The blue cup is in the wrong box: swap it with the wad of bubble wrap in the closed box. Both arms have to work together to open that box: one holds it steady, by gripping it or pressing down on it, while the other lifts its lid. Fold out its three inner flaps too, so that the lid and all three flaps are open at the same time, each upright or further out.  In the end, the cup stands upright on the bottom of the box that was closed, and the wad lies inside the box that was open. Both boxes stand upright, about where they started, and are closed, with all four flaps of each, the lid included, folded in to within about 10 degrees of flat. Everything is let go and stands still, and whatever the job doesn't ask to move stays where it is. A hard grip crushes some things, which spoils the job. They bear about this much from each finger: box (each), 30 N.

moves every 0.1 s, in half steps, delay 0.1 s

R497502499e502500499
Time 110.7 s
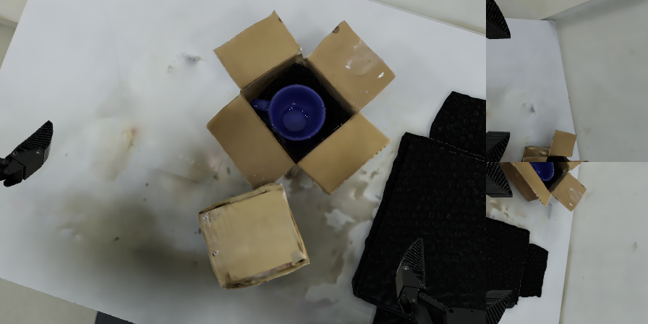C581 R564691256515559580599498484106e541619127 L432689301547557567582499443105e395621178

R491510495499500507500e504500500
R481520491497500514500e508498499
R474528485494500518500e514498498
R464536481492500523500e519496499
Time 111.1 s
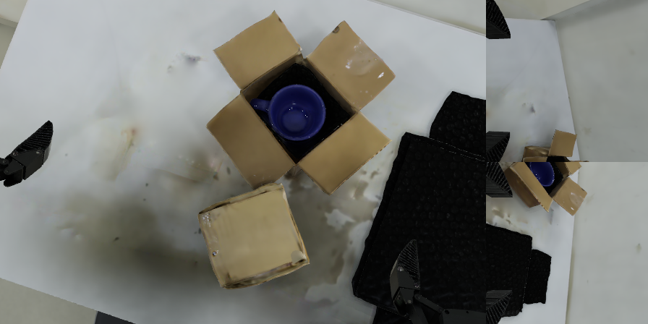C581 R561694255510561579598506483106e542619127 L432689301547557567582499443105e395621178

R457542475490500528500e523496499
R450544469488500533500e525496498
R447544466487502536500e528494499
R443542463486502538500e530494498
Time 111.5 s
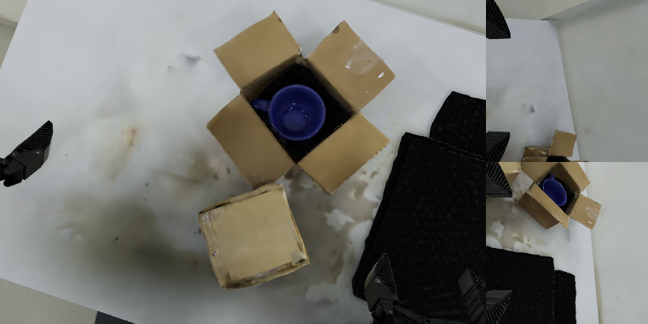C581 R550702249495567574594529481106e547618127 L432689301547557567582499443105e395621178

R441540458485504541500e532492499
R440534456485504541500e532490499
R441530453483504542500e535490501
R443522452481506543500e536490502
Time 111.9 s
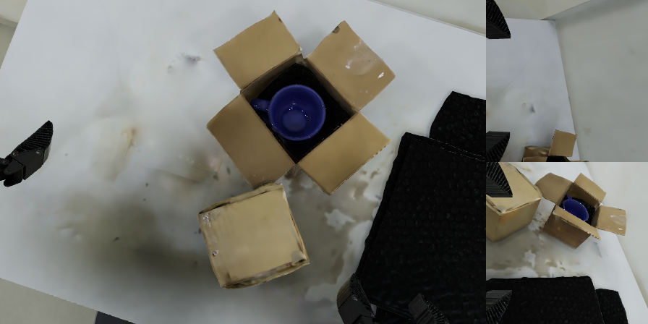C581 R537708241475569568579555473106e554617127 L432689301547557567582499443105e395621178

R448516453481506543500e534490503
R451510455480506541500e534490503
R459506459481508538500e534490503
R465500463483510537500e532490504
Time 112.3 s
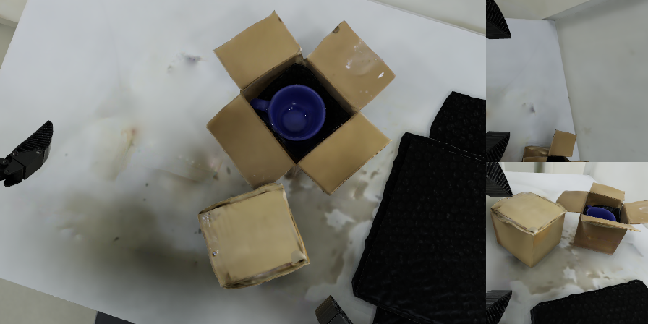C581 R527709233457567561557572461106e561615128 L432689301547557567582499443105e395621178

R470496465482510536500e530490505
R475494471483508533500e528492505
R481492475486508528500e526492506
R488492481489508524500e522492506
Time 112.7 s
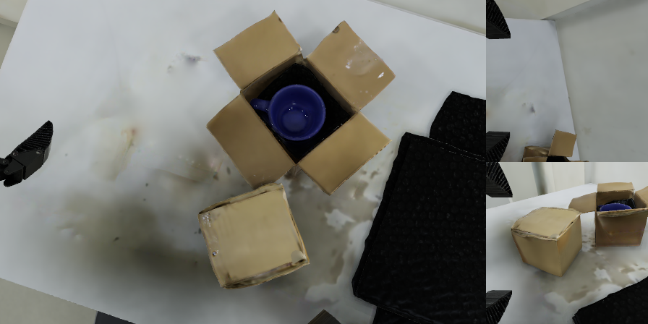C581 R521707228446561558534579449106e566613129 L432689301547557567582499443105e395621178

R491492484489506520500e519494505
R495494487490506517500e515496505
R496496491494504511500e510496502
R499500492496502506500e507498501
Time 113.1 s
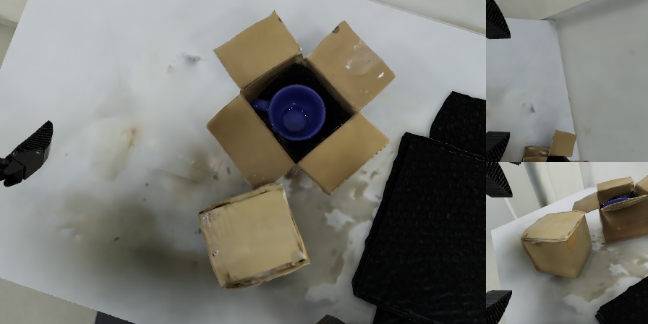C581 R520705227441557557522579443106e570612129 L432689301547557567582499443105e395621178

R498500494e503498501
R498502496
hold
hold
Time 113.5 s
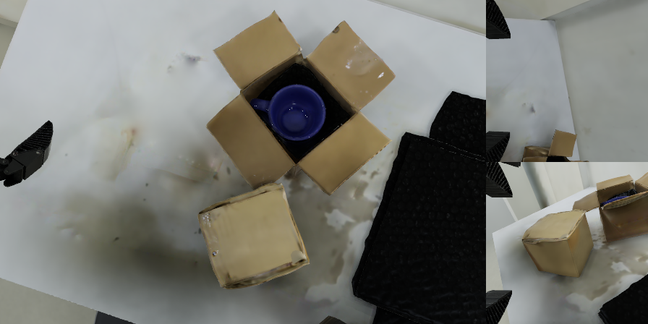C581 R520705226440557557520579442106e570612130 L432689301547557567582499443105e394622179

hold
L510498502e499502503
L535494511502504495500e495510513
L574484521504510490500e488520529
L607474529506516484500e485530543
L639464526507522482500e483536557
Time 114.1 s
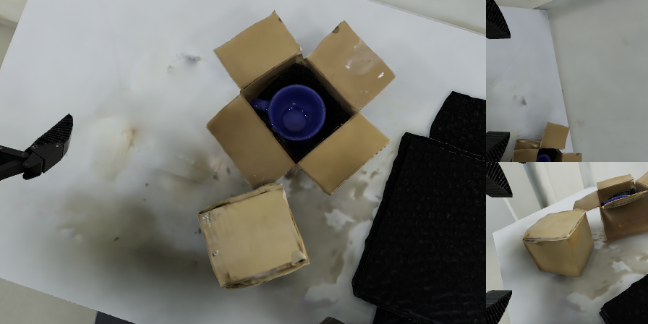C581 R520705226440557557520579442106e570612130 L445686304554553566579495439105e392625184

L660456520507524482500e480538571
L675448505507528480500e476538584
L680446485506534482500e477534594
L674450464504538488500e476530603
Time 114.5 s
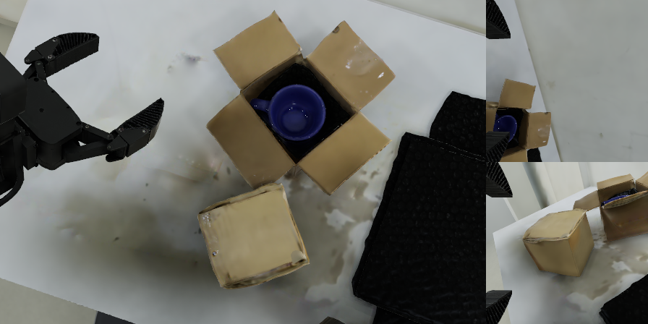C581 R520705226440557557520579442106e570612130 L478677305572542555565489424105e388631200

L662456441503538492500e478520609
L641468422501540497500e477508611
L614486405500540504500e477498611
L581504399501538513500e477486610
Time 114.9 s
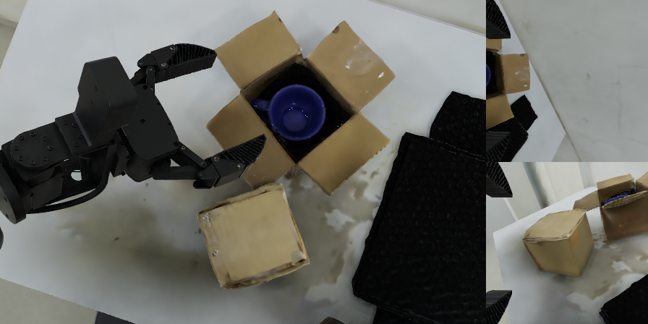C581 R520705226440557557520579442106e570612130 L507672291585541534542488410105e383633222

L549524395501536517500e476474603
L514540403500530522500e477464594
L483554412501526528500e477456585
L458560425500522530500e479452574
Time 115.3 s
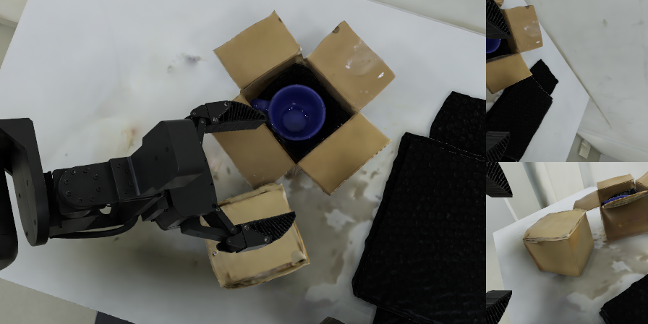C581 R520705226440557557520579442106e570612130 L510680271582554516523493403105e378627241

L440562439500518530500e479448563
L426560453502514530500e480448552
L423552465502510530500e482450540
L425544475502506525500e485456530
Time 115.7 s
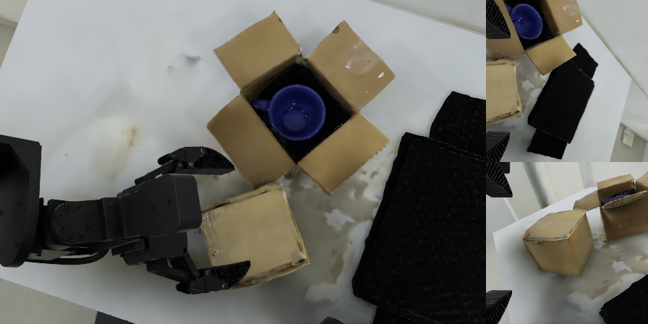C581 R520705226440557557520579442106e570612130 L496692261569571508515497401105e374617252

L436532486502504521500e487462521
L450524489500502515500e490472513
L472510495501502508500e494484507
L488504498e497494503
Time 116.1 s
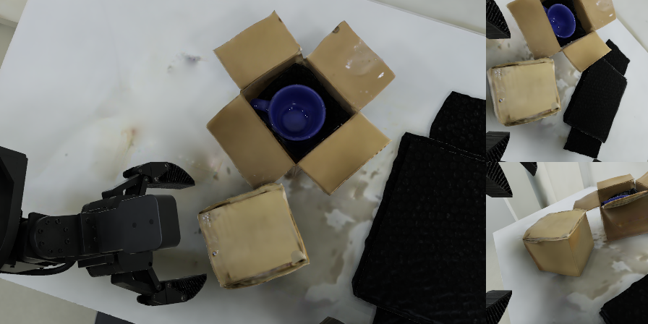C581 R520705226440557557520579442106e570612130 L485697259561579508513500401105e372611255

hold
hold
hold
hold
R452518514497494503460 L544514506499492507500
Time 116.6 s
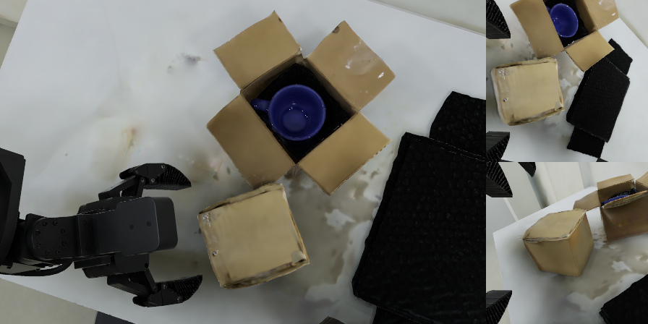C581 R520705226440557557520579442106e569615131 L485697259561579508513500401105e375615256

R403538528492490508460 L586528509496486512500
R386546548494488511460 L618524511497484508500
R394556557494488511460 L609532517498482512500
R437548552499494507462 L600546512496484512500
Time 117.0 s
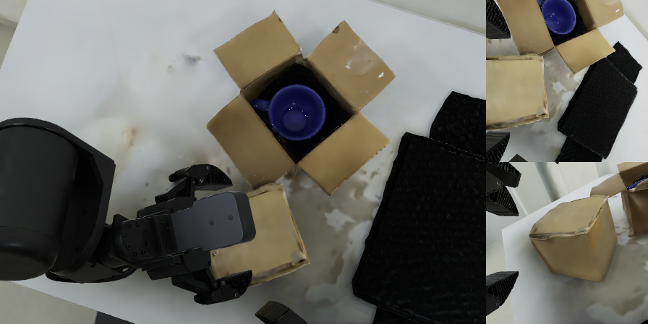C581 R500716232433557547521576438059e564626138 L504705260551585513524500403105e393634255

R474536541502498504472 L592560513496484512500
R495530519500500500485 L549566508499490507500
R498522510500500500495 L516564502
R498514501 L497542497
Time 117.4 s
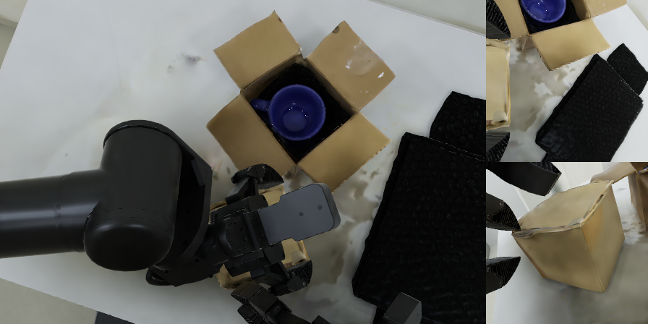C581 R497722237432556547521576439032e561635145 L516717262546587516531501405105e410645253

R499508503 L498514496
R499506498
R504510494
R506512493
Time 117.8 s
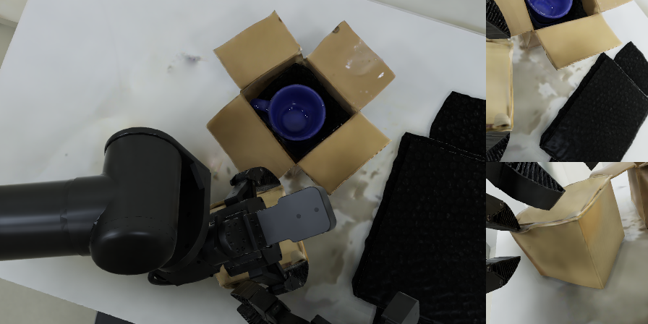C581 R497723237431555547520577439032e561636146 L515719262546588516531501405105e410645253

R507514491
R507514491
R507514491
R507514491
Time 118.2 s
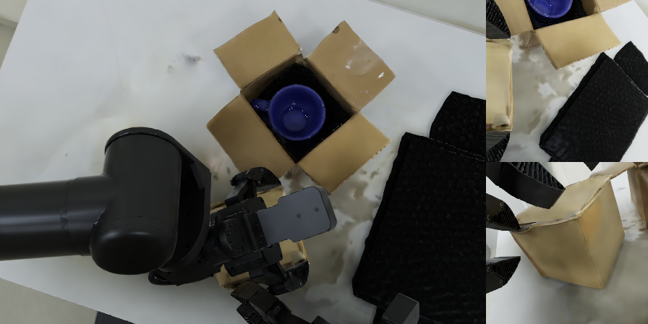C581 R497723237431554548519577440032e561636146 L515719262546587515531500405105e410645253

R507514491
R507514491
R507514491
R507514491
R507514491
R507514491
R507514491
R507514491
R507514491
R507514491
R507514491 L499514498
R507514491 L501528497498504501500
R507514491 L498526496
R507514491 L499514503
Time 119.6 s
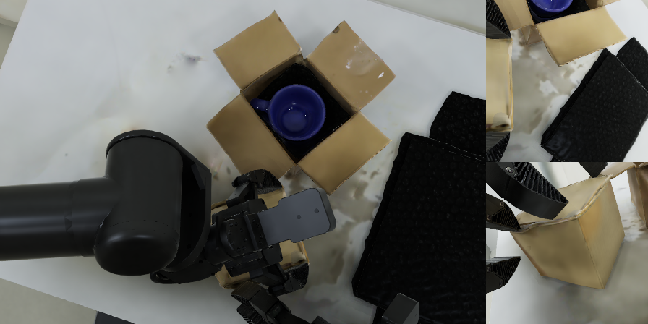C581 R497723237431554548519578440032e561636146 L515723261546588514529500404105e410645253

R507514491 L497506499500500500487
R507514491 L495502498500500500487
R507514491 L494502496500500500488
R507514491 L493506494500500500491
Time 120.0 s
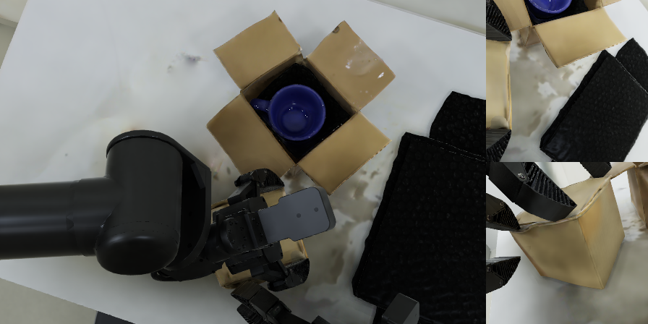C581 R497723237431554548519578440032e561636146 L516722262547587515530500404100e409644253

R507512491 L494500496501500493492
R507512491 L497492497504500488493
R507514491 L494484496504500483494
R507514491 L495478498507500480494
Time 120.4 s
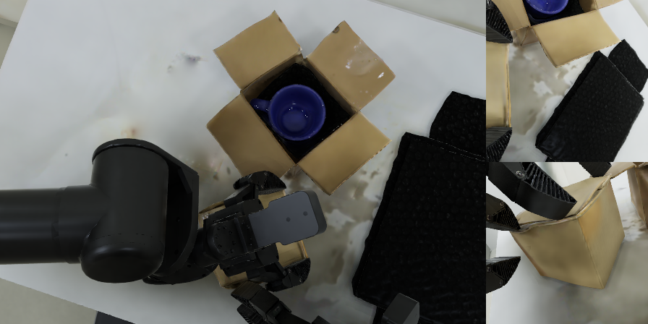C581 R497723237431554548519578440032e561636146 L516720262555582517530500404098e404642253

R507512491 L492474497507500480494
R507512491 L492474497507500480505
R507512491 L492486497504500488500
R507512491 L495498498
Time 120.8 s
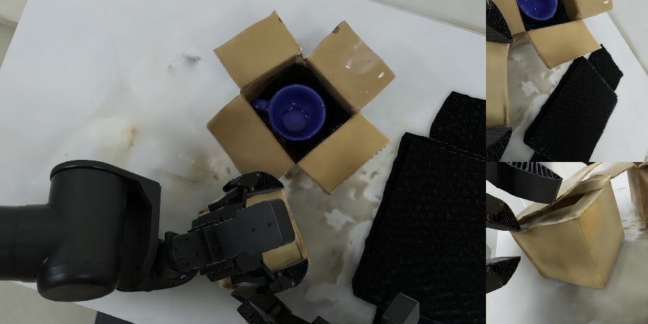C581 R497723237431554548519578440032e561636146 L516715262566573520529500404098e397639251

R507512491 L495502498
R507514491 L495502498
R507512491 L495502498
R505512491 L495502498
R505512491 L497504497
R505512491 L497504499
R505512491 L497504499
R505512491 L497504499
R506512493 L497504499
R506512493 L497504499
R508512492 L497502499
R508512492
R508512492
R508512492 L499498503485500506514
R508512492 L500494504470502512508
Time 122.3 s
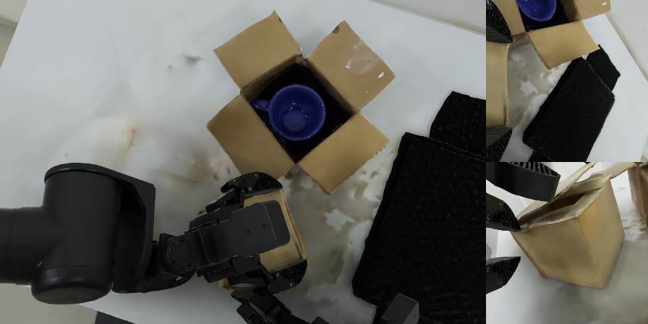C581 R497723237430554547519577440032e561636146 L514717261563576516530496405099e396639252

R508514494 L512480512468502501506
R506512493 L517476519469498489500
R506512493 L508484525470496486500
R506512493 L508484525470498485500
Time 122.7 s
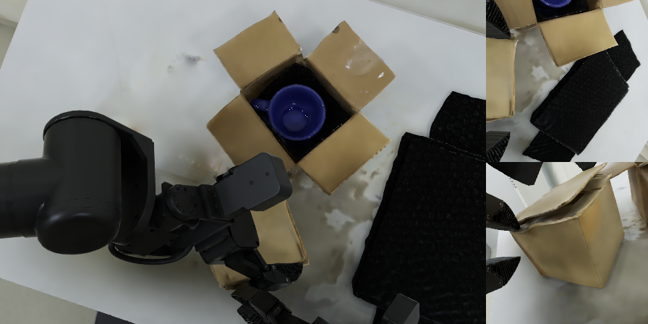C581 R497723237431554548519577440032e561636146 L514715260564576494528470409105e397637256

R506512493 L507484523473498487500
R506512493 L509484522476498490500
R506512493 L511480517478498488500
R506512493 L511482517478498488500
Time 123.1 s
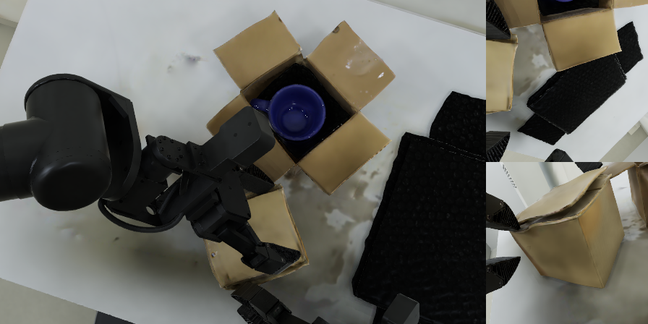C581 R497723237431554548519577440032e561636146 L514713261570569479525449418105e397636259

R506512493 L510484518478498490500
R506512493 L510482520478498490500
R506512493 L513480510473498487500
R506512493 L514482503469498487500
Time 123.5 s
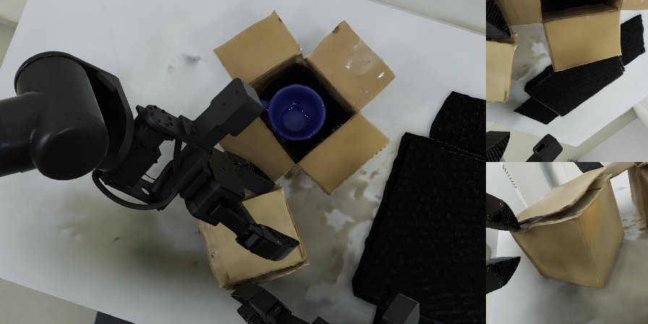C581 R497723237431554548519577440032e561636146 L515711261574558466522431431105e398636260

R506512493 L514484496479498491500
R506512493 L515486494491500495500
R506512493 L508466492
R506512493 L500446496
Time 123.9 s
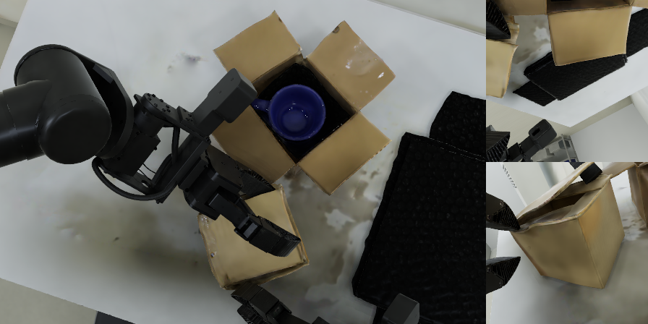C581 R497723237431554548519577440032e561636146 L515708258576551459520423440105e398635261

R506512493 L484426498
R506512493 L471416493
R506512493 L454424489
R506512493 L444434485
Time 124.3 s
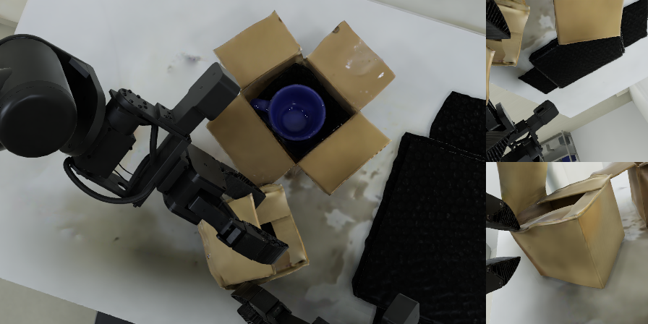C581 R497723237431554548519577440032e561636146 L508694256576551459520423440105e388628260

R506512493 L434452482
R506512493 L431462479
R506512493 L425482475
R506512493 L424498473
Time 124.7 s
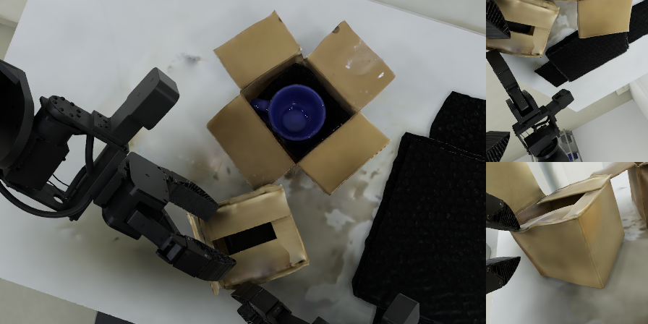C581 R497723237431554548519577440032e561635146 L492688252576551460520423439105e376616257

R502502499 L462502486
R498494505 L503496497
R501478493 L525478529
R506464482 L527468554
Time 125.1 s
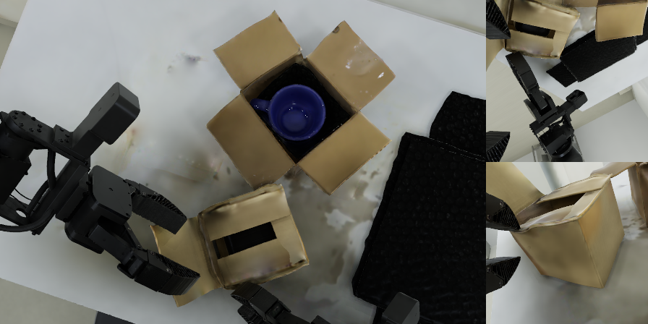C581 R497722236432556546521576438032e561635145 L487688250575551459520422440105e372610256

R505474487 L524470557505498496500
R502488499 L518478538505498496500
R500494506 L512486519
R500494506 L511490511
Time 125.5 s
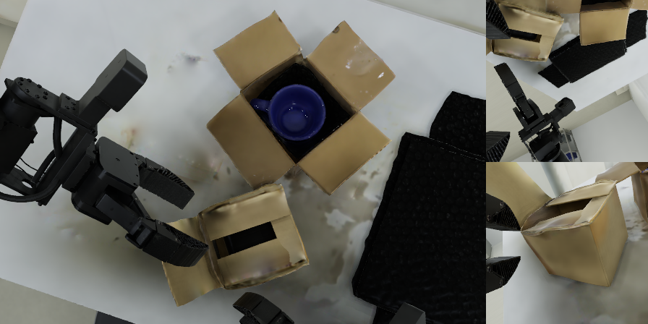C581 R498719234432557546521576438031e562632142 L489685257576551460520423440105e373611258

R500494506 L509492507
R500494506 L508494508
R500496504 L508494508
R499496503 L507494506
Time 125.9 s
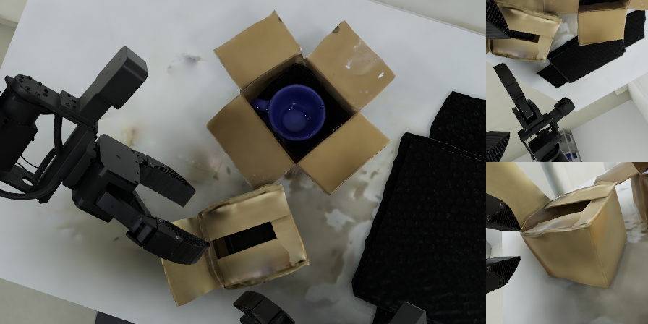C581 R498719234432556547521576439032e562632142 L489684258576551460520423439105e374611259

L505496502
L504496500
hold
hold
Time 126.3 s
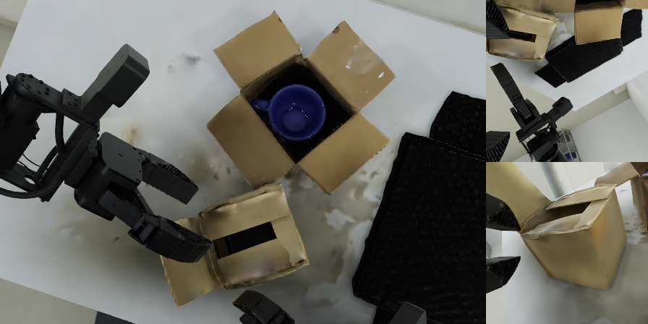C581 R498719235432556547521576439032e562632142 L490684258577551461519423439105e374612259

hold
hold
R519468518491502495527 L491534499505512513500
R536438539484504492527 L482570499512522528500
R528426566483504490540 L484574502512522528500
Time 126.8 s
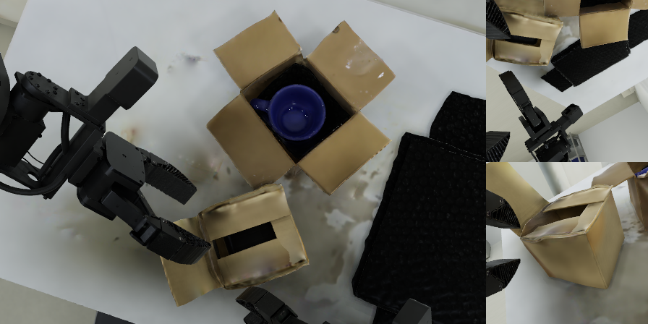C581 R501713238434561543521571433051e562633143 L488691258568560457522428434105e377615261

R511434578483502490536 L486564502510520524500
R484450596485502491540 L488546503508514518500
R466472601484502492531 L494526500505508511500
R446498594484502494519 L494514500502504506500
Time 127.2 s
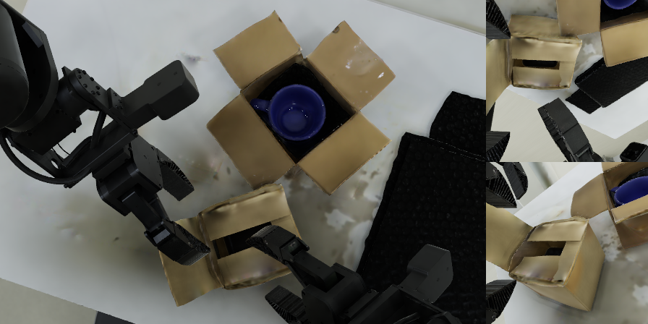C581 R500705254440573534525557422098e557640152 L486700258555570455523435427105e384621265

R441524588484502492508 L497506497
R457544557485500495500 L497504497
R479550537490500498500e508520562 L497502497
R495554519495500498500e527510543 L495502498
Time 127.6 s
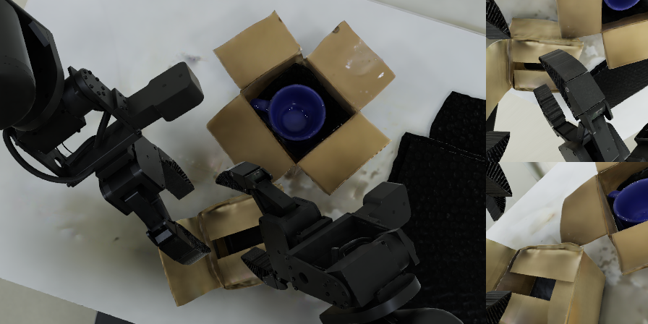C581 R493712266444578527526547416107e550649167 L486701258554571455523436427105e385621265

R494546516 L495502498
R495536513 L497502499
R495528513
R493514514504498500500e521500519
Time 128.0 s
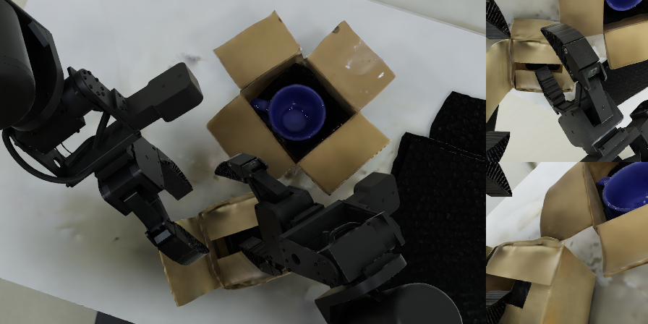C581 R492719270443578527526548416106e553650173 L485701258554571455523436427105e385621265

R496510510506498500500e528498514
R500504504506498500500
R502500504507500501500
R503484503514500503500
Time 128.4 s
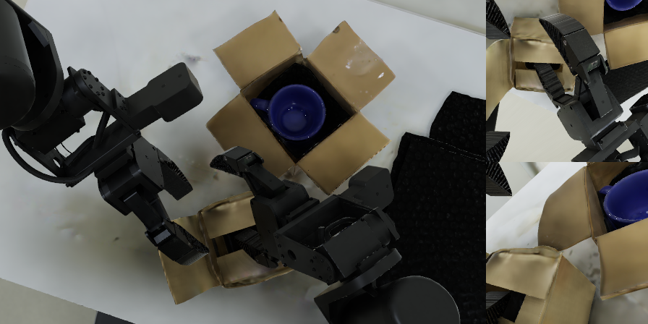C581 R490718272442575531525553419108e556650174 L485701258554571455523436427105e385621265

R503470501519500505500
R500462500522500506500
R499462503522500506500e527486476
R496466506518498506500e522490486
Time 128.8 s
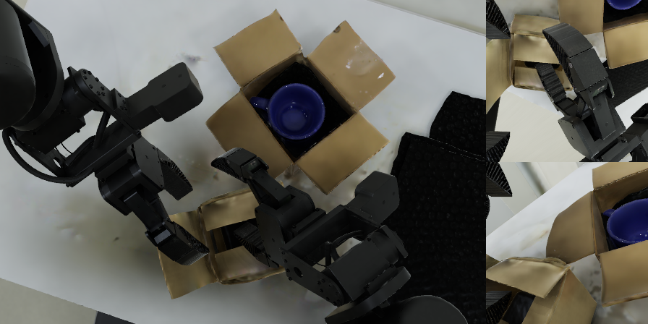C581 R491711274439567543522566428107e558648170 L485701258554571455523436427105e385621265

R494470511515498505500
R489474526508498503500
R488478538
R481494558
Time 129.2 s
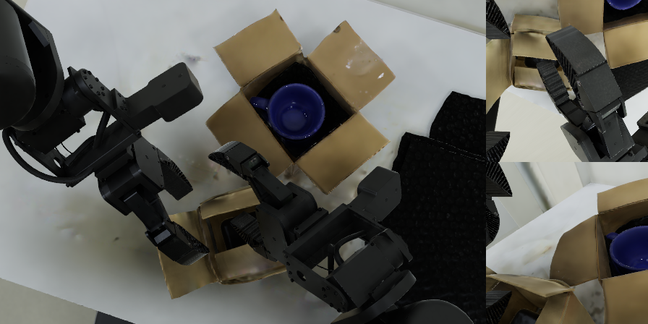C581 R489706278437563546521570432106e559648172 L485701258554571455523436427105e385621265

R478514566
R489486535
R497446503
R500458496
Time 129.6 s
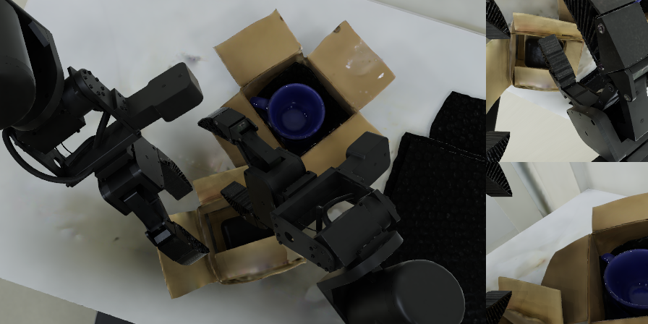C581 R486702286437563546521570432106e557650178 L485701258554571455523436427105e385621265

R501488497e512496497
R501502497e511498500
hold
hold
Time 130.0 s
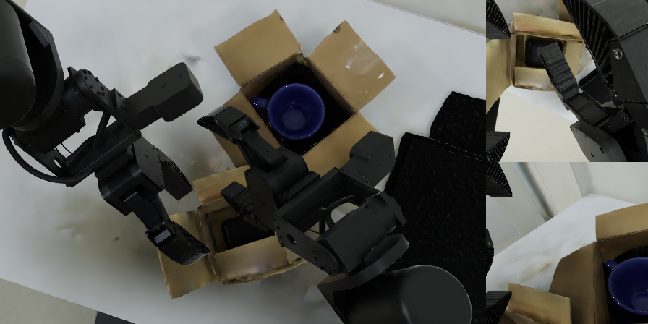C581 R486700285437563546521571432106e560649179 L485701258554571454523436427105e385621265

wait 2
R545486514510482492490
R590472527517462484490
R623480546522458475482 L541494489
R616488545522458475487 L584488478500504500500
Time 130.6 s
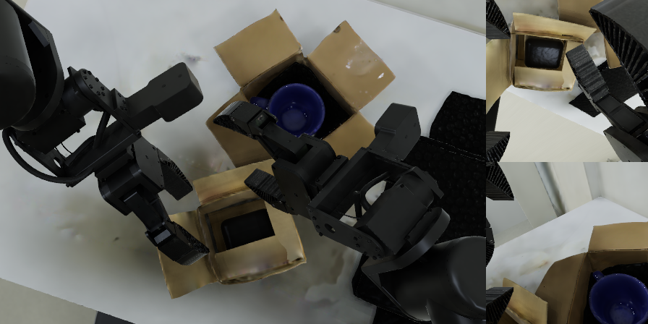C581 R499696289433564538541574447095e571646188 L488701257553572455524436427105e389624266

R603496539519458479482 L605492471501506497500
R595500536520458481488 L599508473501504497500
R587504533519458479483 L558548467
R582506531519458479488 L522584469
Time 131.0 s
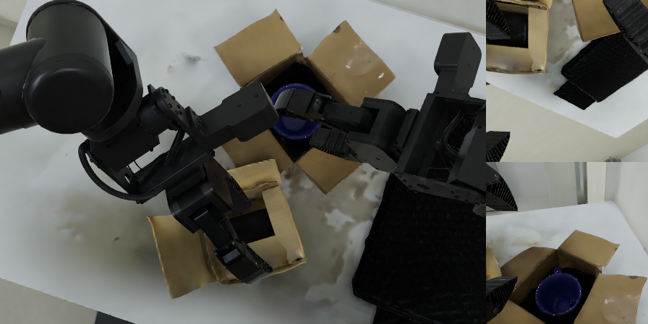C581 R518697294432569526565572475076e585636206 L507704252554570453520436426105e401633266

R570504527520456481482 L503586466
R565504525519458479487 L506566463
R551502522518458481482 L504542474
R545504518518456481488 L501528478496500500500
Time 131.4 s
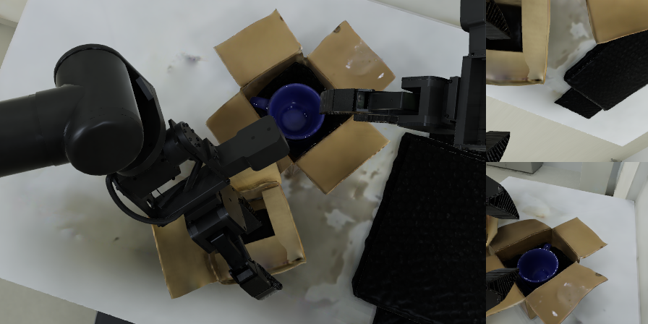C581 R531698299436575515577564509057e589626221 L508718246553571453521436426105e405638263

R540506513519454479483 L505514481495500498500
R538508512519454479488 L505508481496500500500
R530508509520456481482 L505496485496500500500
R528510505519456479487 L502488488495500498500
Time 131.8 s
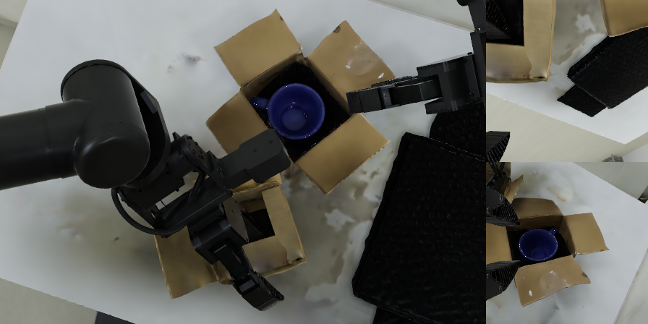C581 R538700302443582507576549543038e592617229 L509719242553568450520433429105e406639262

R523510503517454480483 L500476496493500499500
R519508503518454481488 L501466497490500498500
R516508502520456481489 L503466501
R514508498518456481494 L502468499
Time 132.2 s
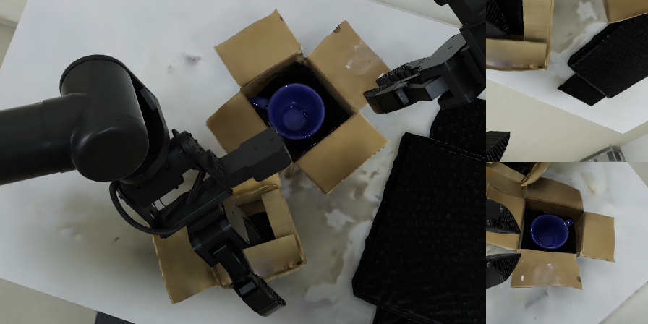C581 R543702303455589503563530572021e594611232 L509713241554565446519429433105e405638263

R508506499518454481500 L504468490
R508506499517456480500 L506468482
R506504498518456481500 L508472468
R506502498518454481500 L511476459
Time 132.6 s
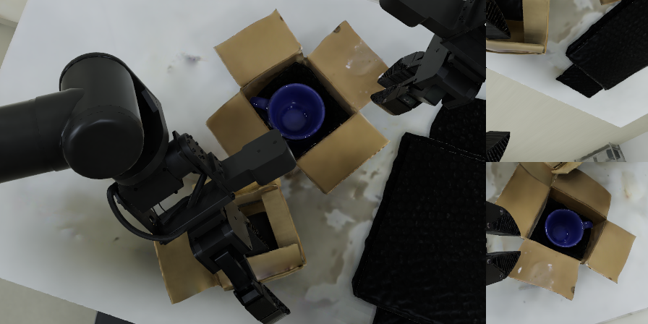C581 R544703304467594503538511592019e595607233 L510707238554565447519429432105e405639261

R505502496518454481500 L514496444
R500502496518456481500 L518516438
R502502495518456481500 L510492461
R500500496518456481500 L500458489
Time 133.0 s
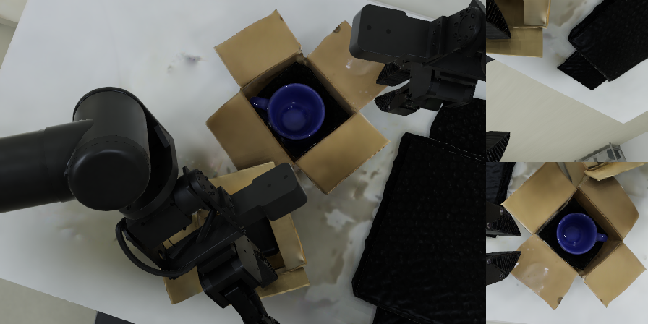C581 R545703304479597508506493600019e597603234 L513707227554565446519428433105e405641258

R502500495509474490500 L500460511
R500502494501492497500 L500476511
L500490506
L500498506
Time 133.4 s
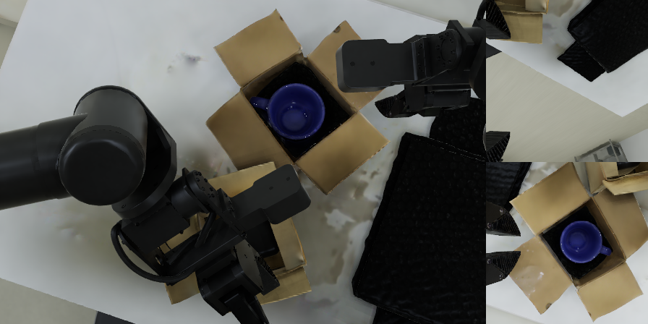C581 R545703303482598510494489599019e597601234 L513701228554565446518428433105e405640258

L500500504
hold
hold
hold
hold
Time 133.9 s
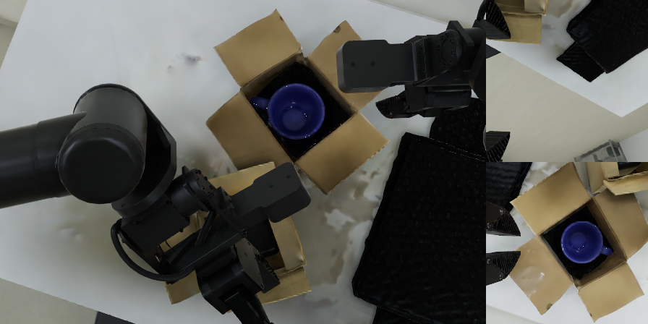C581 R545703303482598510495489599019e597601234 L513701228554565447519429432105e403639258

hold
L466480523502498499478
L434460545502496499478
L422458563502496499460
L428458565501496497468
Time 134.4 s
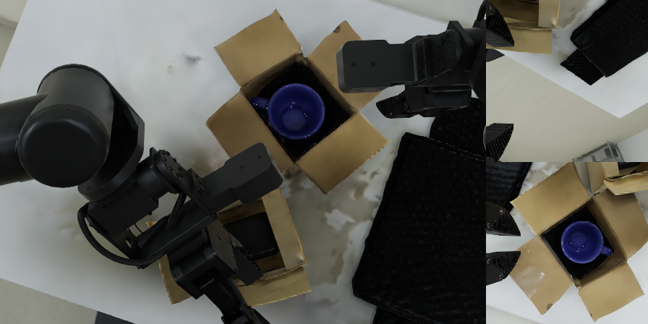C581 R545703303482598510495489599019e598601234 L502694236555565448519429432080e395633260

L436472579503496497460
L445484590503496497470
L482524586504496498473
L513558577504494498485
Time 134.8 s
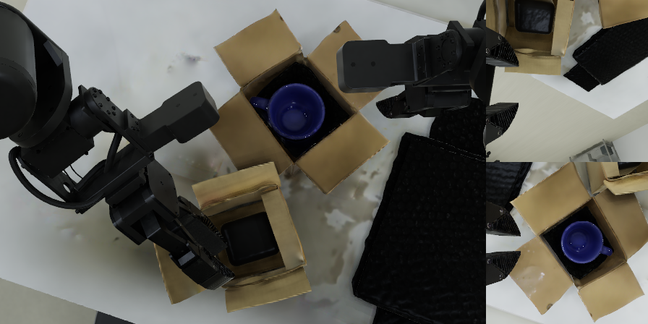C581 R545703303482598510495489599019e598601234 L491693253558565451520430431038e388625264

L545574535498496496492
L558584510
L548580480
L528578469
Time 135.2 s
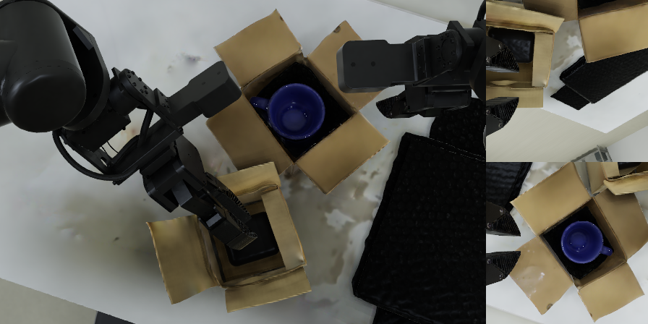C581 R545703303482598510495489599019e598601234 L501708258560564452519430431031e396632264

L517566469
L518552471
L530540488
L539534495
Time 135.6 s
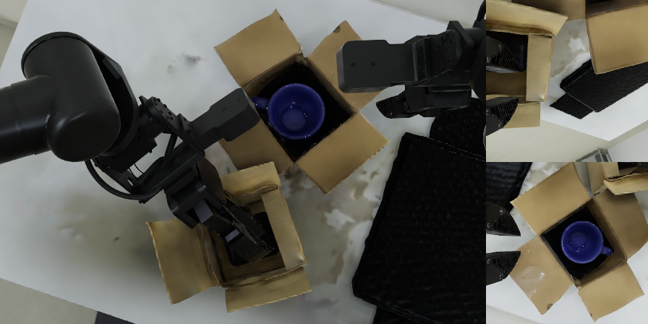C581 R545703303482598510495489599019e598601234 L506720253559564451520430432031e402637263

L526514500
L506498500
L499484498
L502474499
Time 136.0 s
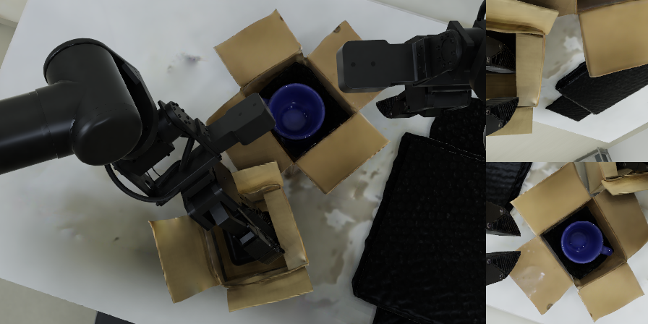C581 R545703303482598510495489599019e598601234 L509720253559564451520430432031e406638263

L510472502
L515474505
L526472506
L536468509
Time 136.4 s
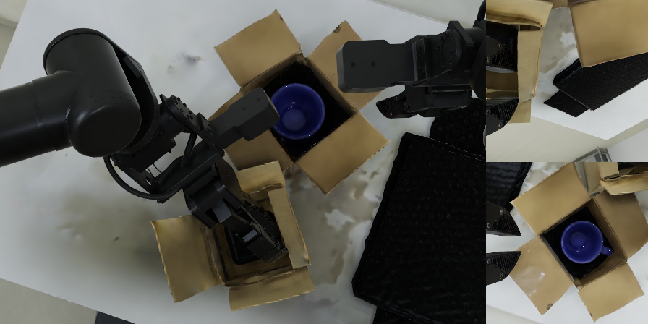C581 R545703303482598510495489599019e598601234 L511715254559564451520430432031e407638264

L538478512
L535492516
L510478520
L489456524
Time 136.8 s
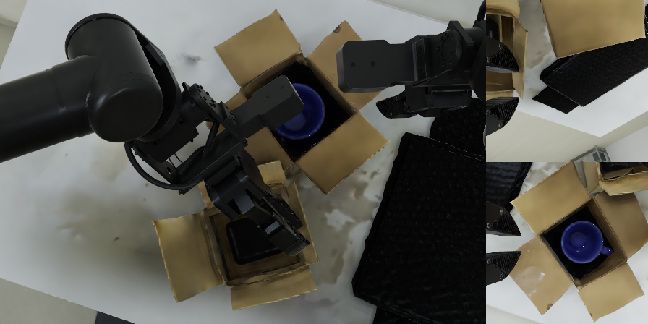C581 R545703303482598510495489599019e598601234 L516711256559564451520429432031e410638266

L487460525
L493474518
L497488503
L499496503
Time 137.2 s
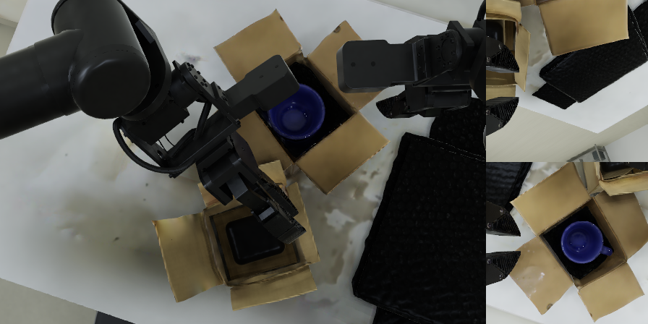C581 R545703303482598510495489599019e598601234 L514705260560564451520430432031e409636268

hold
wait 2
L492488497516500508505
L485474495532504519505
L484464487535508520510
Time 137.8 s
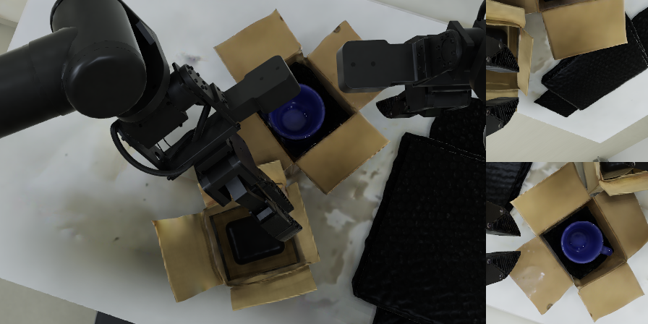C581 R545703303482598510495489599019e597601235 L512703260553574459525440424034e409637267

L485468489535506520507
R451500518 L477482486535506520511e507494512
R402500535 L473492483535506520508e500484526
R378498540 L467512488536508524507
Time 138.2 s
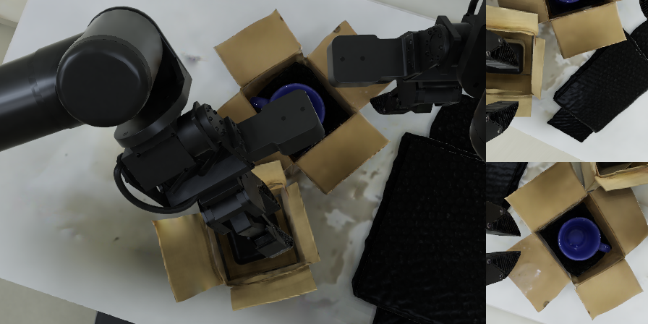C581 R536703307483598510495489599019e592602239 L506699260539590481530468410045e411638267

R394500536 L473520483533508523500
R417502530499502503500 L483528485533508523500
R431500522 L488534486533508523500e542500517
R467502514 L495522487518504512500e526494520
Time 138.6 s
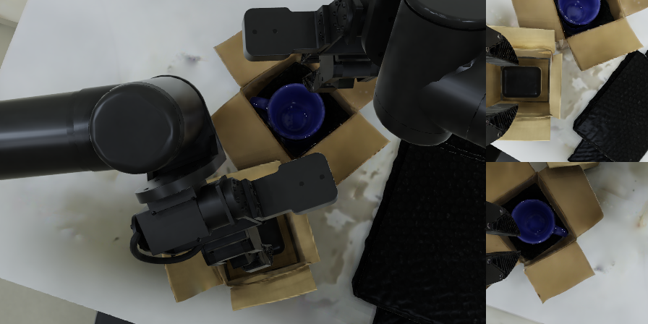C581 R519704313482598510495489599019e581605248 L502705258522597504529498404048e415638269

R484500504 L495508493504504505500
hold
hold
hold
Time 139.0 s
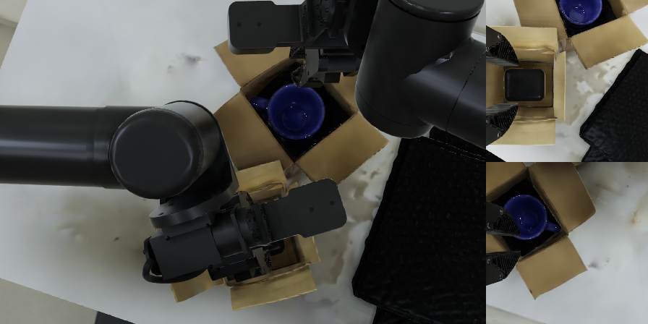C581 R517704313482598510495489599019e578606250 L502705258520598506527500404048e417637271

hold
hold
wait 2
L501546497
L501594497500498500500
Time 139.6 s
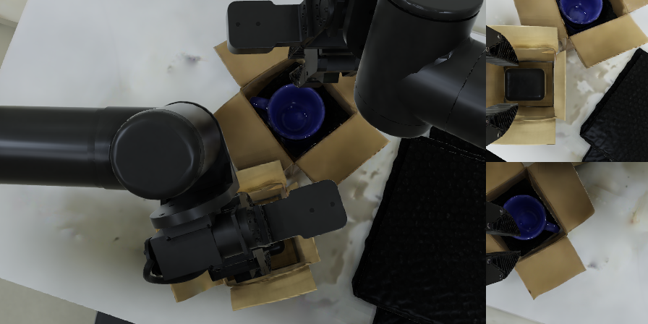C581 R517704313482598510495489599019e578606250 L502709258521598507527501404048e418638270

L494598492
L496584491
L500560494
L497544493
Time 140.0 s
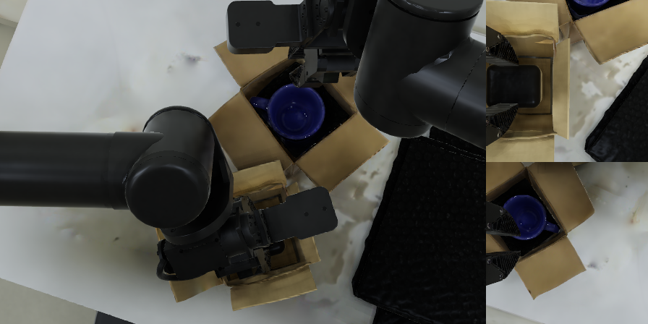C581 R517704313482598510495489599019e578606250 L502726258520598507528501404048e418640266

L491530493
L480526493
L482516493498514501500
L482512494499530503500
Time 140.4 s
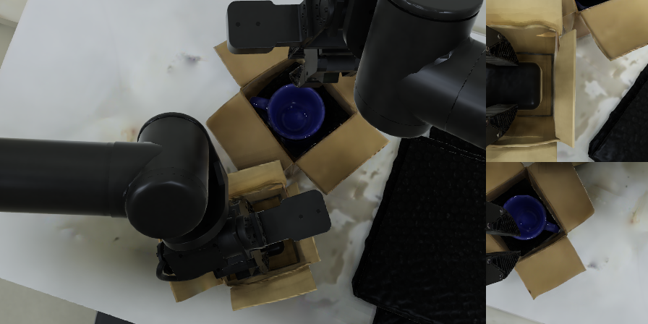C581 R517704313482598510495489599019e578606250 L502730257523597505525499403049e418640267

L481512497500536506500
L480512498500536506500
L480512500502536506500
L478512500502536506500
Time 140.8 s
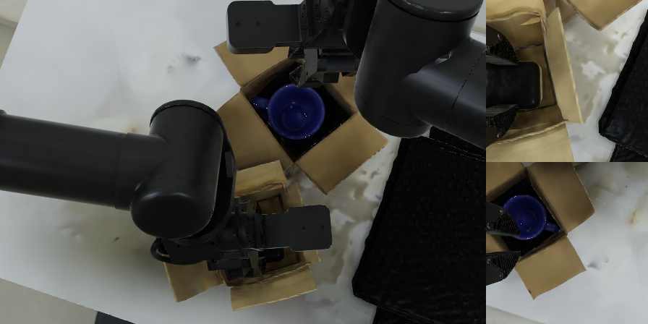C581 R517704313482598510495489599019e578606250 L503730256524597499500499400050e421635274

L477512501502536506500
L476512504502536506500
L477512507504536505500
L479512511504536505500
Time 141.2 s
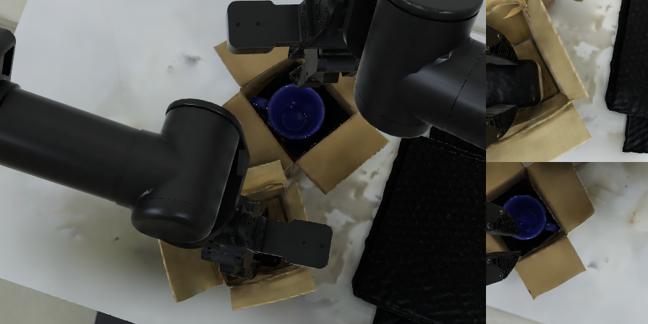C581 R517704313482598510495489599019e578606250 L503730255523597493473499404050e425629282

L479512511504536505500
L478512514505536507500
L478512516504534505500
L481512517506534504500
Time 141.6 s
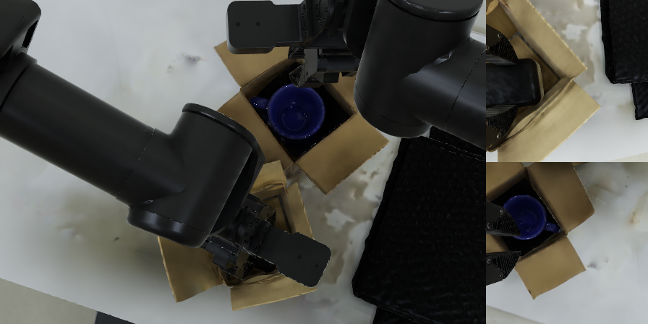C581 R517704313482598510495489599019e578606250 L502730255520597487449499414050e430622288

L489506520506520504500
L499500522506504504500
L500484520
L500470515
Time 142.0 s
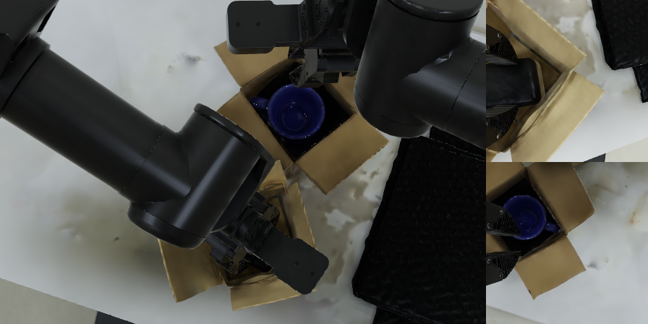C581 R517704313482598510495489599019e578606250 L502729257517598488442500419050e433618291

L502476504
L504490500
hold
hold
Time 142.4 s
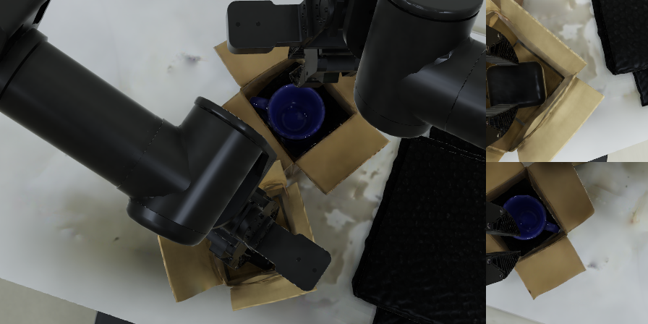C581 R517704313482598510495489599019e578606250 L502726257517598488442500419049e433618291

hold
L508518494498492501523
L516540487498484501523
L514548486498490501518
L509544490498496501507
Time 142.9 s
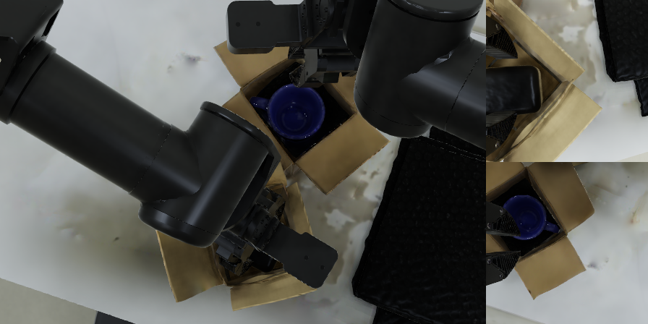C581 R517704313482598510495489599019e578606250 L504731256517598488448499415071e434621289

L506528500501500497479
L504522500501500497475
L505522502504500498477
L509526507504500498483
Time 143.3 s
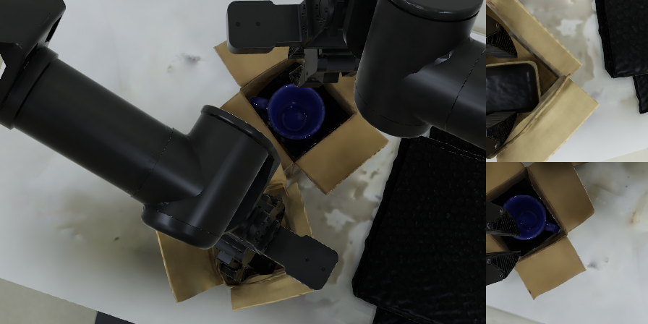C581 R517704313482598510495489599019e578606250 L503731254517598487448497415060e434622288

L512528512506500498490
L512526514506500498493
L511514515506500498493
L511502517506500498494e498508494
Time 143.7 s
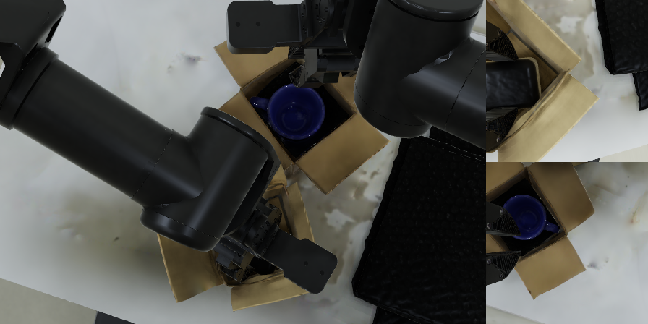C581 R517704313482598510495489599019e578606250 L503731254517598487447497415056e434621288

L508470518506498498504e488496503
L502438516
L502410504
L507398501
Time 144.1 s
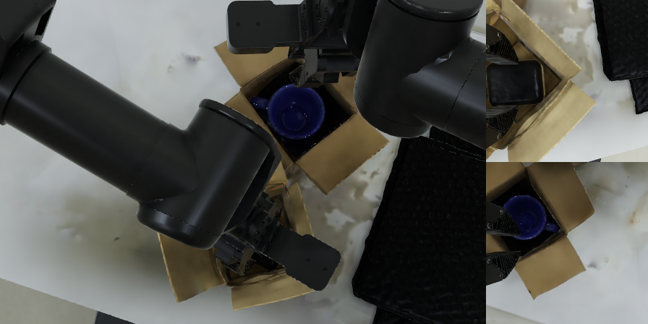C581 R517704313482598510495489599019e578606250 L503720256517598489448499414051e432619290

L508412503
L508432503
L505456502
L505472502e506476515
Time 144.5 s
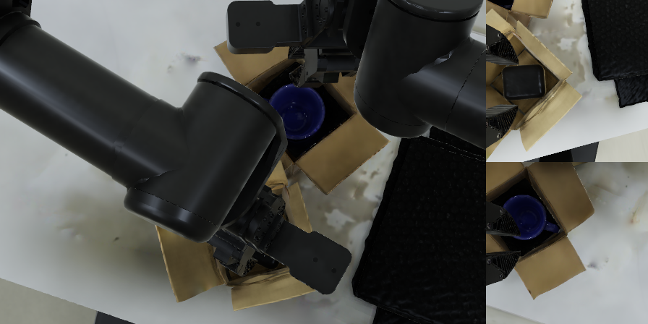C581 R517704313482598510495489599019e578606250 L504706256518598489448500415051e431615292

L503488501e505478513
L502496506
hold
hold
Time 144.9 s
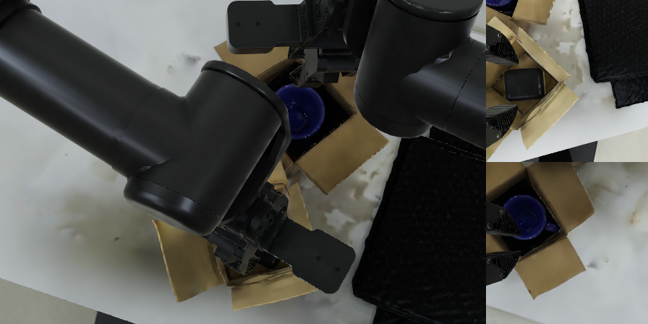C581 R517704313482598510495489599019e578606250 L504704257518598490448500414051e432613294

hold
hold
L499530498498500501514
L499558498498500501511
L492570497499500503519
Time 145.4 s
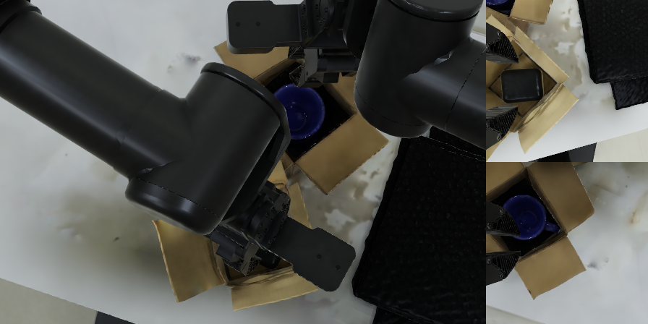C581 R517704313482598510495489599019e578606250 L505710257518598489448500414059e432614293

L492570492498502501513
L493578494500502500509
L494586496
L496568491
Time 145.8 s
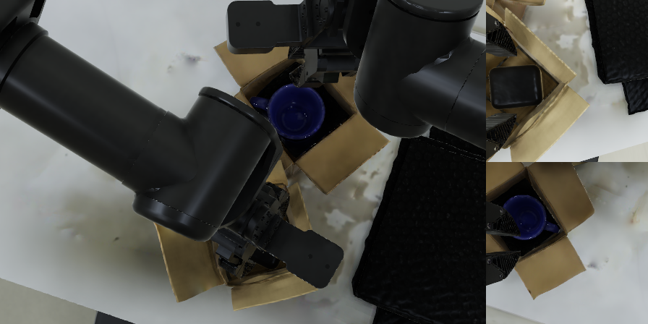C581 R517704313482598510495489599019e578606250 L505725257519598489448501415072e433618291

L499548492
L505538491
L503536492
L501524493
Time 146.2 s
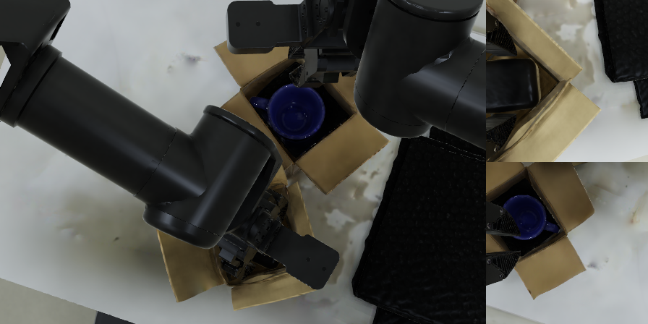C581 R517704313482598510495489599019e578606250 L505734256518598489448500415072e435622288

L500512496
L501504497498500501478
L501500497498500501478
L501500497500500500483
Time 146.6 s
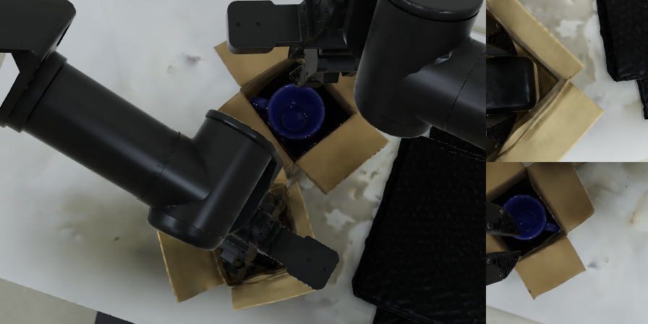C581 R517704313482598510495489599019e578606250 L505735256518598488448499415058e436623288

L501498497500500500492
L499496498500500500492
L499496498500500500492
L498484501
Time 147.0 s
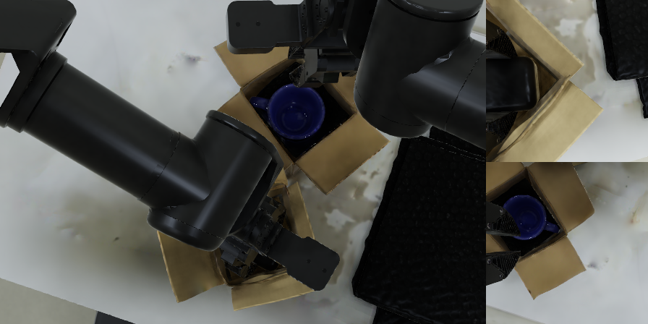C581 R517704313482598510495489599019e578606250 L505735255518598488448499415059e436622288

L497474503
L500448506
L500426506
L506406508e478476516
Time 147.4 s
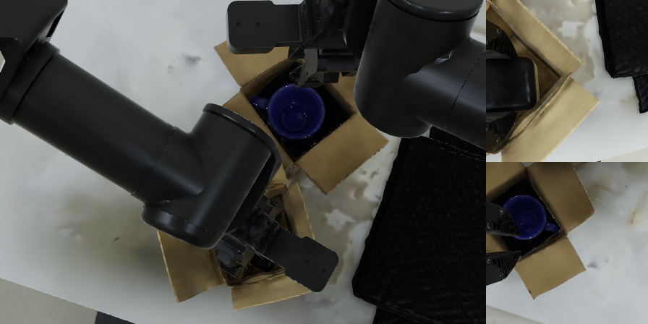C581 R517704313482598510495489599019e578606250 L503725255517598488448498415059e434619290

L507398506e480476515
L509412501
L510430504
L504456505
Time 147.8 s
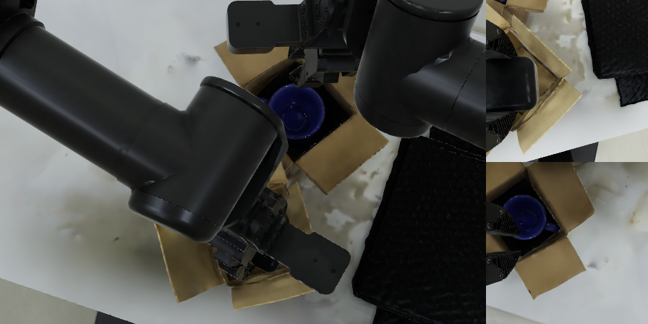C581 R517704313482598510495489599019e578606250 L504708256517598488448499415059e432615293

L504470505
L502486504e505480511
L502494506e506482510
L500500506
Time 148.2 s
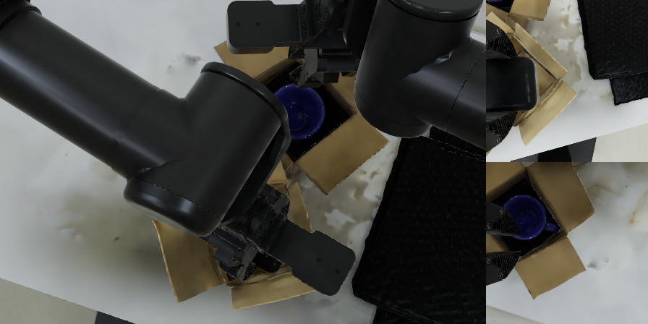C581 R517704313482598510495489599019e578606250 L504705256518598488448499415058e431612294

hold
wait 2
R499542498 L470464532500492500490
R499582498 L440430564500484500490
R502594490 L430424592504480498490
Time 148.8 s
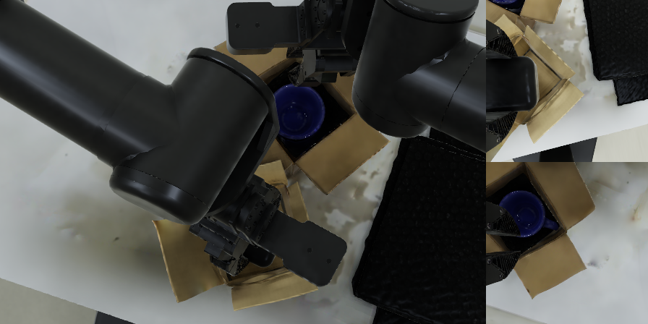C581 R516711314481598510495489599019e575609249 L497698262518598489453498412058e423607295

R503582492 L431432594504480498490
R503562497 L429448599502480499490e399412492
R503550497 L429458606501482497490e403416482
R502536499 L423476610503482501490
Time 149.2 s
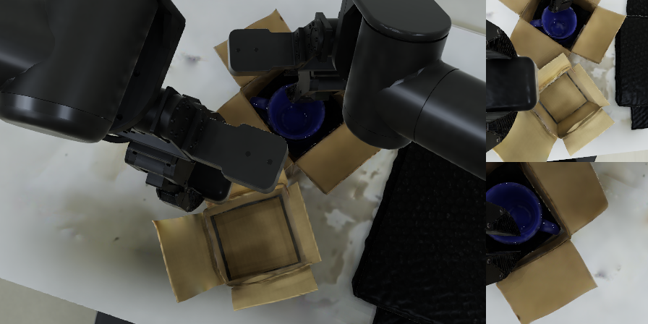C581 R517724313482598510496489599019e570615249 L483687282520598491465499406058e403593294

R501528497 L425488610503480501490
R499518498499500498482 L431506609500480500490
R502512499499500498482e492516492 L434518612500480500490
R500506500500500500490e496514491 L440540605501478502490
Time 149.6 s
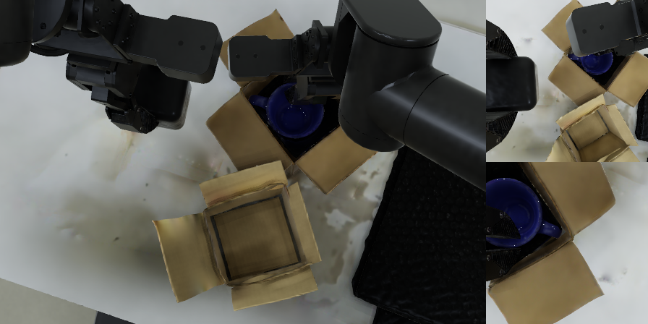C581 R517728313483598509495490599011e567618248 L469688304521598495478499403058e391586289

R502506499500502500490 L449556600501478502490
R502506499500500500490 L466568573499482503490
R501506497 L479572552499484503490
R501500497 L491554530498490501490
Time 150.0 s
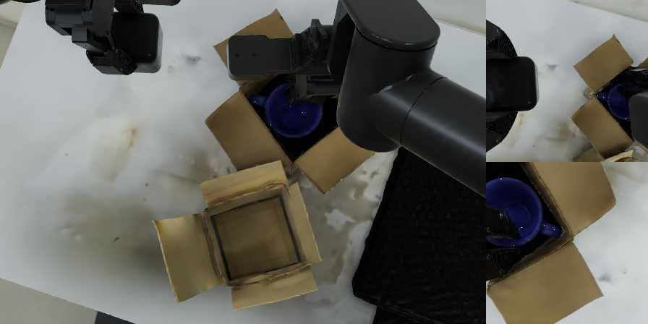C581 R517728313482598509495490599011e567619248 L462700321521598498491500400058e391589288

R501496497 L493534518500492500490
R501476497 L499514509
R503456501 L500506500
R502426506
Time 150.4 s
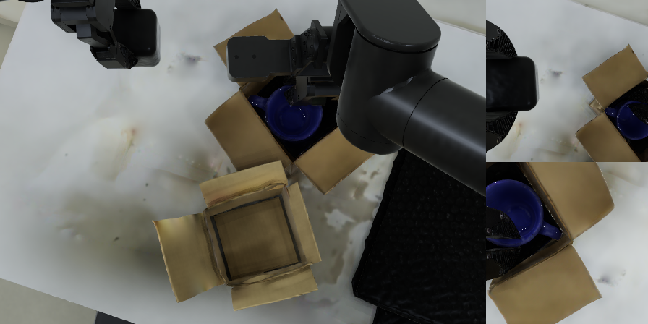C581 R517725312483598509496490599009e570617248 L461704324521598499494500400058e393591289

R500406506502500499493
R499400507503498501493
R496404506503498501493e532466499
R500432506e521480498
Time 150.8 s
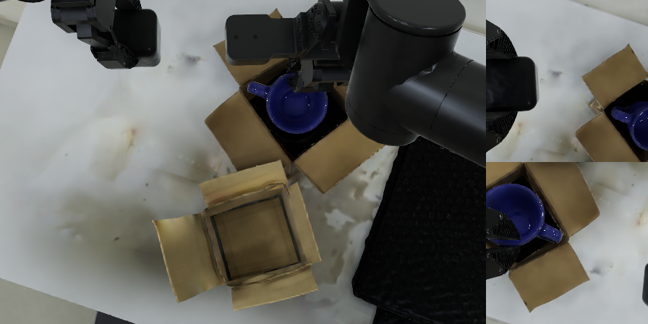C581 R517706312483598509495490599008e576610248 L461704324521598499495500400058e393592289

R496456506
R501480502
R502490504
R501496502
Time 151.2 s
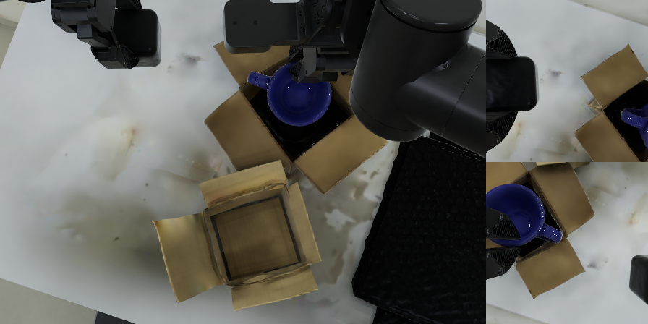C581 R517701313483598509495490599008e578608248 L461704324521598499495500400058e393592289

R501496502
R501496502
R501496502
hold
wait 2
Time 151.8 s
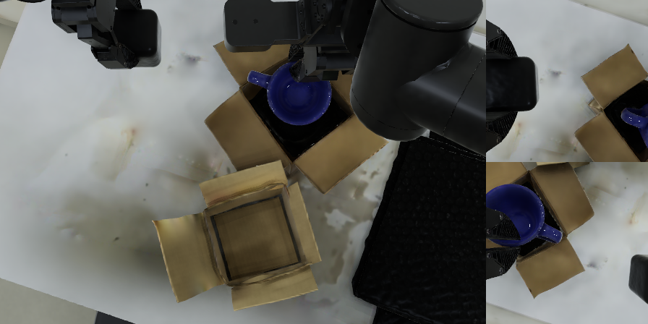C581 R517701313483598510495489599008e581607247 L461704324521598499495500400058e396592290

hold
R511468463495504504493 L551482483
R521436426492510508493 L600466465
R513430408494510507493 L633466455499506498490
R498440397494510507493 L624478459
R481462387493508509493 L621492458
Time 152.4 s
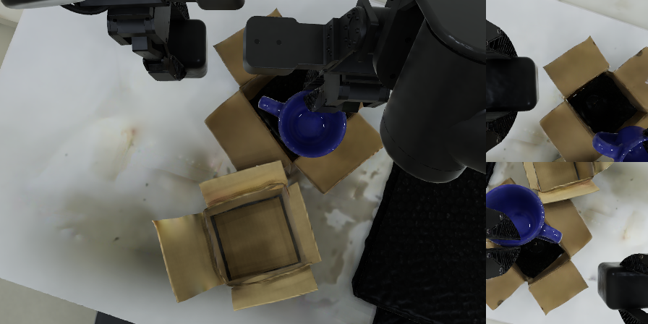C581 R520689295479598505504495600008e589606240 L484699316521598499494500400058e408594295

R472478386493508509493 L620498461
R457510388490510508493 L615508458
R447532394491510510493 L612514462e597546498
R438562409491508510493 L592522466
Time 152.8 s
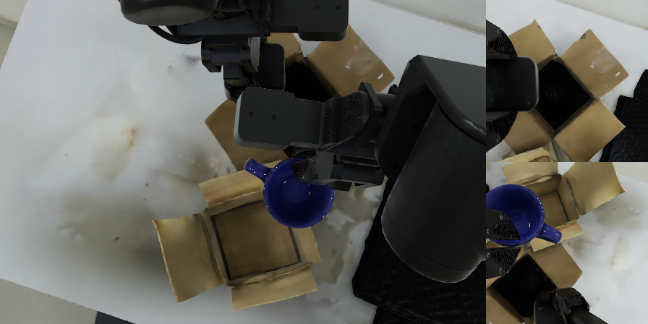C581 R513689273474597503512501599008e592613232 L509700308521598499493500400058e427601298

R435582428490508508493 L576526470
R459594459492506506493 L545520483
R486596482494502502493 L528512488498502501490
R501594493e492514492 L510506498
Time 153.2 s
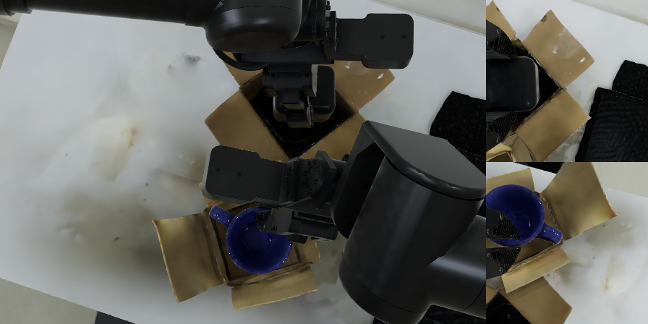C581 R505706266470595500516505599008e587625227 L520704304521598498493500400058e439606297

R498592490e488514496
R500582496 L496502502
R502574495
R500554494
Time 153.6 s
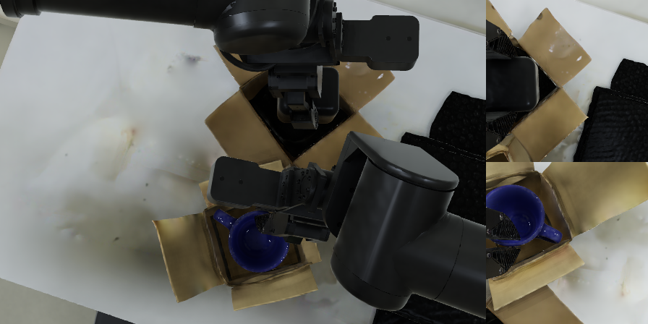C581 R505722265470595500516505599008e585628225 L521704303521598498493499400058e440606296

R500540494
R496526495
R496520495
R495512498500500500514
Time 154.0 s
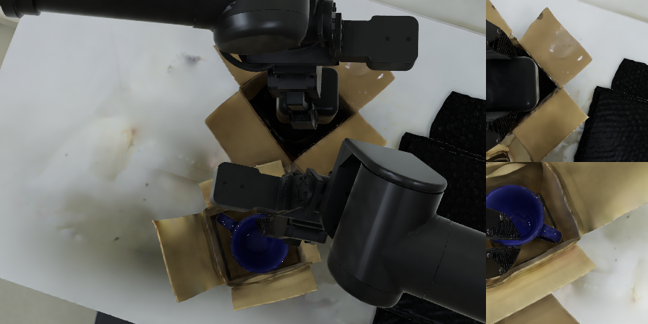C581 R506728265470596499516506599008e583630224 L520704303521598498493499400057e440606297

R497508497500500500508
R497504497500500500506
R499504498
R499498498
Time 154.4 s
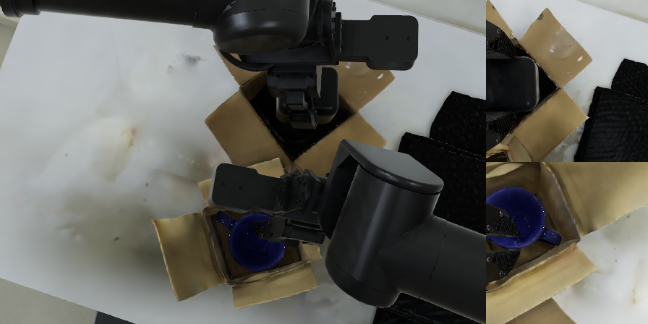C581 R505729264470596499516506599015e583630224 L520704304521598498493499400057e440606297

R499490498
R499474498
R501464502
R499438503
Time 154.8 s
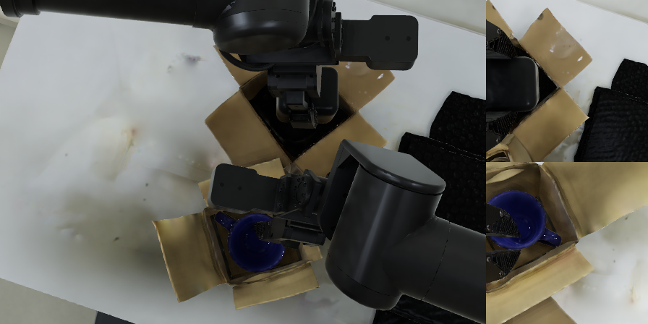C581 R505724264471596499516506598015e584629225 L520704304521598498493499400057e440606297

R499416503
R498412505
R498422505
R499446503
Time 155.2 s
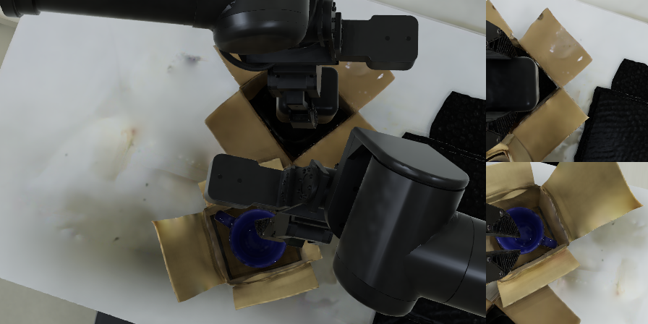C581 R505708264471596499516506598015e587625227 L520704304521598498493499400057e440606297

R499464503
R500484500
R498496501 Le502490504
Le502490504
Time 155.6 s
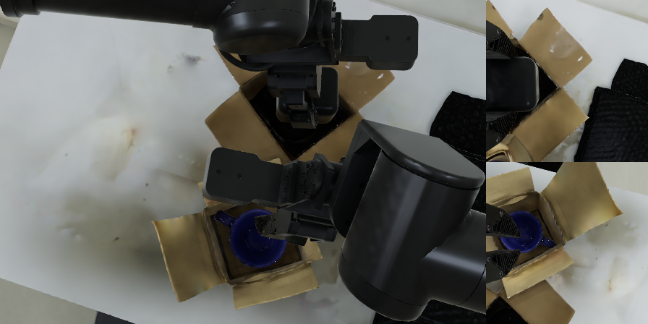C581 R505704265471596500516505599015e587624228 L521704303521598497493499400057e440606297

L498500505
hold
hold
hold
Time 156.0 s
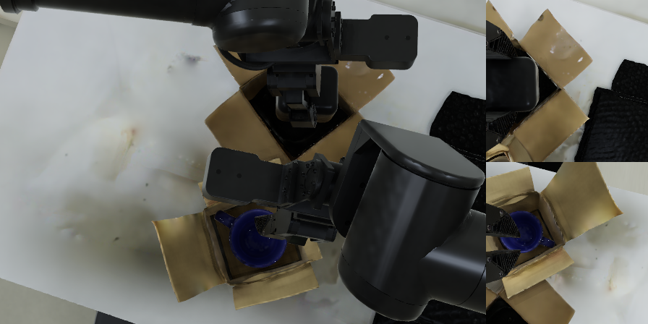C581 R505704265470596500516505599015e587624228 L520704304521598498493500400057e440605297

hold
hold
hold
R552494489505506513494 L502540499
R604488480511514526494 L501580497502498499490
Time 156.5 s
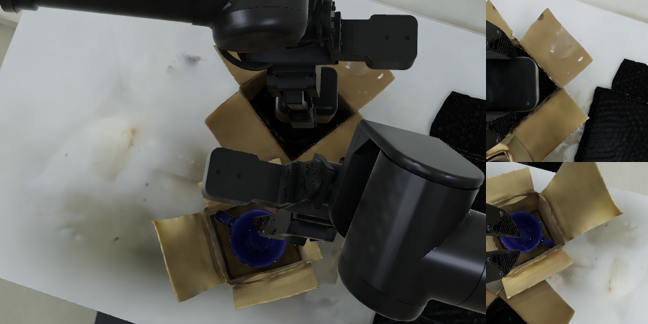C581 R507703264466594501516505599014e592621221 L522706305522598499493501400057e441607296

R629514483512520530487 L491600489
R614536487512518530491 L492596490
R578560494508516525500 L496580495
R538566503507514521500 L495568493
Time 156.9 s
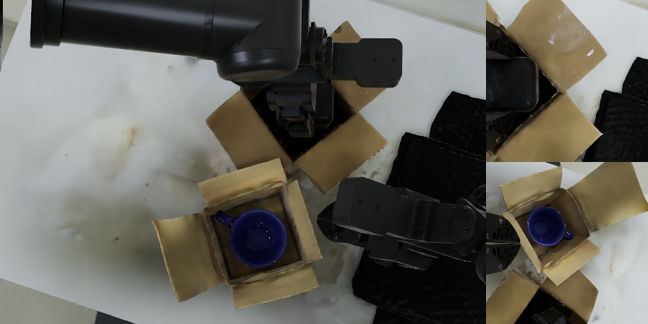C581 R528709262447584515528501596000e607613197 L521724304522598499494501400057e444614292

R512548504504510516500 L496550495
R510534502504508509500 L495538493
R502512504502502506500 L497522497498500501517
R503504501 L498510494498500501517
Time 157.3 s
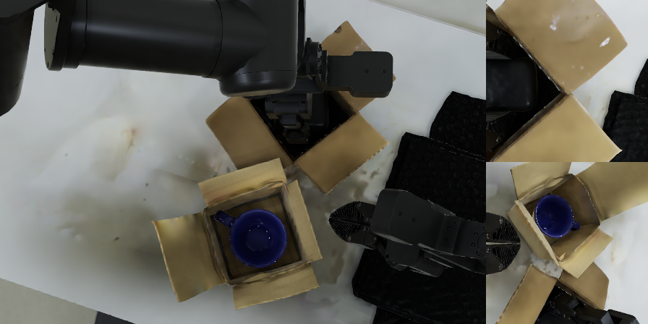C581 R530716262442579519532501595000e607614193 L521732304521598499494500400060e447618290

R500498504 L499504498500500500514
R500496504 L498504496500500500506e495512493
R500496504 L498490496e490506498
R500496504 L499474492
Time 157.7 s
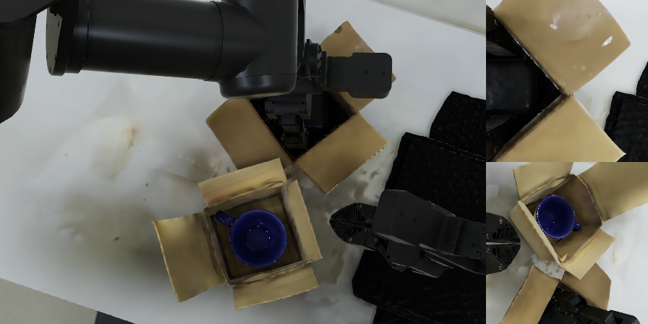C581 R530716262441579519532501595000e607614193 L520732304521598499494500400073e446618290

R499496503 L502446499
L502426504
L504416505
L503414503
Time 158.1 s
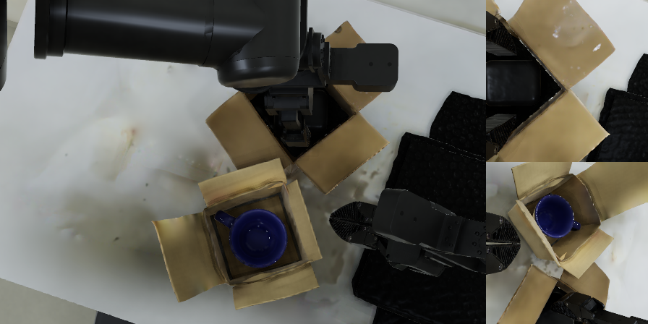C581 R530716263441579519532501595000e607614193 L520719303521598499494500400073e443614293

L503436503
L503460503
L499484498
L498494501
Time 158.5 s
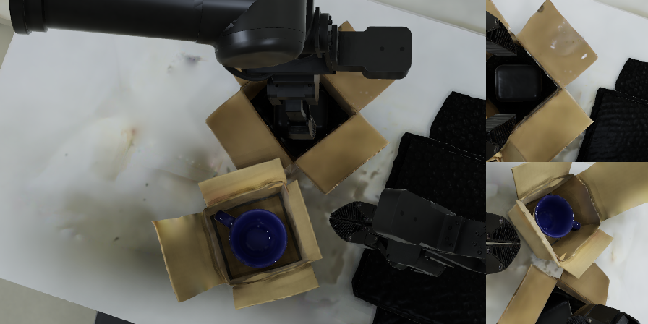C581 R530716263441579519532501595000e607614193 L521710303521598499494500400073e441610295

hold
hold
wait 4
R491512504504502509500 L460474528487508495482
R481522506508502518500 L419450556476516489482
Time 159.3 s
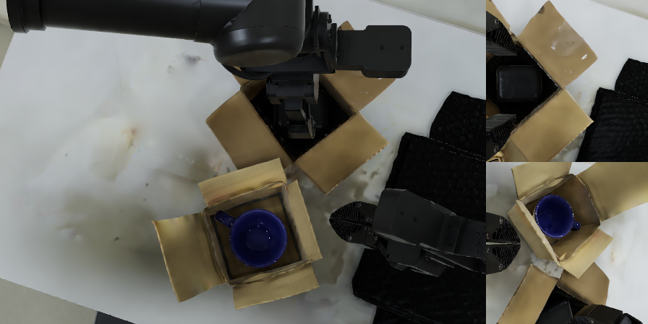C581 R529716264439576521532499595000e606616193 L519708302523597492490494401070e435606296

R478532500506502519500 L385444583479514487468
R478532500504500520500 L385450561480516484476
R476508495503500512500 L375470533484518483466
R476484489 L370482511488520481476
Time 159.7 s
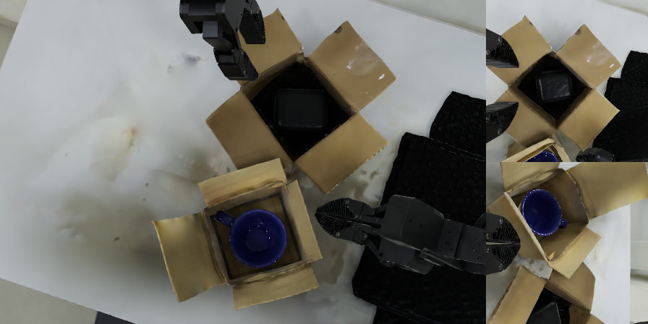C581 R524720265430567525533499594000e603620193 L495697316533591475476482404034e413597296

R464474487 L398522454491524480466
R462480488 L430550416496524476475
R464494487 L475574378498530475487
R468504485 L500580381503530477500
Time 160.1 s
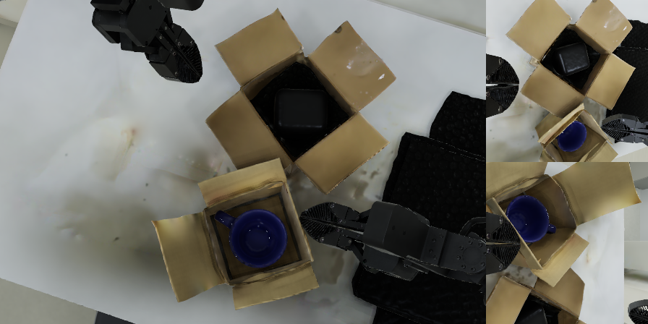C581 R518715263430567525533499594000e603619193 L481704304543584467456487411000e397599290

R475508487 L525570388504530479500
R480506489 L528564406505528481500e513552484
R483504490 L521544437504520488500e512540488
R480504489 L511528459501510493500
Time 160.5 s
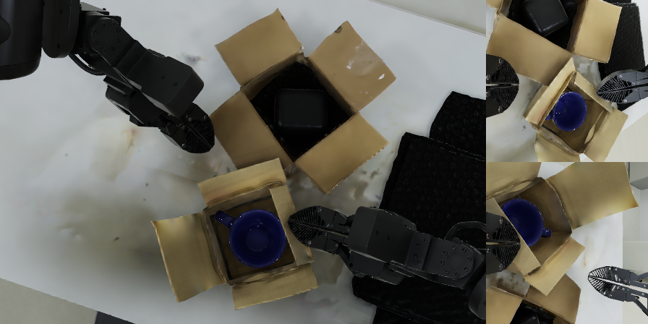C581 R514716262430567525533499594000e603621193 L486716285547579461439498421000e397606286

R487508490 L506512484502504495500
R493510494 L501506493
R498508494 L498502496
R498504496 L498502496
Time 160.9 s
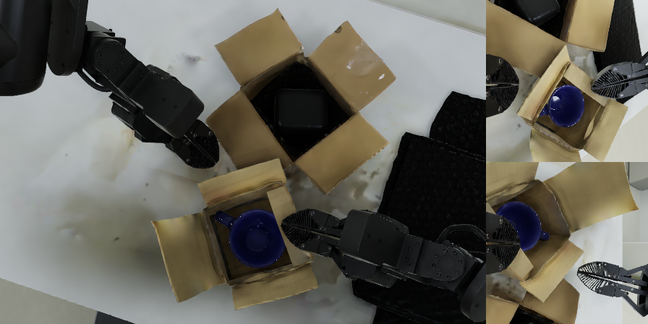C581 R513717261430567525533499595000e603620193 L487717284548579462438500422000e398609286

R513478490
R531454485
R528458490
R517472495
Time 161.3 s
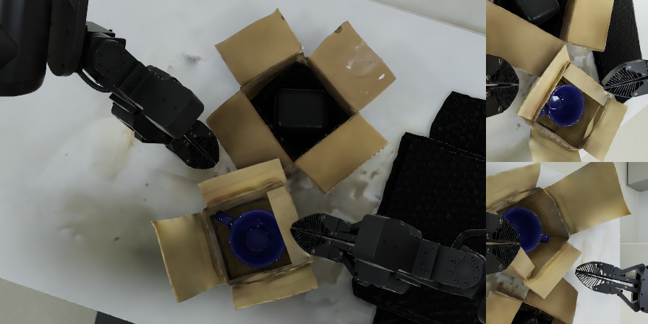C581 R517711260430567525533499594000e605617190 L487718284548579461437500422000e398609286

R505488496
R504498498
hold
hold
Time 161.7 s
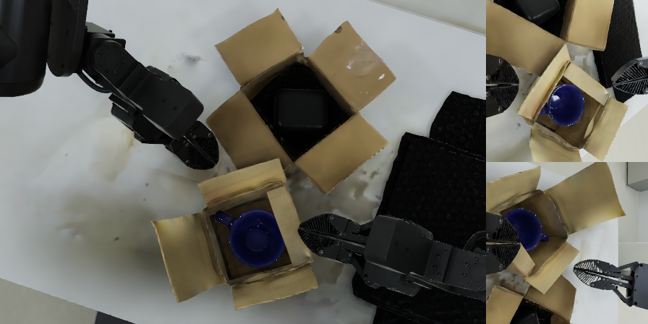C581 R518709259430567525533499595000e608612187 L487718283548579461437500422000e398609286

R523474471498510501500
R546446444498520501500
R546458413498522501500
R532478400498522501500
R505526398496522502500
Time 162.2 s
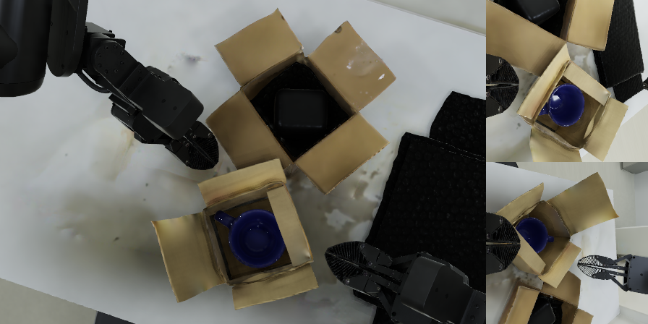C581 R527701246435567536548498588000e611603178 L487718283548579461437500422000e398609286

R483558407496522502500
R461586432494522502500
R448596459494522502500
R445576493496512502500
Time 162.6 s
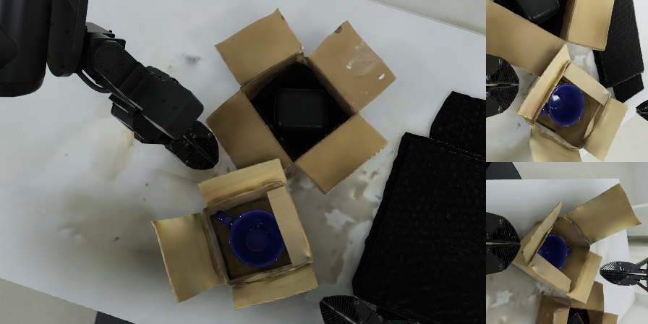C581 R522715235442567547562499578000e608607174 L487718283548579461437500422000e398609286

R453556511e464568508
R471506525e485528500
R484466524
R485452537 L513524490
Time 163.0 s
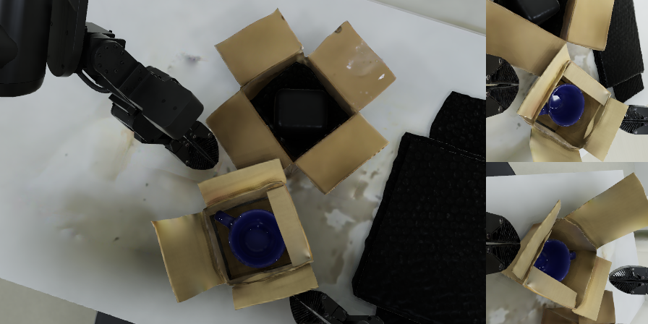C581 R515718238442568546563501578000e604616176 L487718283548579461437500422000e398610286

R481456549 L526546478
R480478561 L521508467
R477496564 L508462468
R486512554 L513446464
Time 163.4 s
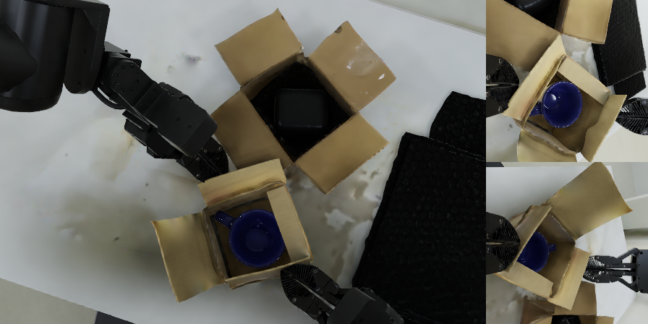C581 R511714249442567546563501578000e604617179 L490719278548579461437500422000e400611286

R492518542 L517452452
R495520528 L518476438
R496516521 L519496438
R499514509 L515514444
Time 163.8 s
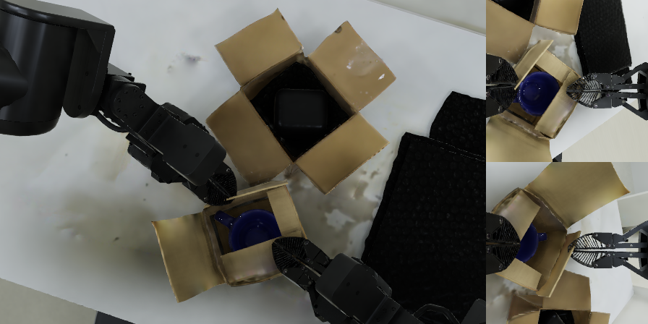C581 R510717255442567546563500578000e602622182 L494714268548579462438501422000e397609285

R499512503 L513520453
R498508501 L507520471
R497504499 L506514478
R514478486 L501512493
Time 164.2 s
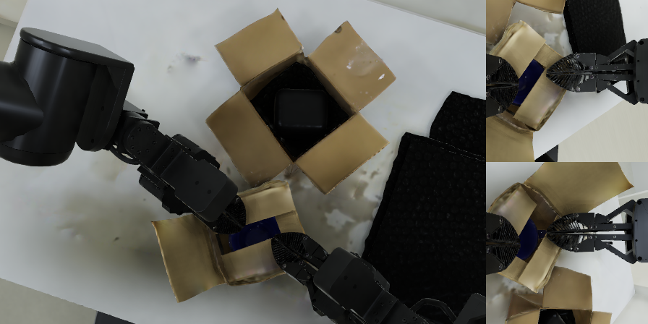C581 R510718256442567547563500578000e602621182 L496718261548579461437500422000e399612285

R527452476 L499510498
R524456479 L498506501
R512472488
R505488496 L489474509
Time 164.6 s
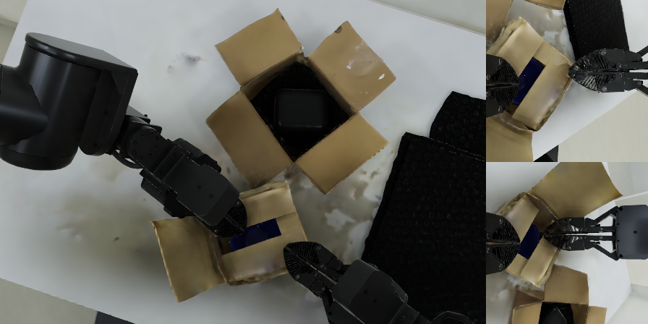C581 R514710252442567546563501578000e605616180 L496719261548579461437500422000e399612285

L477446518
L483448520
L493464514
L499482507
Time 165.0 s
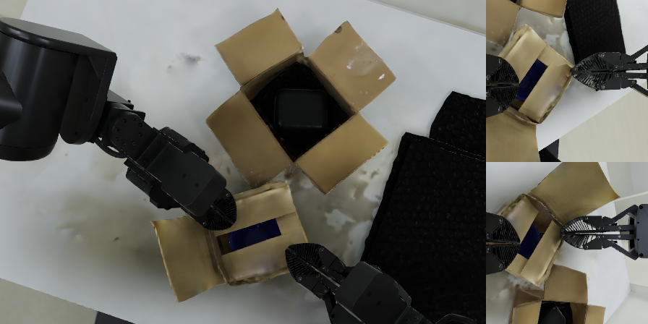C581 R514710252442567546563500578000e606615180 L493711263548579461437500422000e395608284

L500492506
L502496504
L502496504
L501496502
L502496504
hold
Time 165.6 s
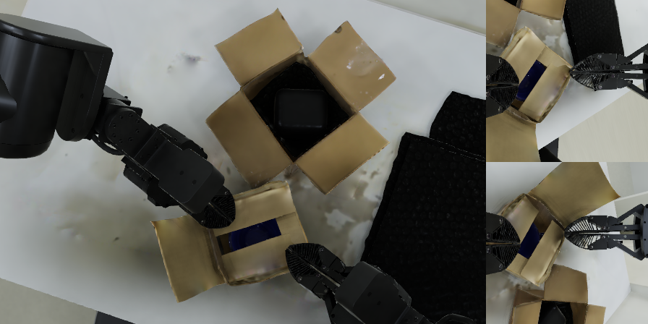C581 R514710252442567546563500578000e606615180 L493710263548579461437500422000e394607284

hold
hold
hold
R553510512 L469478535497500497500
R607518527 L439458571494500492500
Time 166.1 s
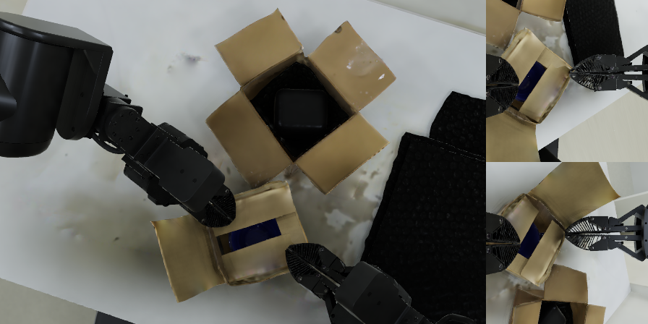C581 R516709252440566546562502578000e606614180 L491707264548577459436499423000e391605283

R630534556 L411456577496498491500
R613536574 L397458550494498492500
R561538583 L398478491494498492500
R517542582 L404496447494498492500
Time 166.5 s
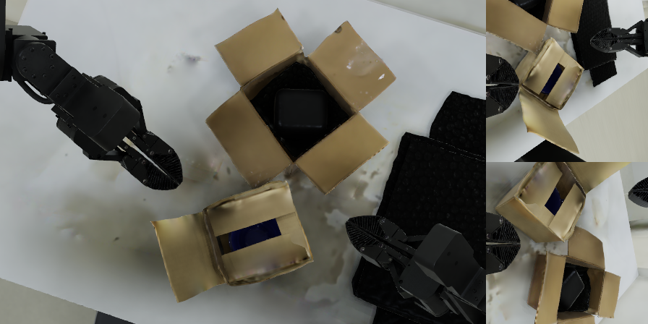C581 R538717265442568546563500578000e606614183 L471699274554572458437502422000e380598275

R492528558 L438520398491500493500
R498518538e482530514 L468538383491500493500
R502510514e490516502 L507542404491502495500
R499506503 L525546442
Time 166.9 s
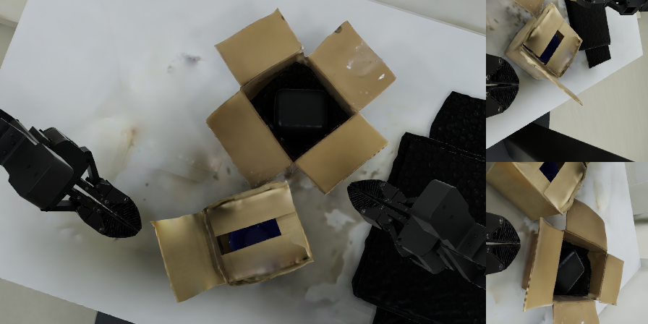C581 R536721274442567547563500578000e603620187 L464705255558567454437500422000e374597270

R501504497 L557496487
R498502496 L571450509
R498502496 L588442524
R498502496 L586460525
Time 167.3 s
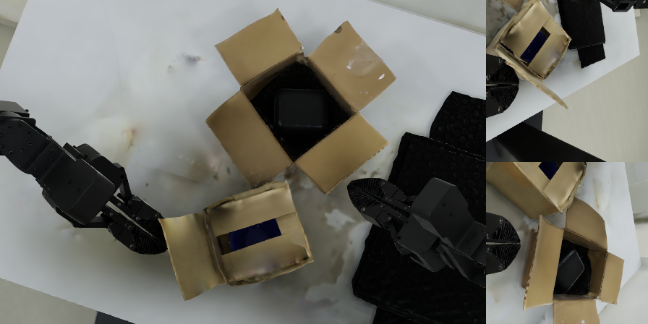C581 R537721274442567547563500578000e603620187 L477701256557567454438499422000e379601274

L583484522
L586496525e551534533
L577516524e555540527
L569526519
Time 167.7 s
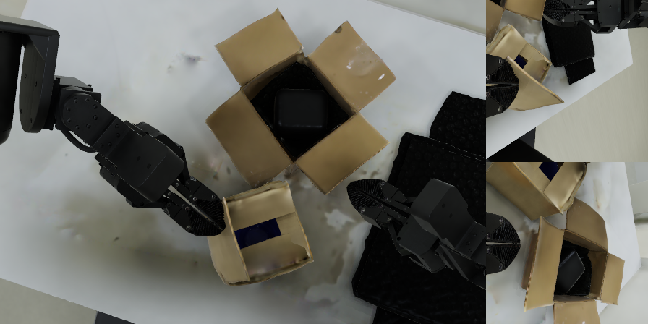C581 R536721274442567546563500578000e603620187 L494699261558567453437500422000e389605281

L554538516
L550544516
L540550512
L534554509
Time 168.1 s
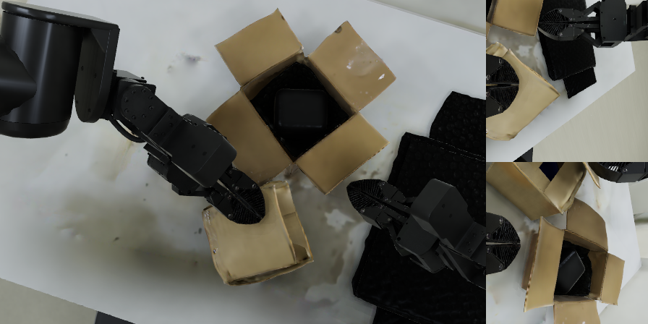C581 R536721274442567546563500578000e603620187 L505707264558567453437500422000e399613284

L524552505
L517546504
L507530501
L502518499
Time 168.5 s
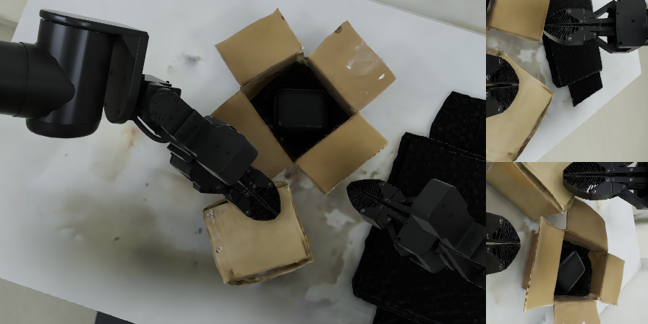C581 R536721274442567546563500578000e603620187 L508716265557567453437500422000e406618285

L501508497
L501502497
L488476507
L475452519
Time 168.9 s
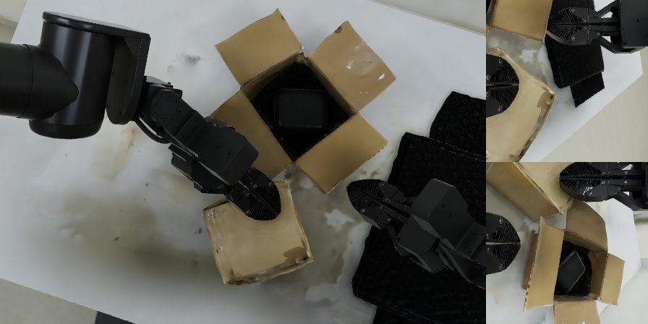C581 R536721274442567546563500578000e603620187 L507715265557567453437499422000e405617285

L479456522
L488470514
L494486502
L499496503
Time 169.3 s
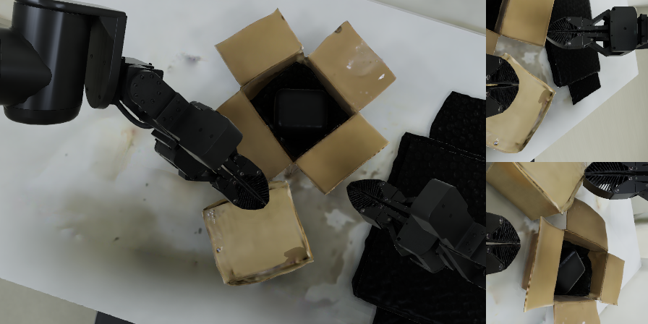C581 R536721274442567546563500578000e603621187 L504709269558567453437500422000e400613285

L501500497
hold
R485518515503500501500 L461506531498480496500
R469536528 L423514565499460492500
R470492521 L398530584498452494500
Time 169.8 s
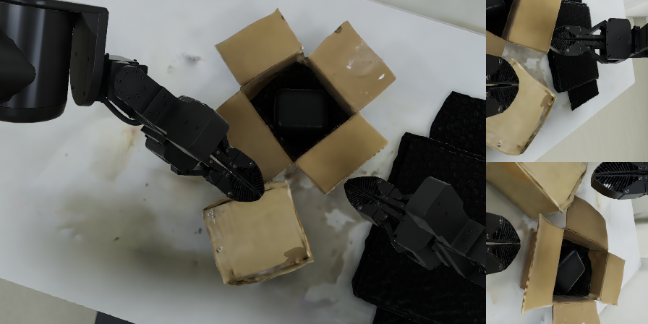C581 R533725276442566547563500578000e602621188 L497709276566565462449502414000e395612282

R486438514 L409530584498454494500
R486418528 L421532592500452494500
R475424539 L428536597499452492500
R463442550 L446544603497454493500
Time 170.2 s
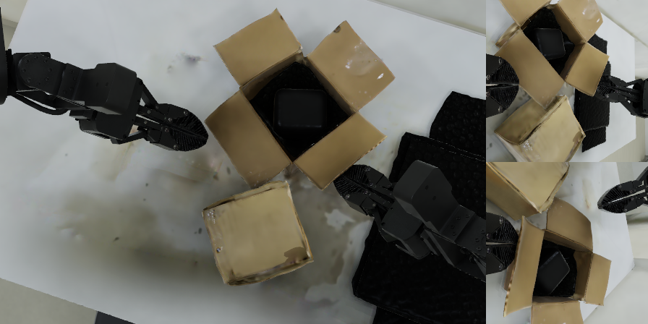C581 R529713280442567546563501578000e602621191 L481714295579560487481503402000e387613275

R460458560 L459550610498454494500
R452482566 L506550602500454494500
R451500570 L536556596500454494500
R462520559 L581550564498456490500
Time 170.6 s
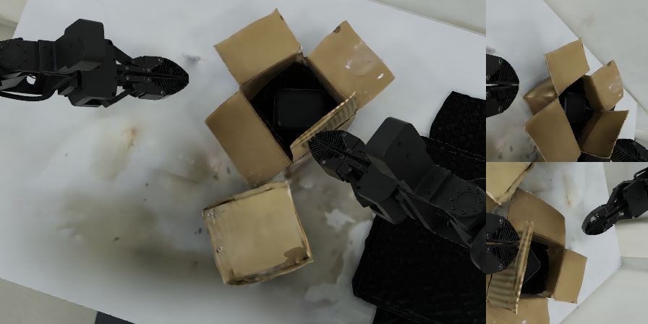C581 R520709292442566547563500578000e599625198 L481724318582556514516502401000e394622273

R470530547e457538533 L598546543499454492500
R479536533e463534524 L588542517496474495500
R484534528 L564540512
R494522518 L513500527
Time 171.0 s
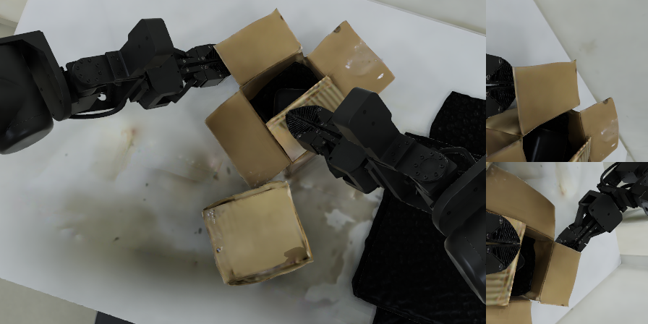C581 R515716300442566547563500578000e592631204 L498733325579553530536499407000e405630273

R498512505 L489458526
R501508502 L478430531
R498508501 L490420517
R500504500 L509414485e438452502
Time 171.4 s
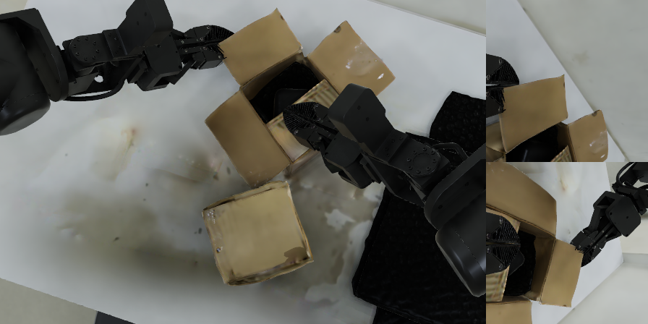C581 R514718300442566547563500578000e590632205 L495721330579553531536499407000e400625275

L522410460e439454495
R518466486 L541426437
R536432472 L544446429
R569456469 L544476423
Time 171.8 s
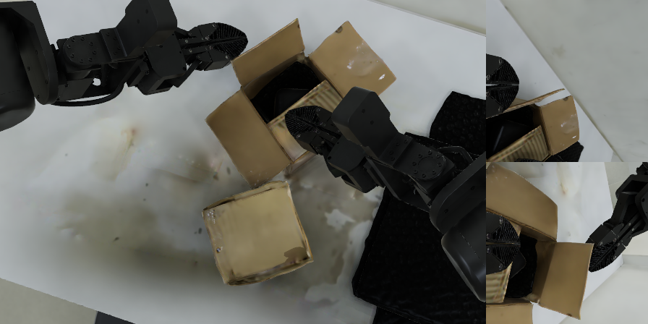C581 R518712297442567546563501578000e594629202 L501707320579553531537500407000e392619275

R592492466 L541494427
R609518470 L538520430
R613522485 L539532432
R611524512 L531542444
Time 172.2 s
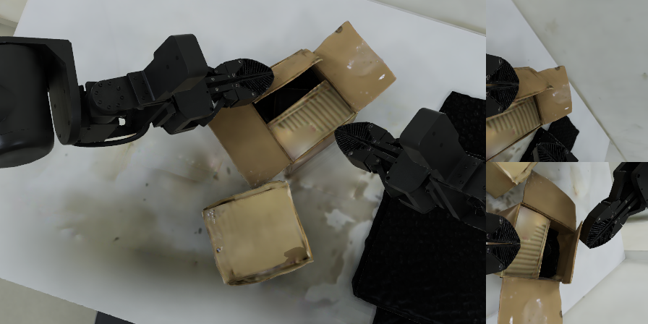C581 R537712291441566546562500578000e600623197 L509709307579553531536500407000e393621274

R608528531 L523544458
R584530565 L510534476
R559534590 L502522488
R520528594e446542573 L499514498
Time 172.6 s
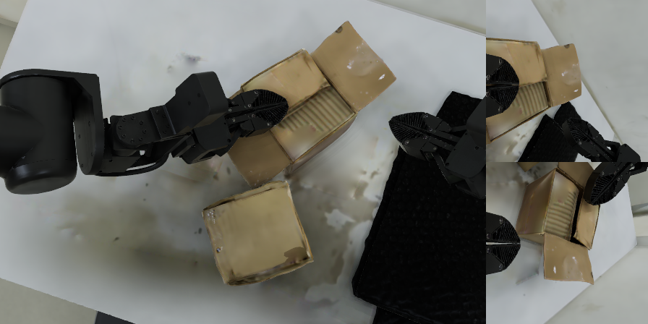C581 R553720301441566546562501579000e597625202 L512715302579553531536500407000e397626272

R500524587e442536570 L500510496
R490512563 L500506496
R496506543 L500504496
R502502521 L482480488
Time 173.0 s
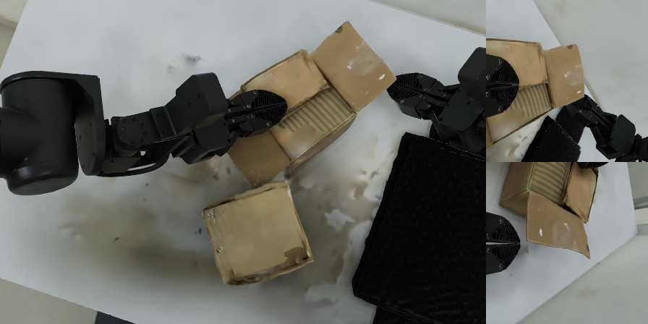C581 R552724313442567547563500578000e589631213 L512716302579553531536500407000e396625272

R499496509 L464458482
R502496506 L467462488
R502496506 L484474492
R502498504 L493488494
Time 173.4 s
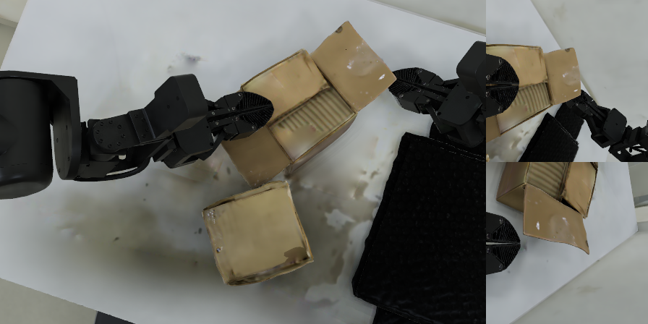C581 R552724314442567547563500578000e588631214 L507709300579553530536499407000e391622271

R502496504 L496498500
R502498504
hold
hold
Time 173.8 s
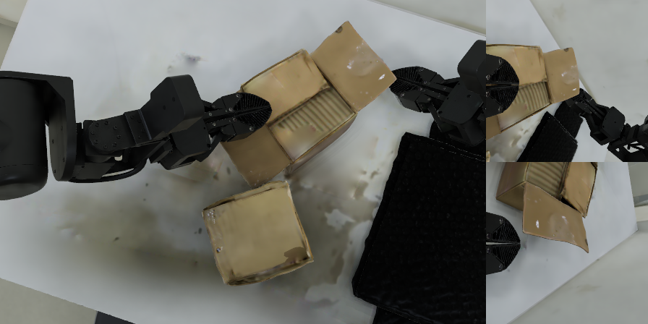C581 R552724315442566547563500578000e588631214 L506709299579553530536499407000e389620270

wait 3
L460506467
L422514433
L399532410
L405532412498502501500
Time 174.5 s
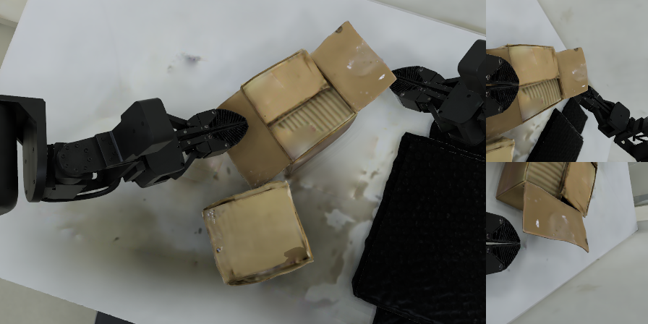C581 R552724315442566547563500578000e588631214 L493711290579552531536500407000e384618266

L405544418
L405558423
L462574472
L519586520
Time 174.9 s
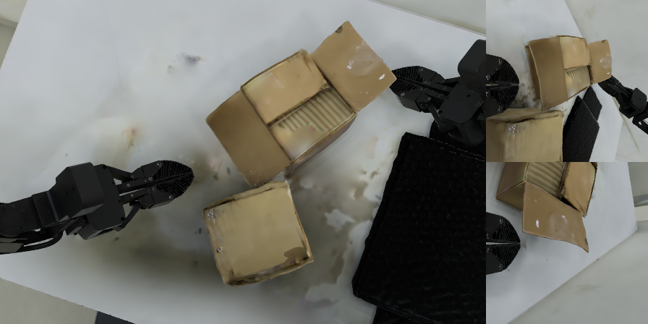C581 R552724315442566547563500578000e588631214 L477722277579554530535500406000e382620261

L573556560
L585540573
L580530562
L566530538
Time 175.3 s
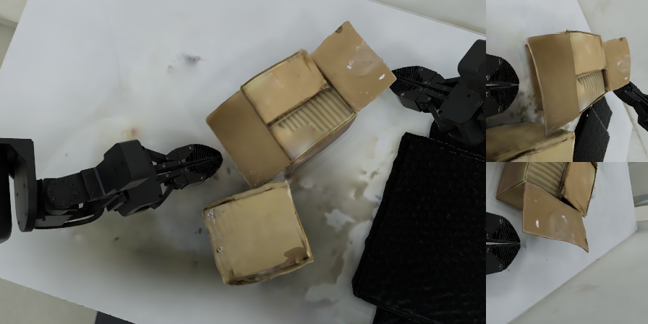C581 R552724315442566547563500578000e588631214 L493732290580552530535500406000e391629263

L518486506
L485430489
L484406492e432440504
L508402492e445446504
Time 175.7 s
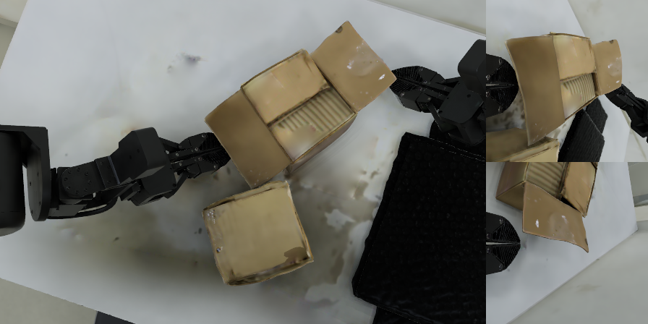C581 R552724315442566547563500578000e588631214 L493724289579554530535501406000e390626265

L529408512
L539422521
L556438535
L567454541
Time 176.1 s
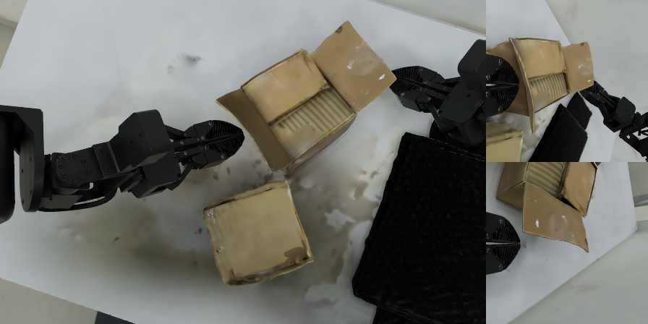C581 R552724315442566547563500578000e588631214 L499709293579554530536500407000e386620268

L573478545
L573498545
R480522519 L557520537
R462544540 L545526531
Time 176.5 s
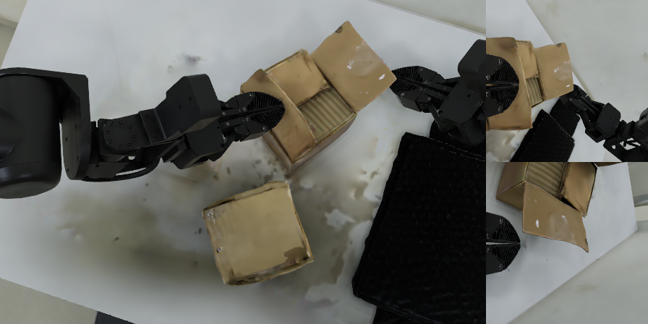C581 R552725316442566547563499578000e587631216 L513708301580553530535500406000e394623272

R471498529 L533530523
R501444513 L528526521
R504428500 L516518513
R483436490 L506512504
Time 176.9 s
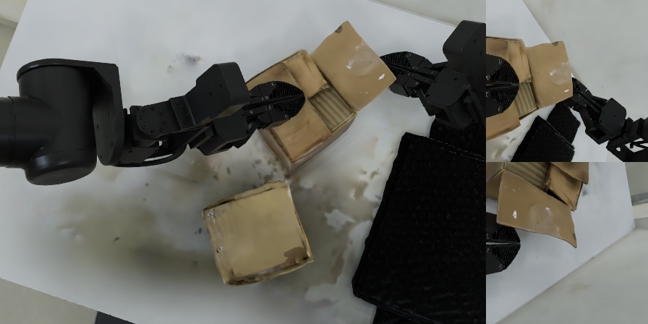C581 R548719320442567547563500577000e587631217 L518713305579553530535501406000e400628273

R473444481 L501510497
R475446478 L503508497
R455448465 L503504497
R435452449 L501502497
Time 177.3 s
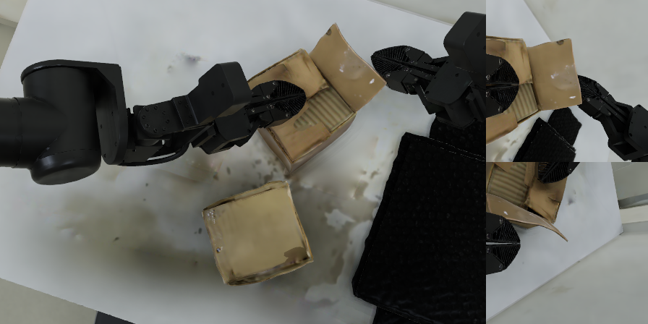C581 R543708316443567548564499577000e594627210 L519714305579553530536500407000e400627273

R426474442 L478472488
R433494444 L454442478
R441520447 L416436485
R447536451 L391444494
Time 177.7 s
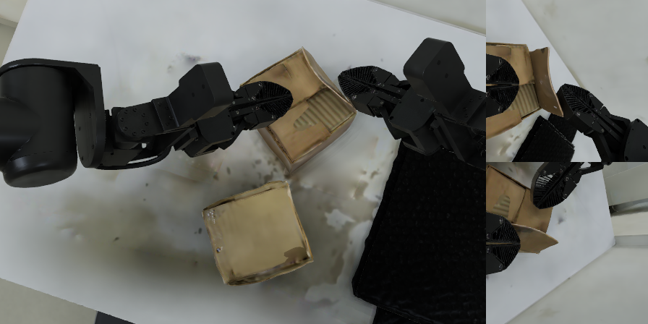C581 R529705306442566548563499578000e596627204 L509706303580552530535500406000e391621271

R460540461 L388458497
R465536469 L404460495
R482526484 L436472492
R494520490 L459484495
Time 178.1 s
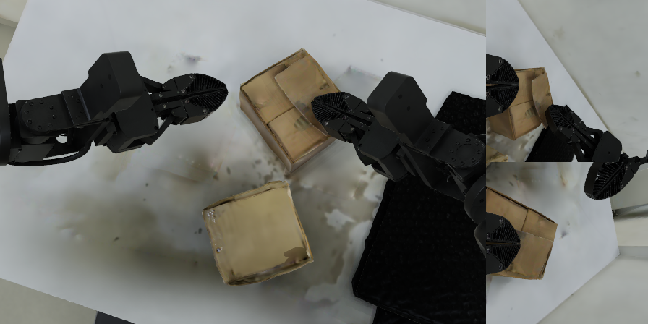C581 R523712301442566547563500578000e594629202 L488698304579553531536501407000e378609267

R500512496 L486492493
R498512496 L498498494
R498508496 L504500494
R498504494 L502500495
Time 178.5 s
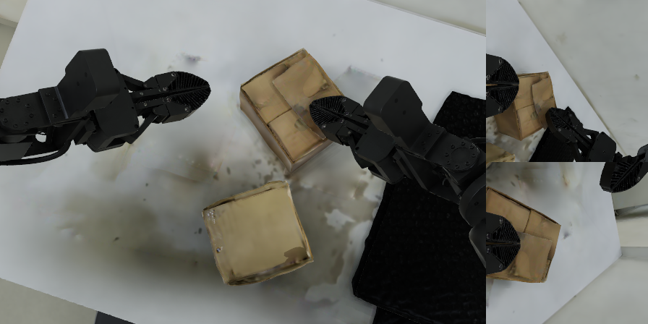C581 R523713301442566547563499578000e594629202 L487697303579553531536501407000e375606266

R511478485 L502500495
R523454473 L502500495
R526458480 L503500497
R516472487
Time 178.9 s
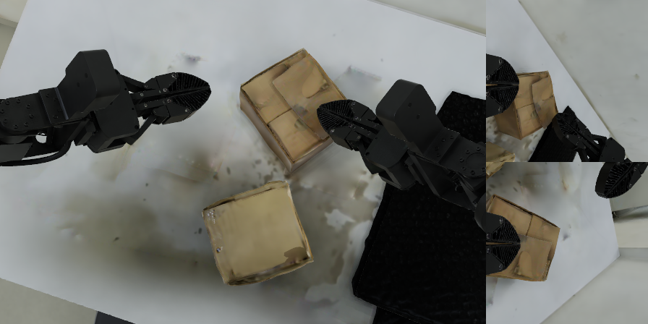C581 R527707298442566547563500578000e597627199 L487697303579553530536500407000e375606266

R505488491e503498486
R502498495e498504490
R498502494
R498502496
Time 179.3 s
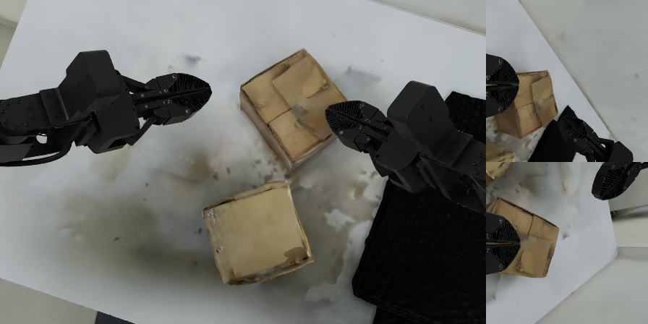C581 R527705297442566547563500578000e597626199 L487697303579553530535500406000e375606266

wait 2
R489516537
R478530577
R479536578
R488536559
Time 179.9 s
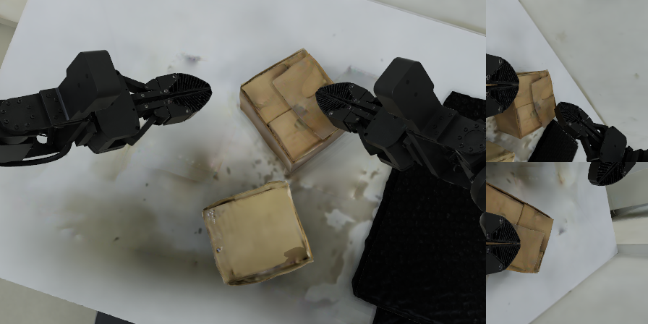C581 R524710308442566547563500578000e593630205 L487697303579553530535500406000e375606266

R497534529
R500526511
R502520499
R499514498
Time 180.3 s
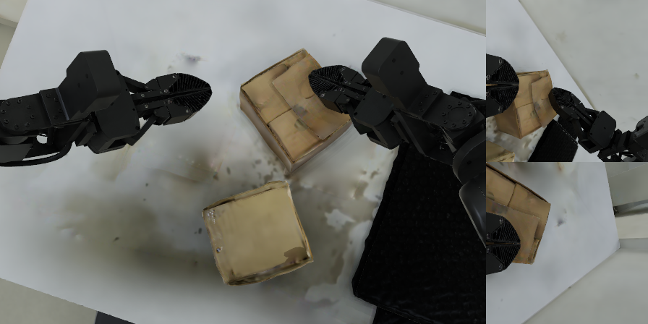C581 R523715312442566547563500578000e588633210 L487697303579553530535500406000e375606266

R500512496
R504510494
R504510494
R504510494
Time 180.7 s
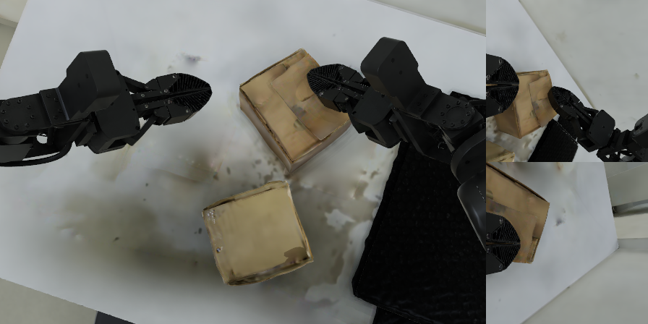C581 R523715313441566548563499578000e589632209 L487697303579553530535500406000e374605265

R504510494
R504510494
R504510494
R504510494
R504510494
R504510494
R504510494
R504510494
R504510494
R504510494
R504510494
R510472487 L461492501501500502540
R516434482 L423484502501500502540
R542426471502500499540 L426490505501498502540
R567440457502500499540 L455496501500498500540
R581458440499502498540 L480500500500500500540
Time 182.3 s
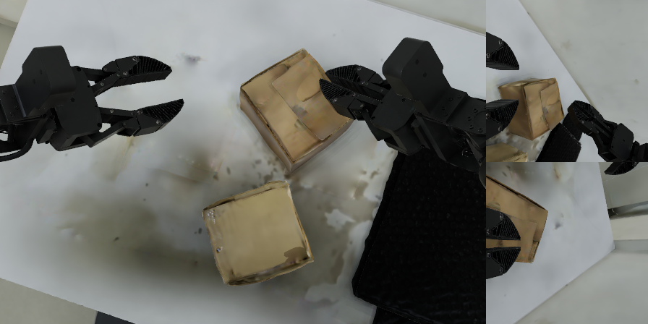C581 R531704305442567546563500578027e597626203 L475694303580552531536500407049e370600262

R575456440502500499540 L489504500501500502540
R566460446503500501540 L497502499500500500540
R561466453500500500540 L497502499500500500530
R541476468500500500540 L498502501500500500518
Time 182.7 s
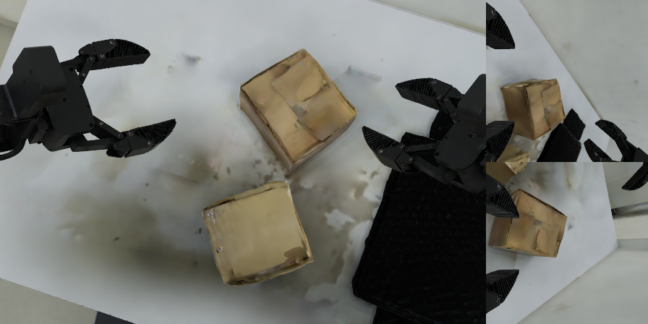C581 R545696294442567547563500578077e606616192 L474694303579553531536501407098e370599262

R525482483502500499528 L498500501500500500507
R510490492500500500516
R504494498500500500506
R498496501
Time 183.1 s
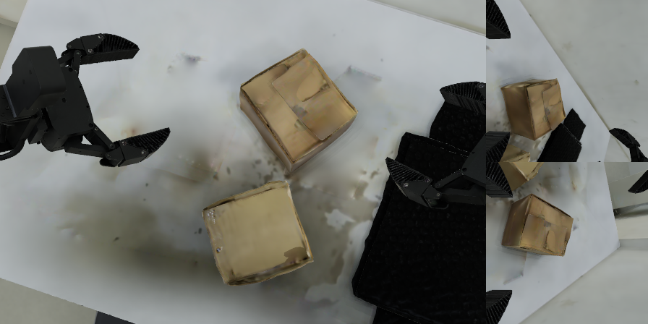C581 R549695291443567547563500577106e608612188 L474695303579553531536500407105e370599262

R501496502
R501496502
R501496502
R501496502
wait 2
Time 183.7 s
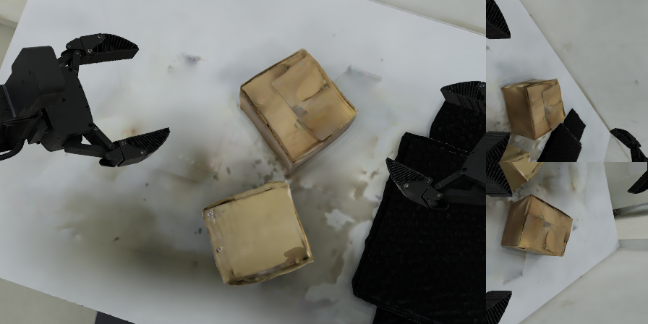C581 R549694292443567547563500577106e608612188 L474695303579553531536500407105e370599262

hold
hold
hold
hold
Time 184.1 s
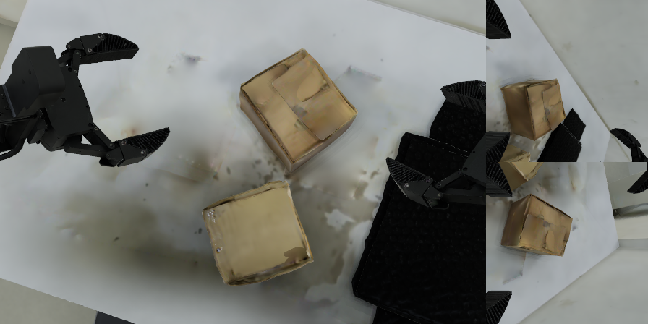C581 R549694292443567547563500577106e608612188 L474694303579553531536501407105e370599262

hold
hold
hold
hold
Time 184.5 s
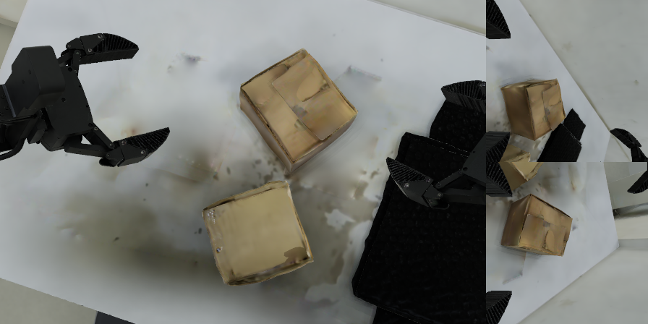C581 R549694292443567547563500577106e608612188 L474694303579553531536501407105e370599262

hold
hold
hold
hold
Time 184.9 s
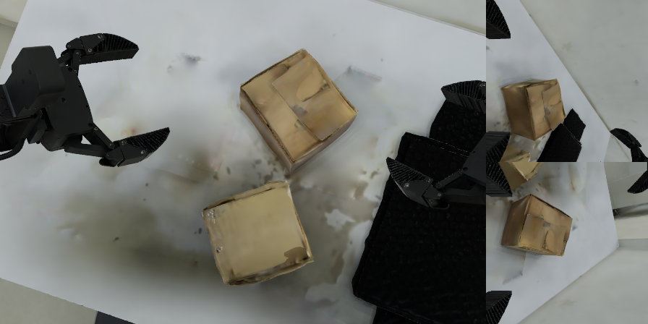C581 R549694292443567547563500577106e608612188 L474694303579553531536501407105e370599262

done
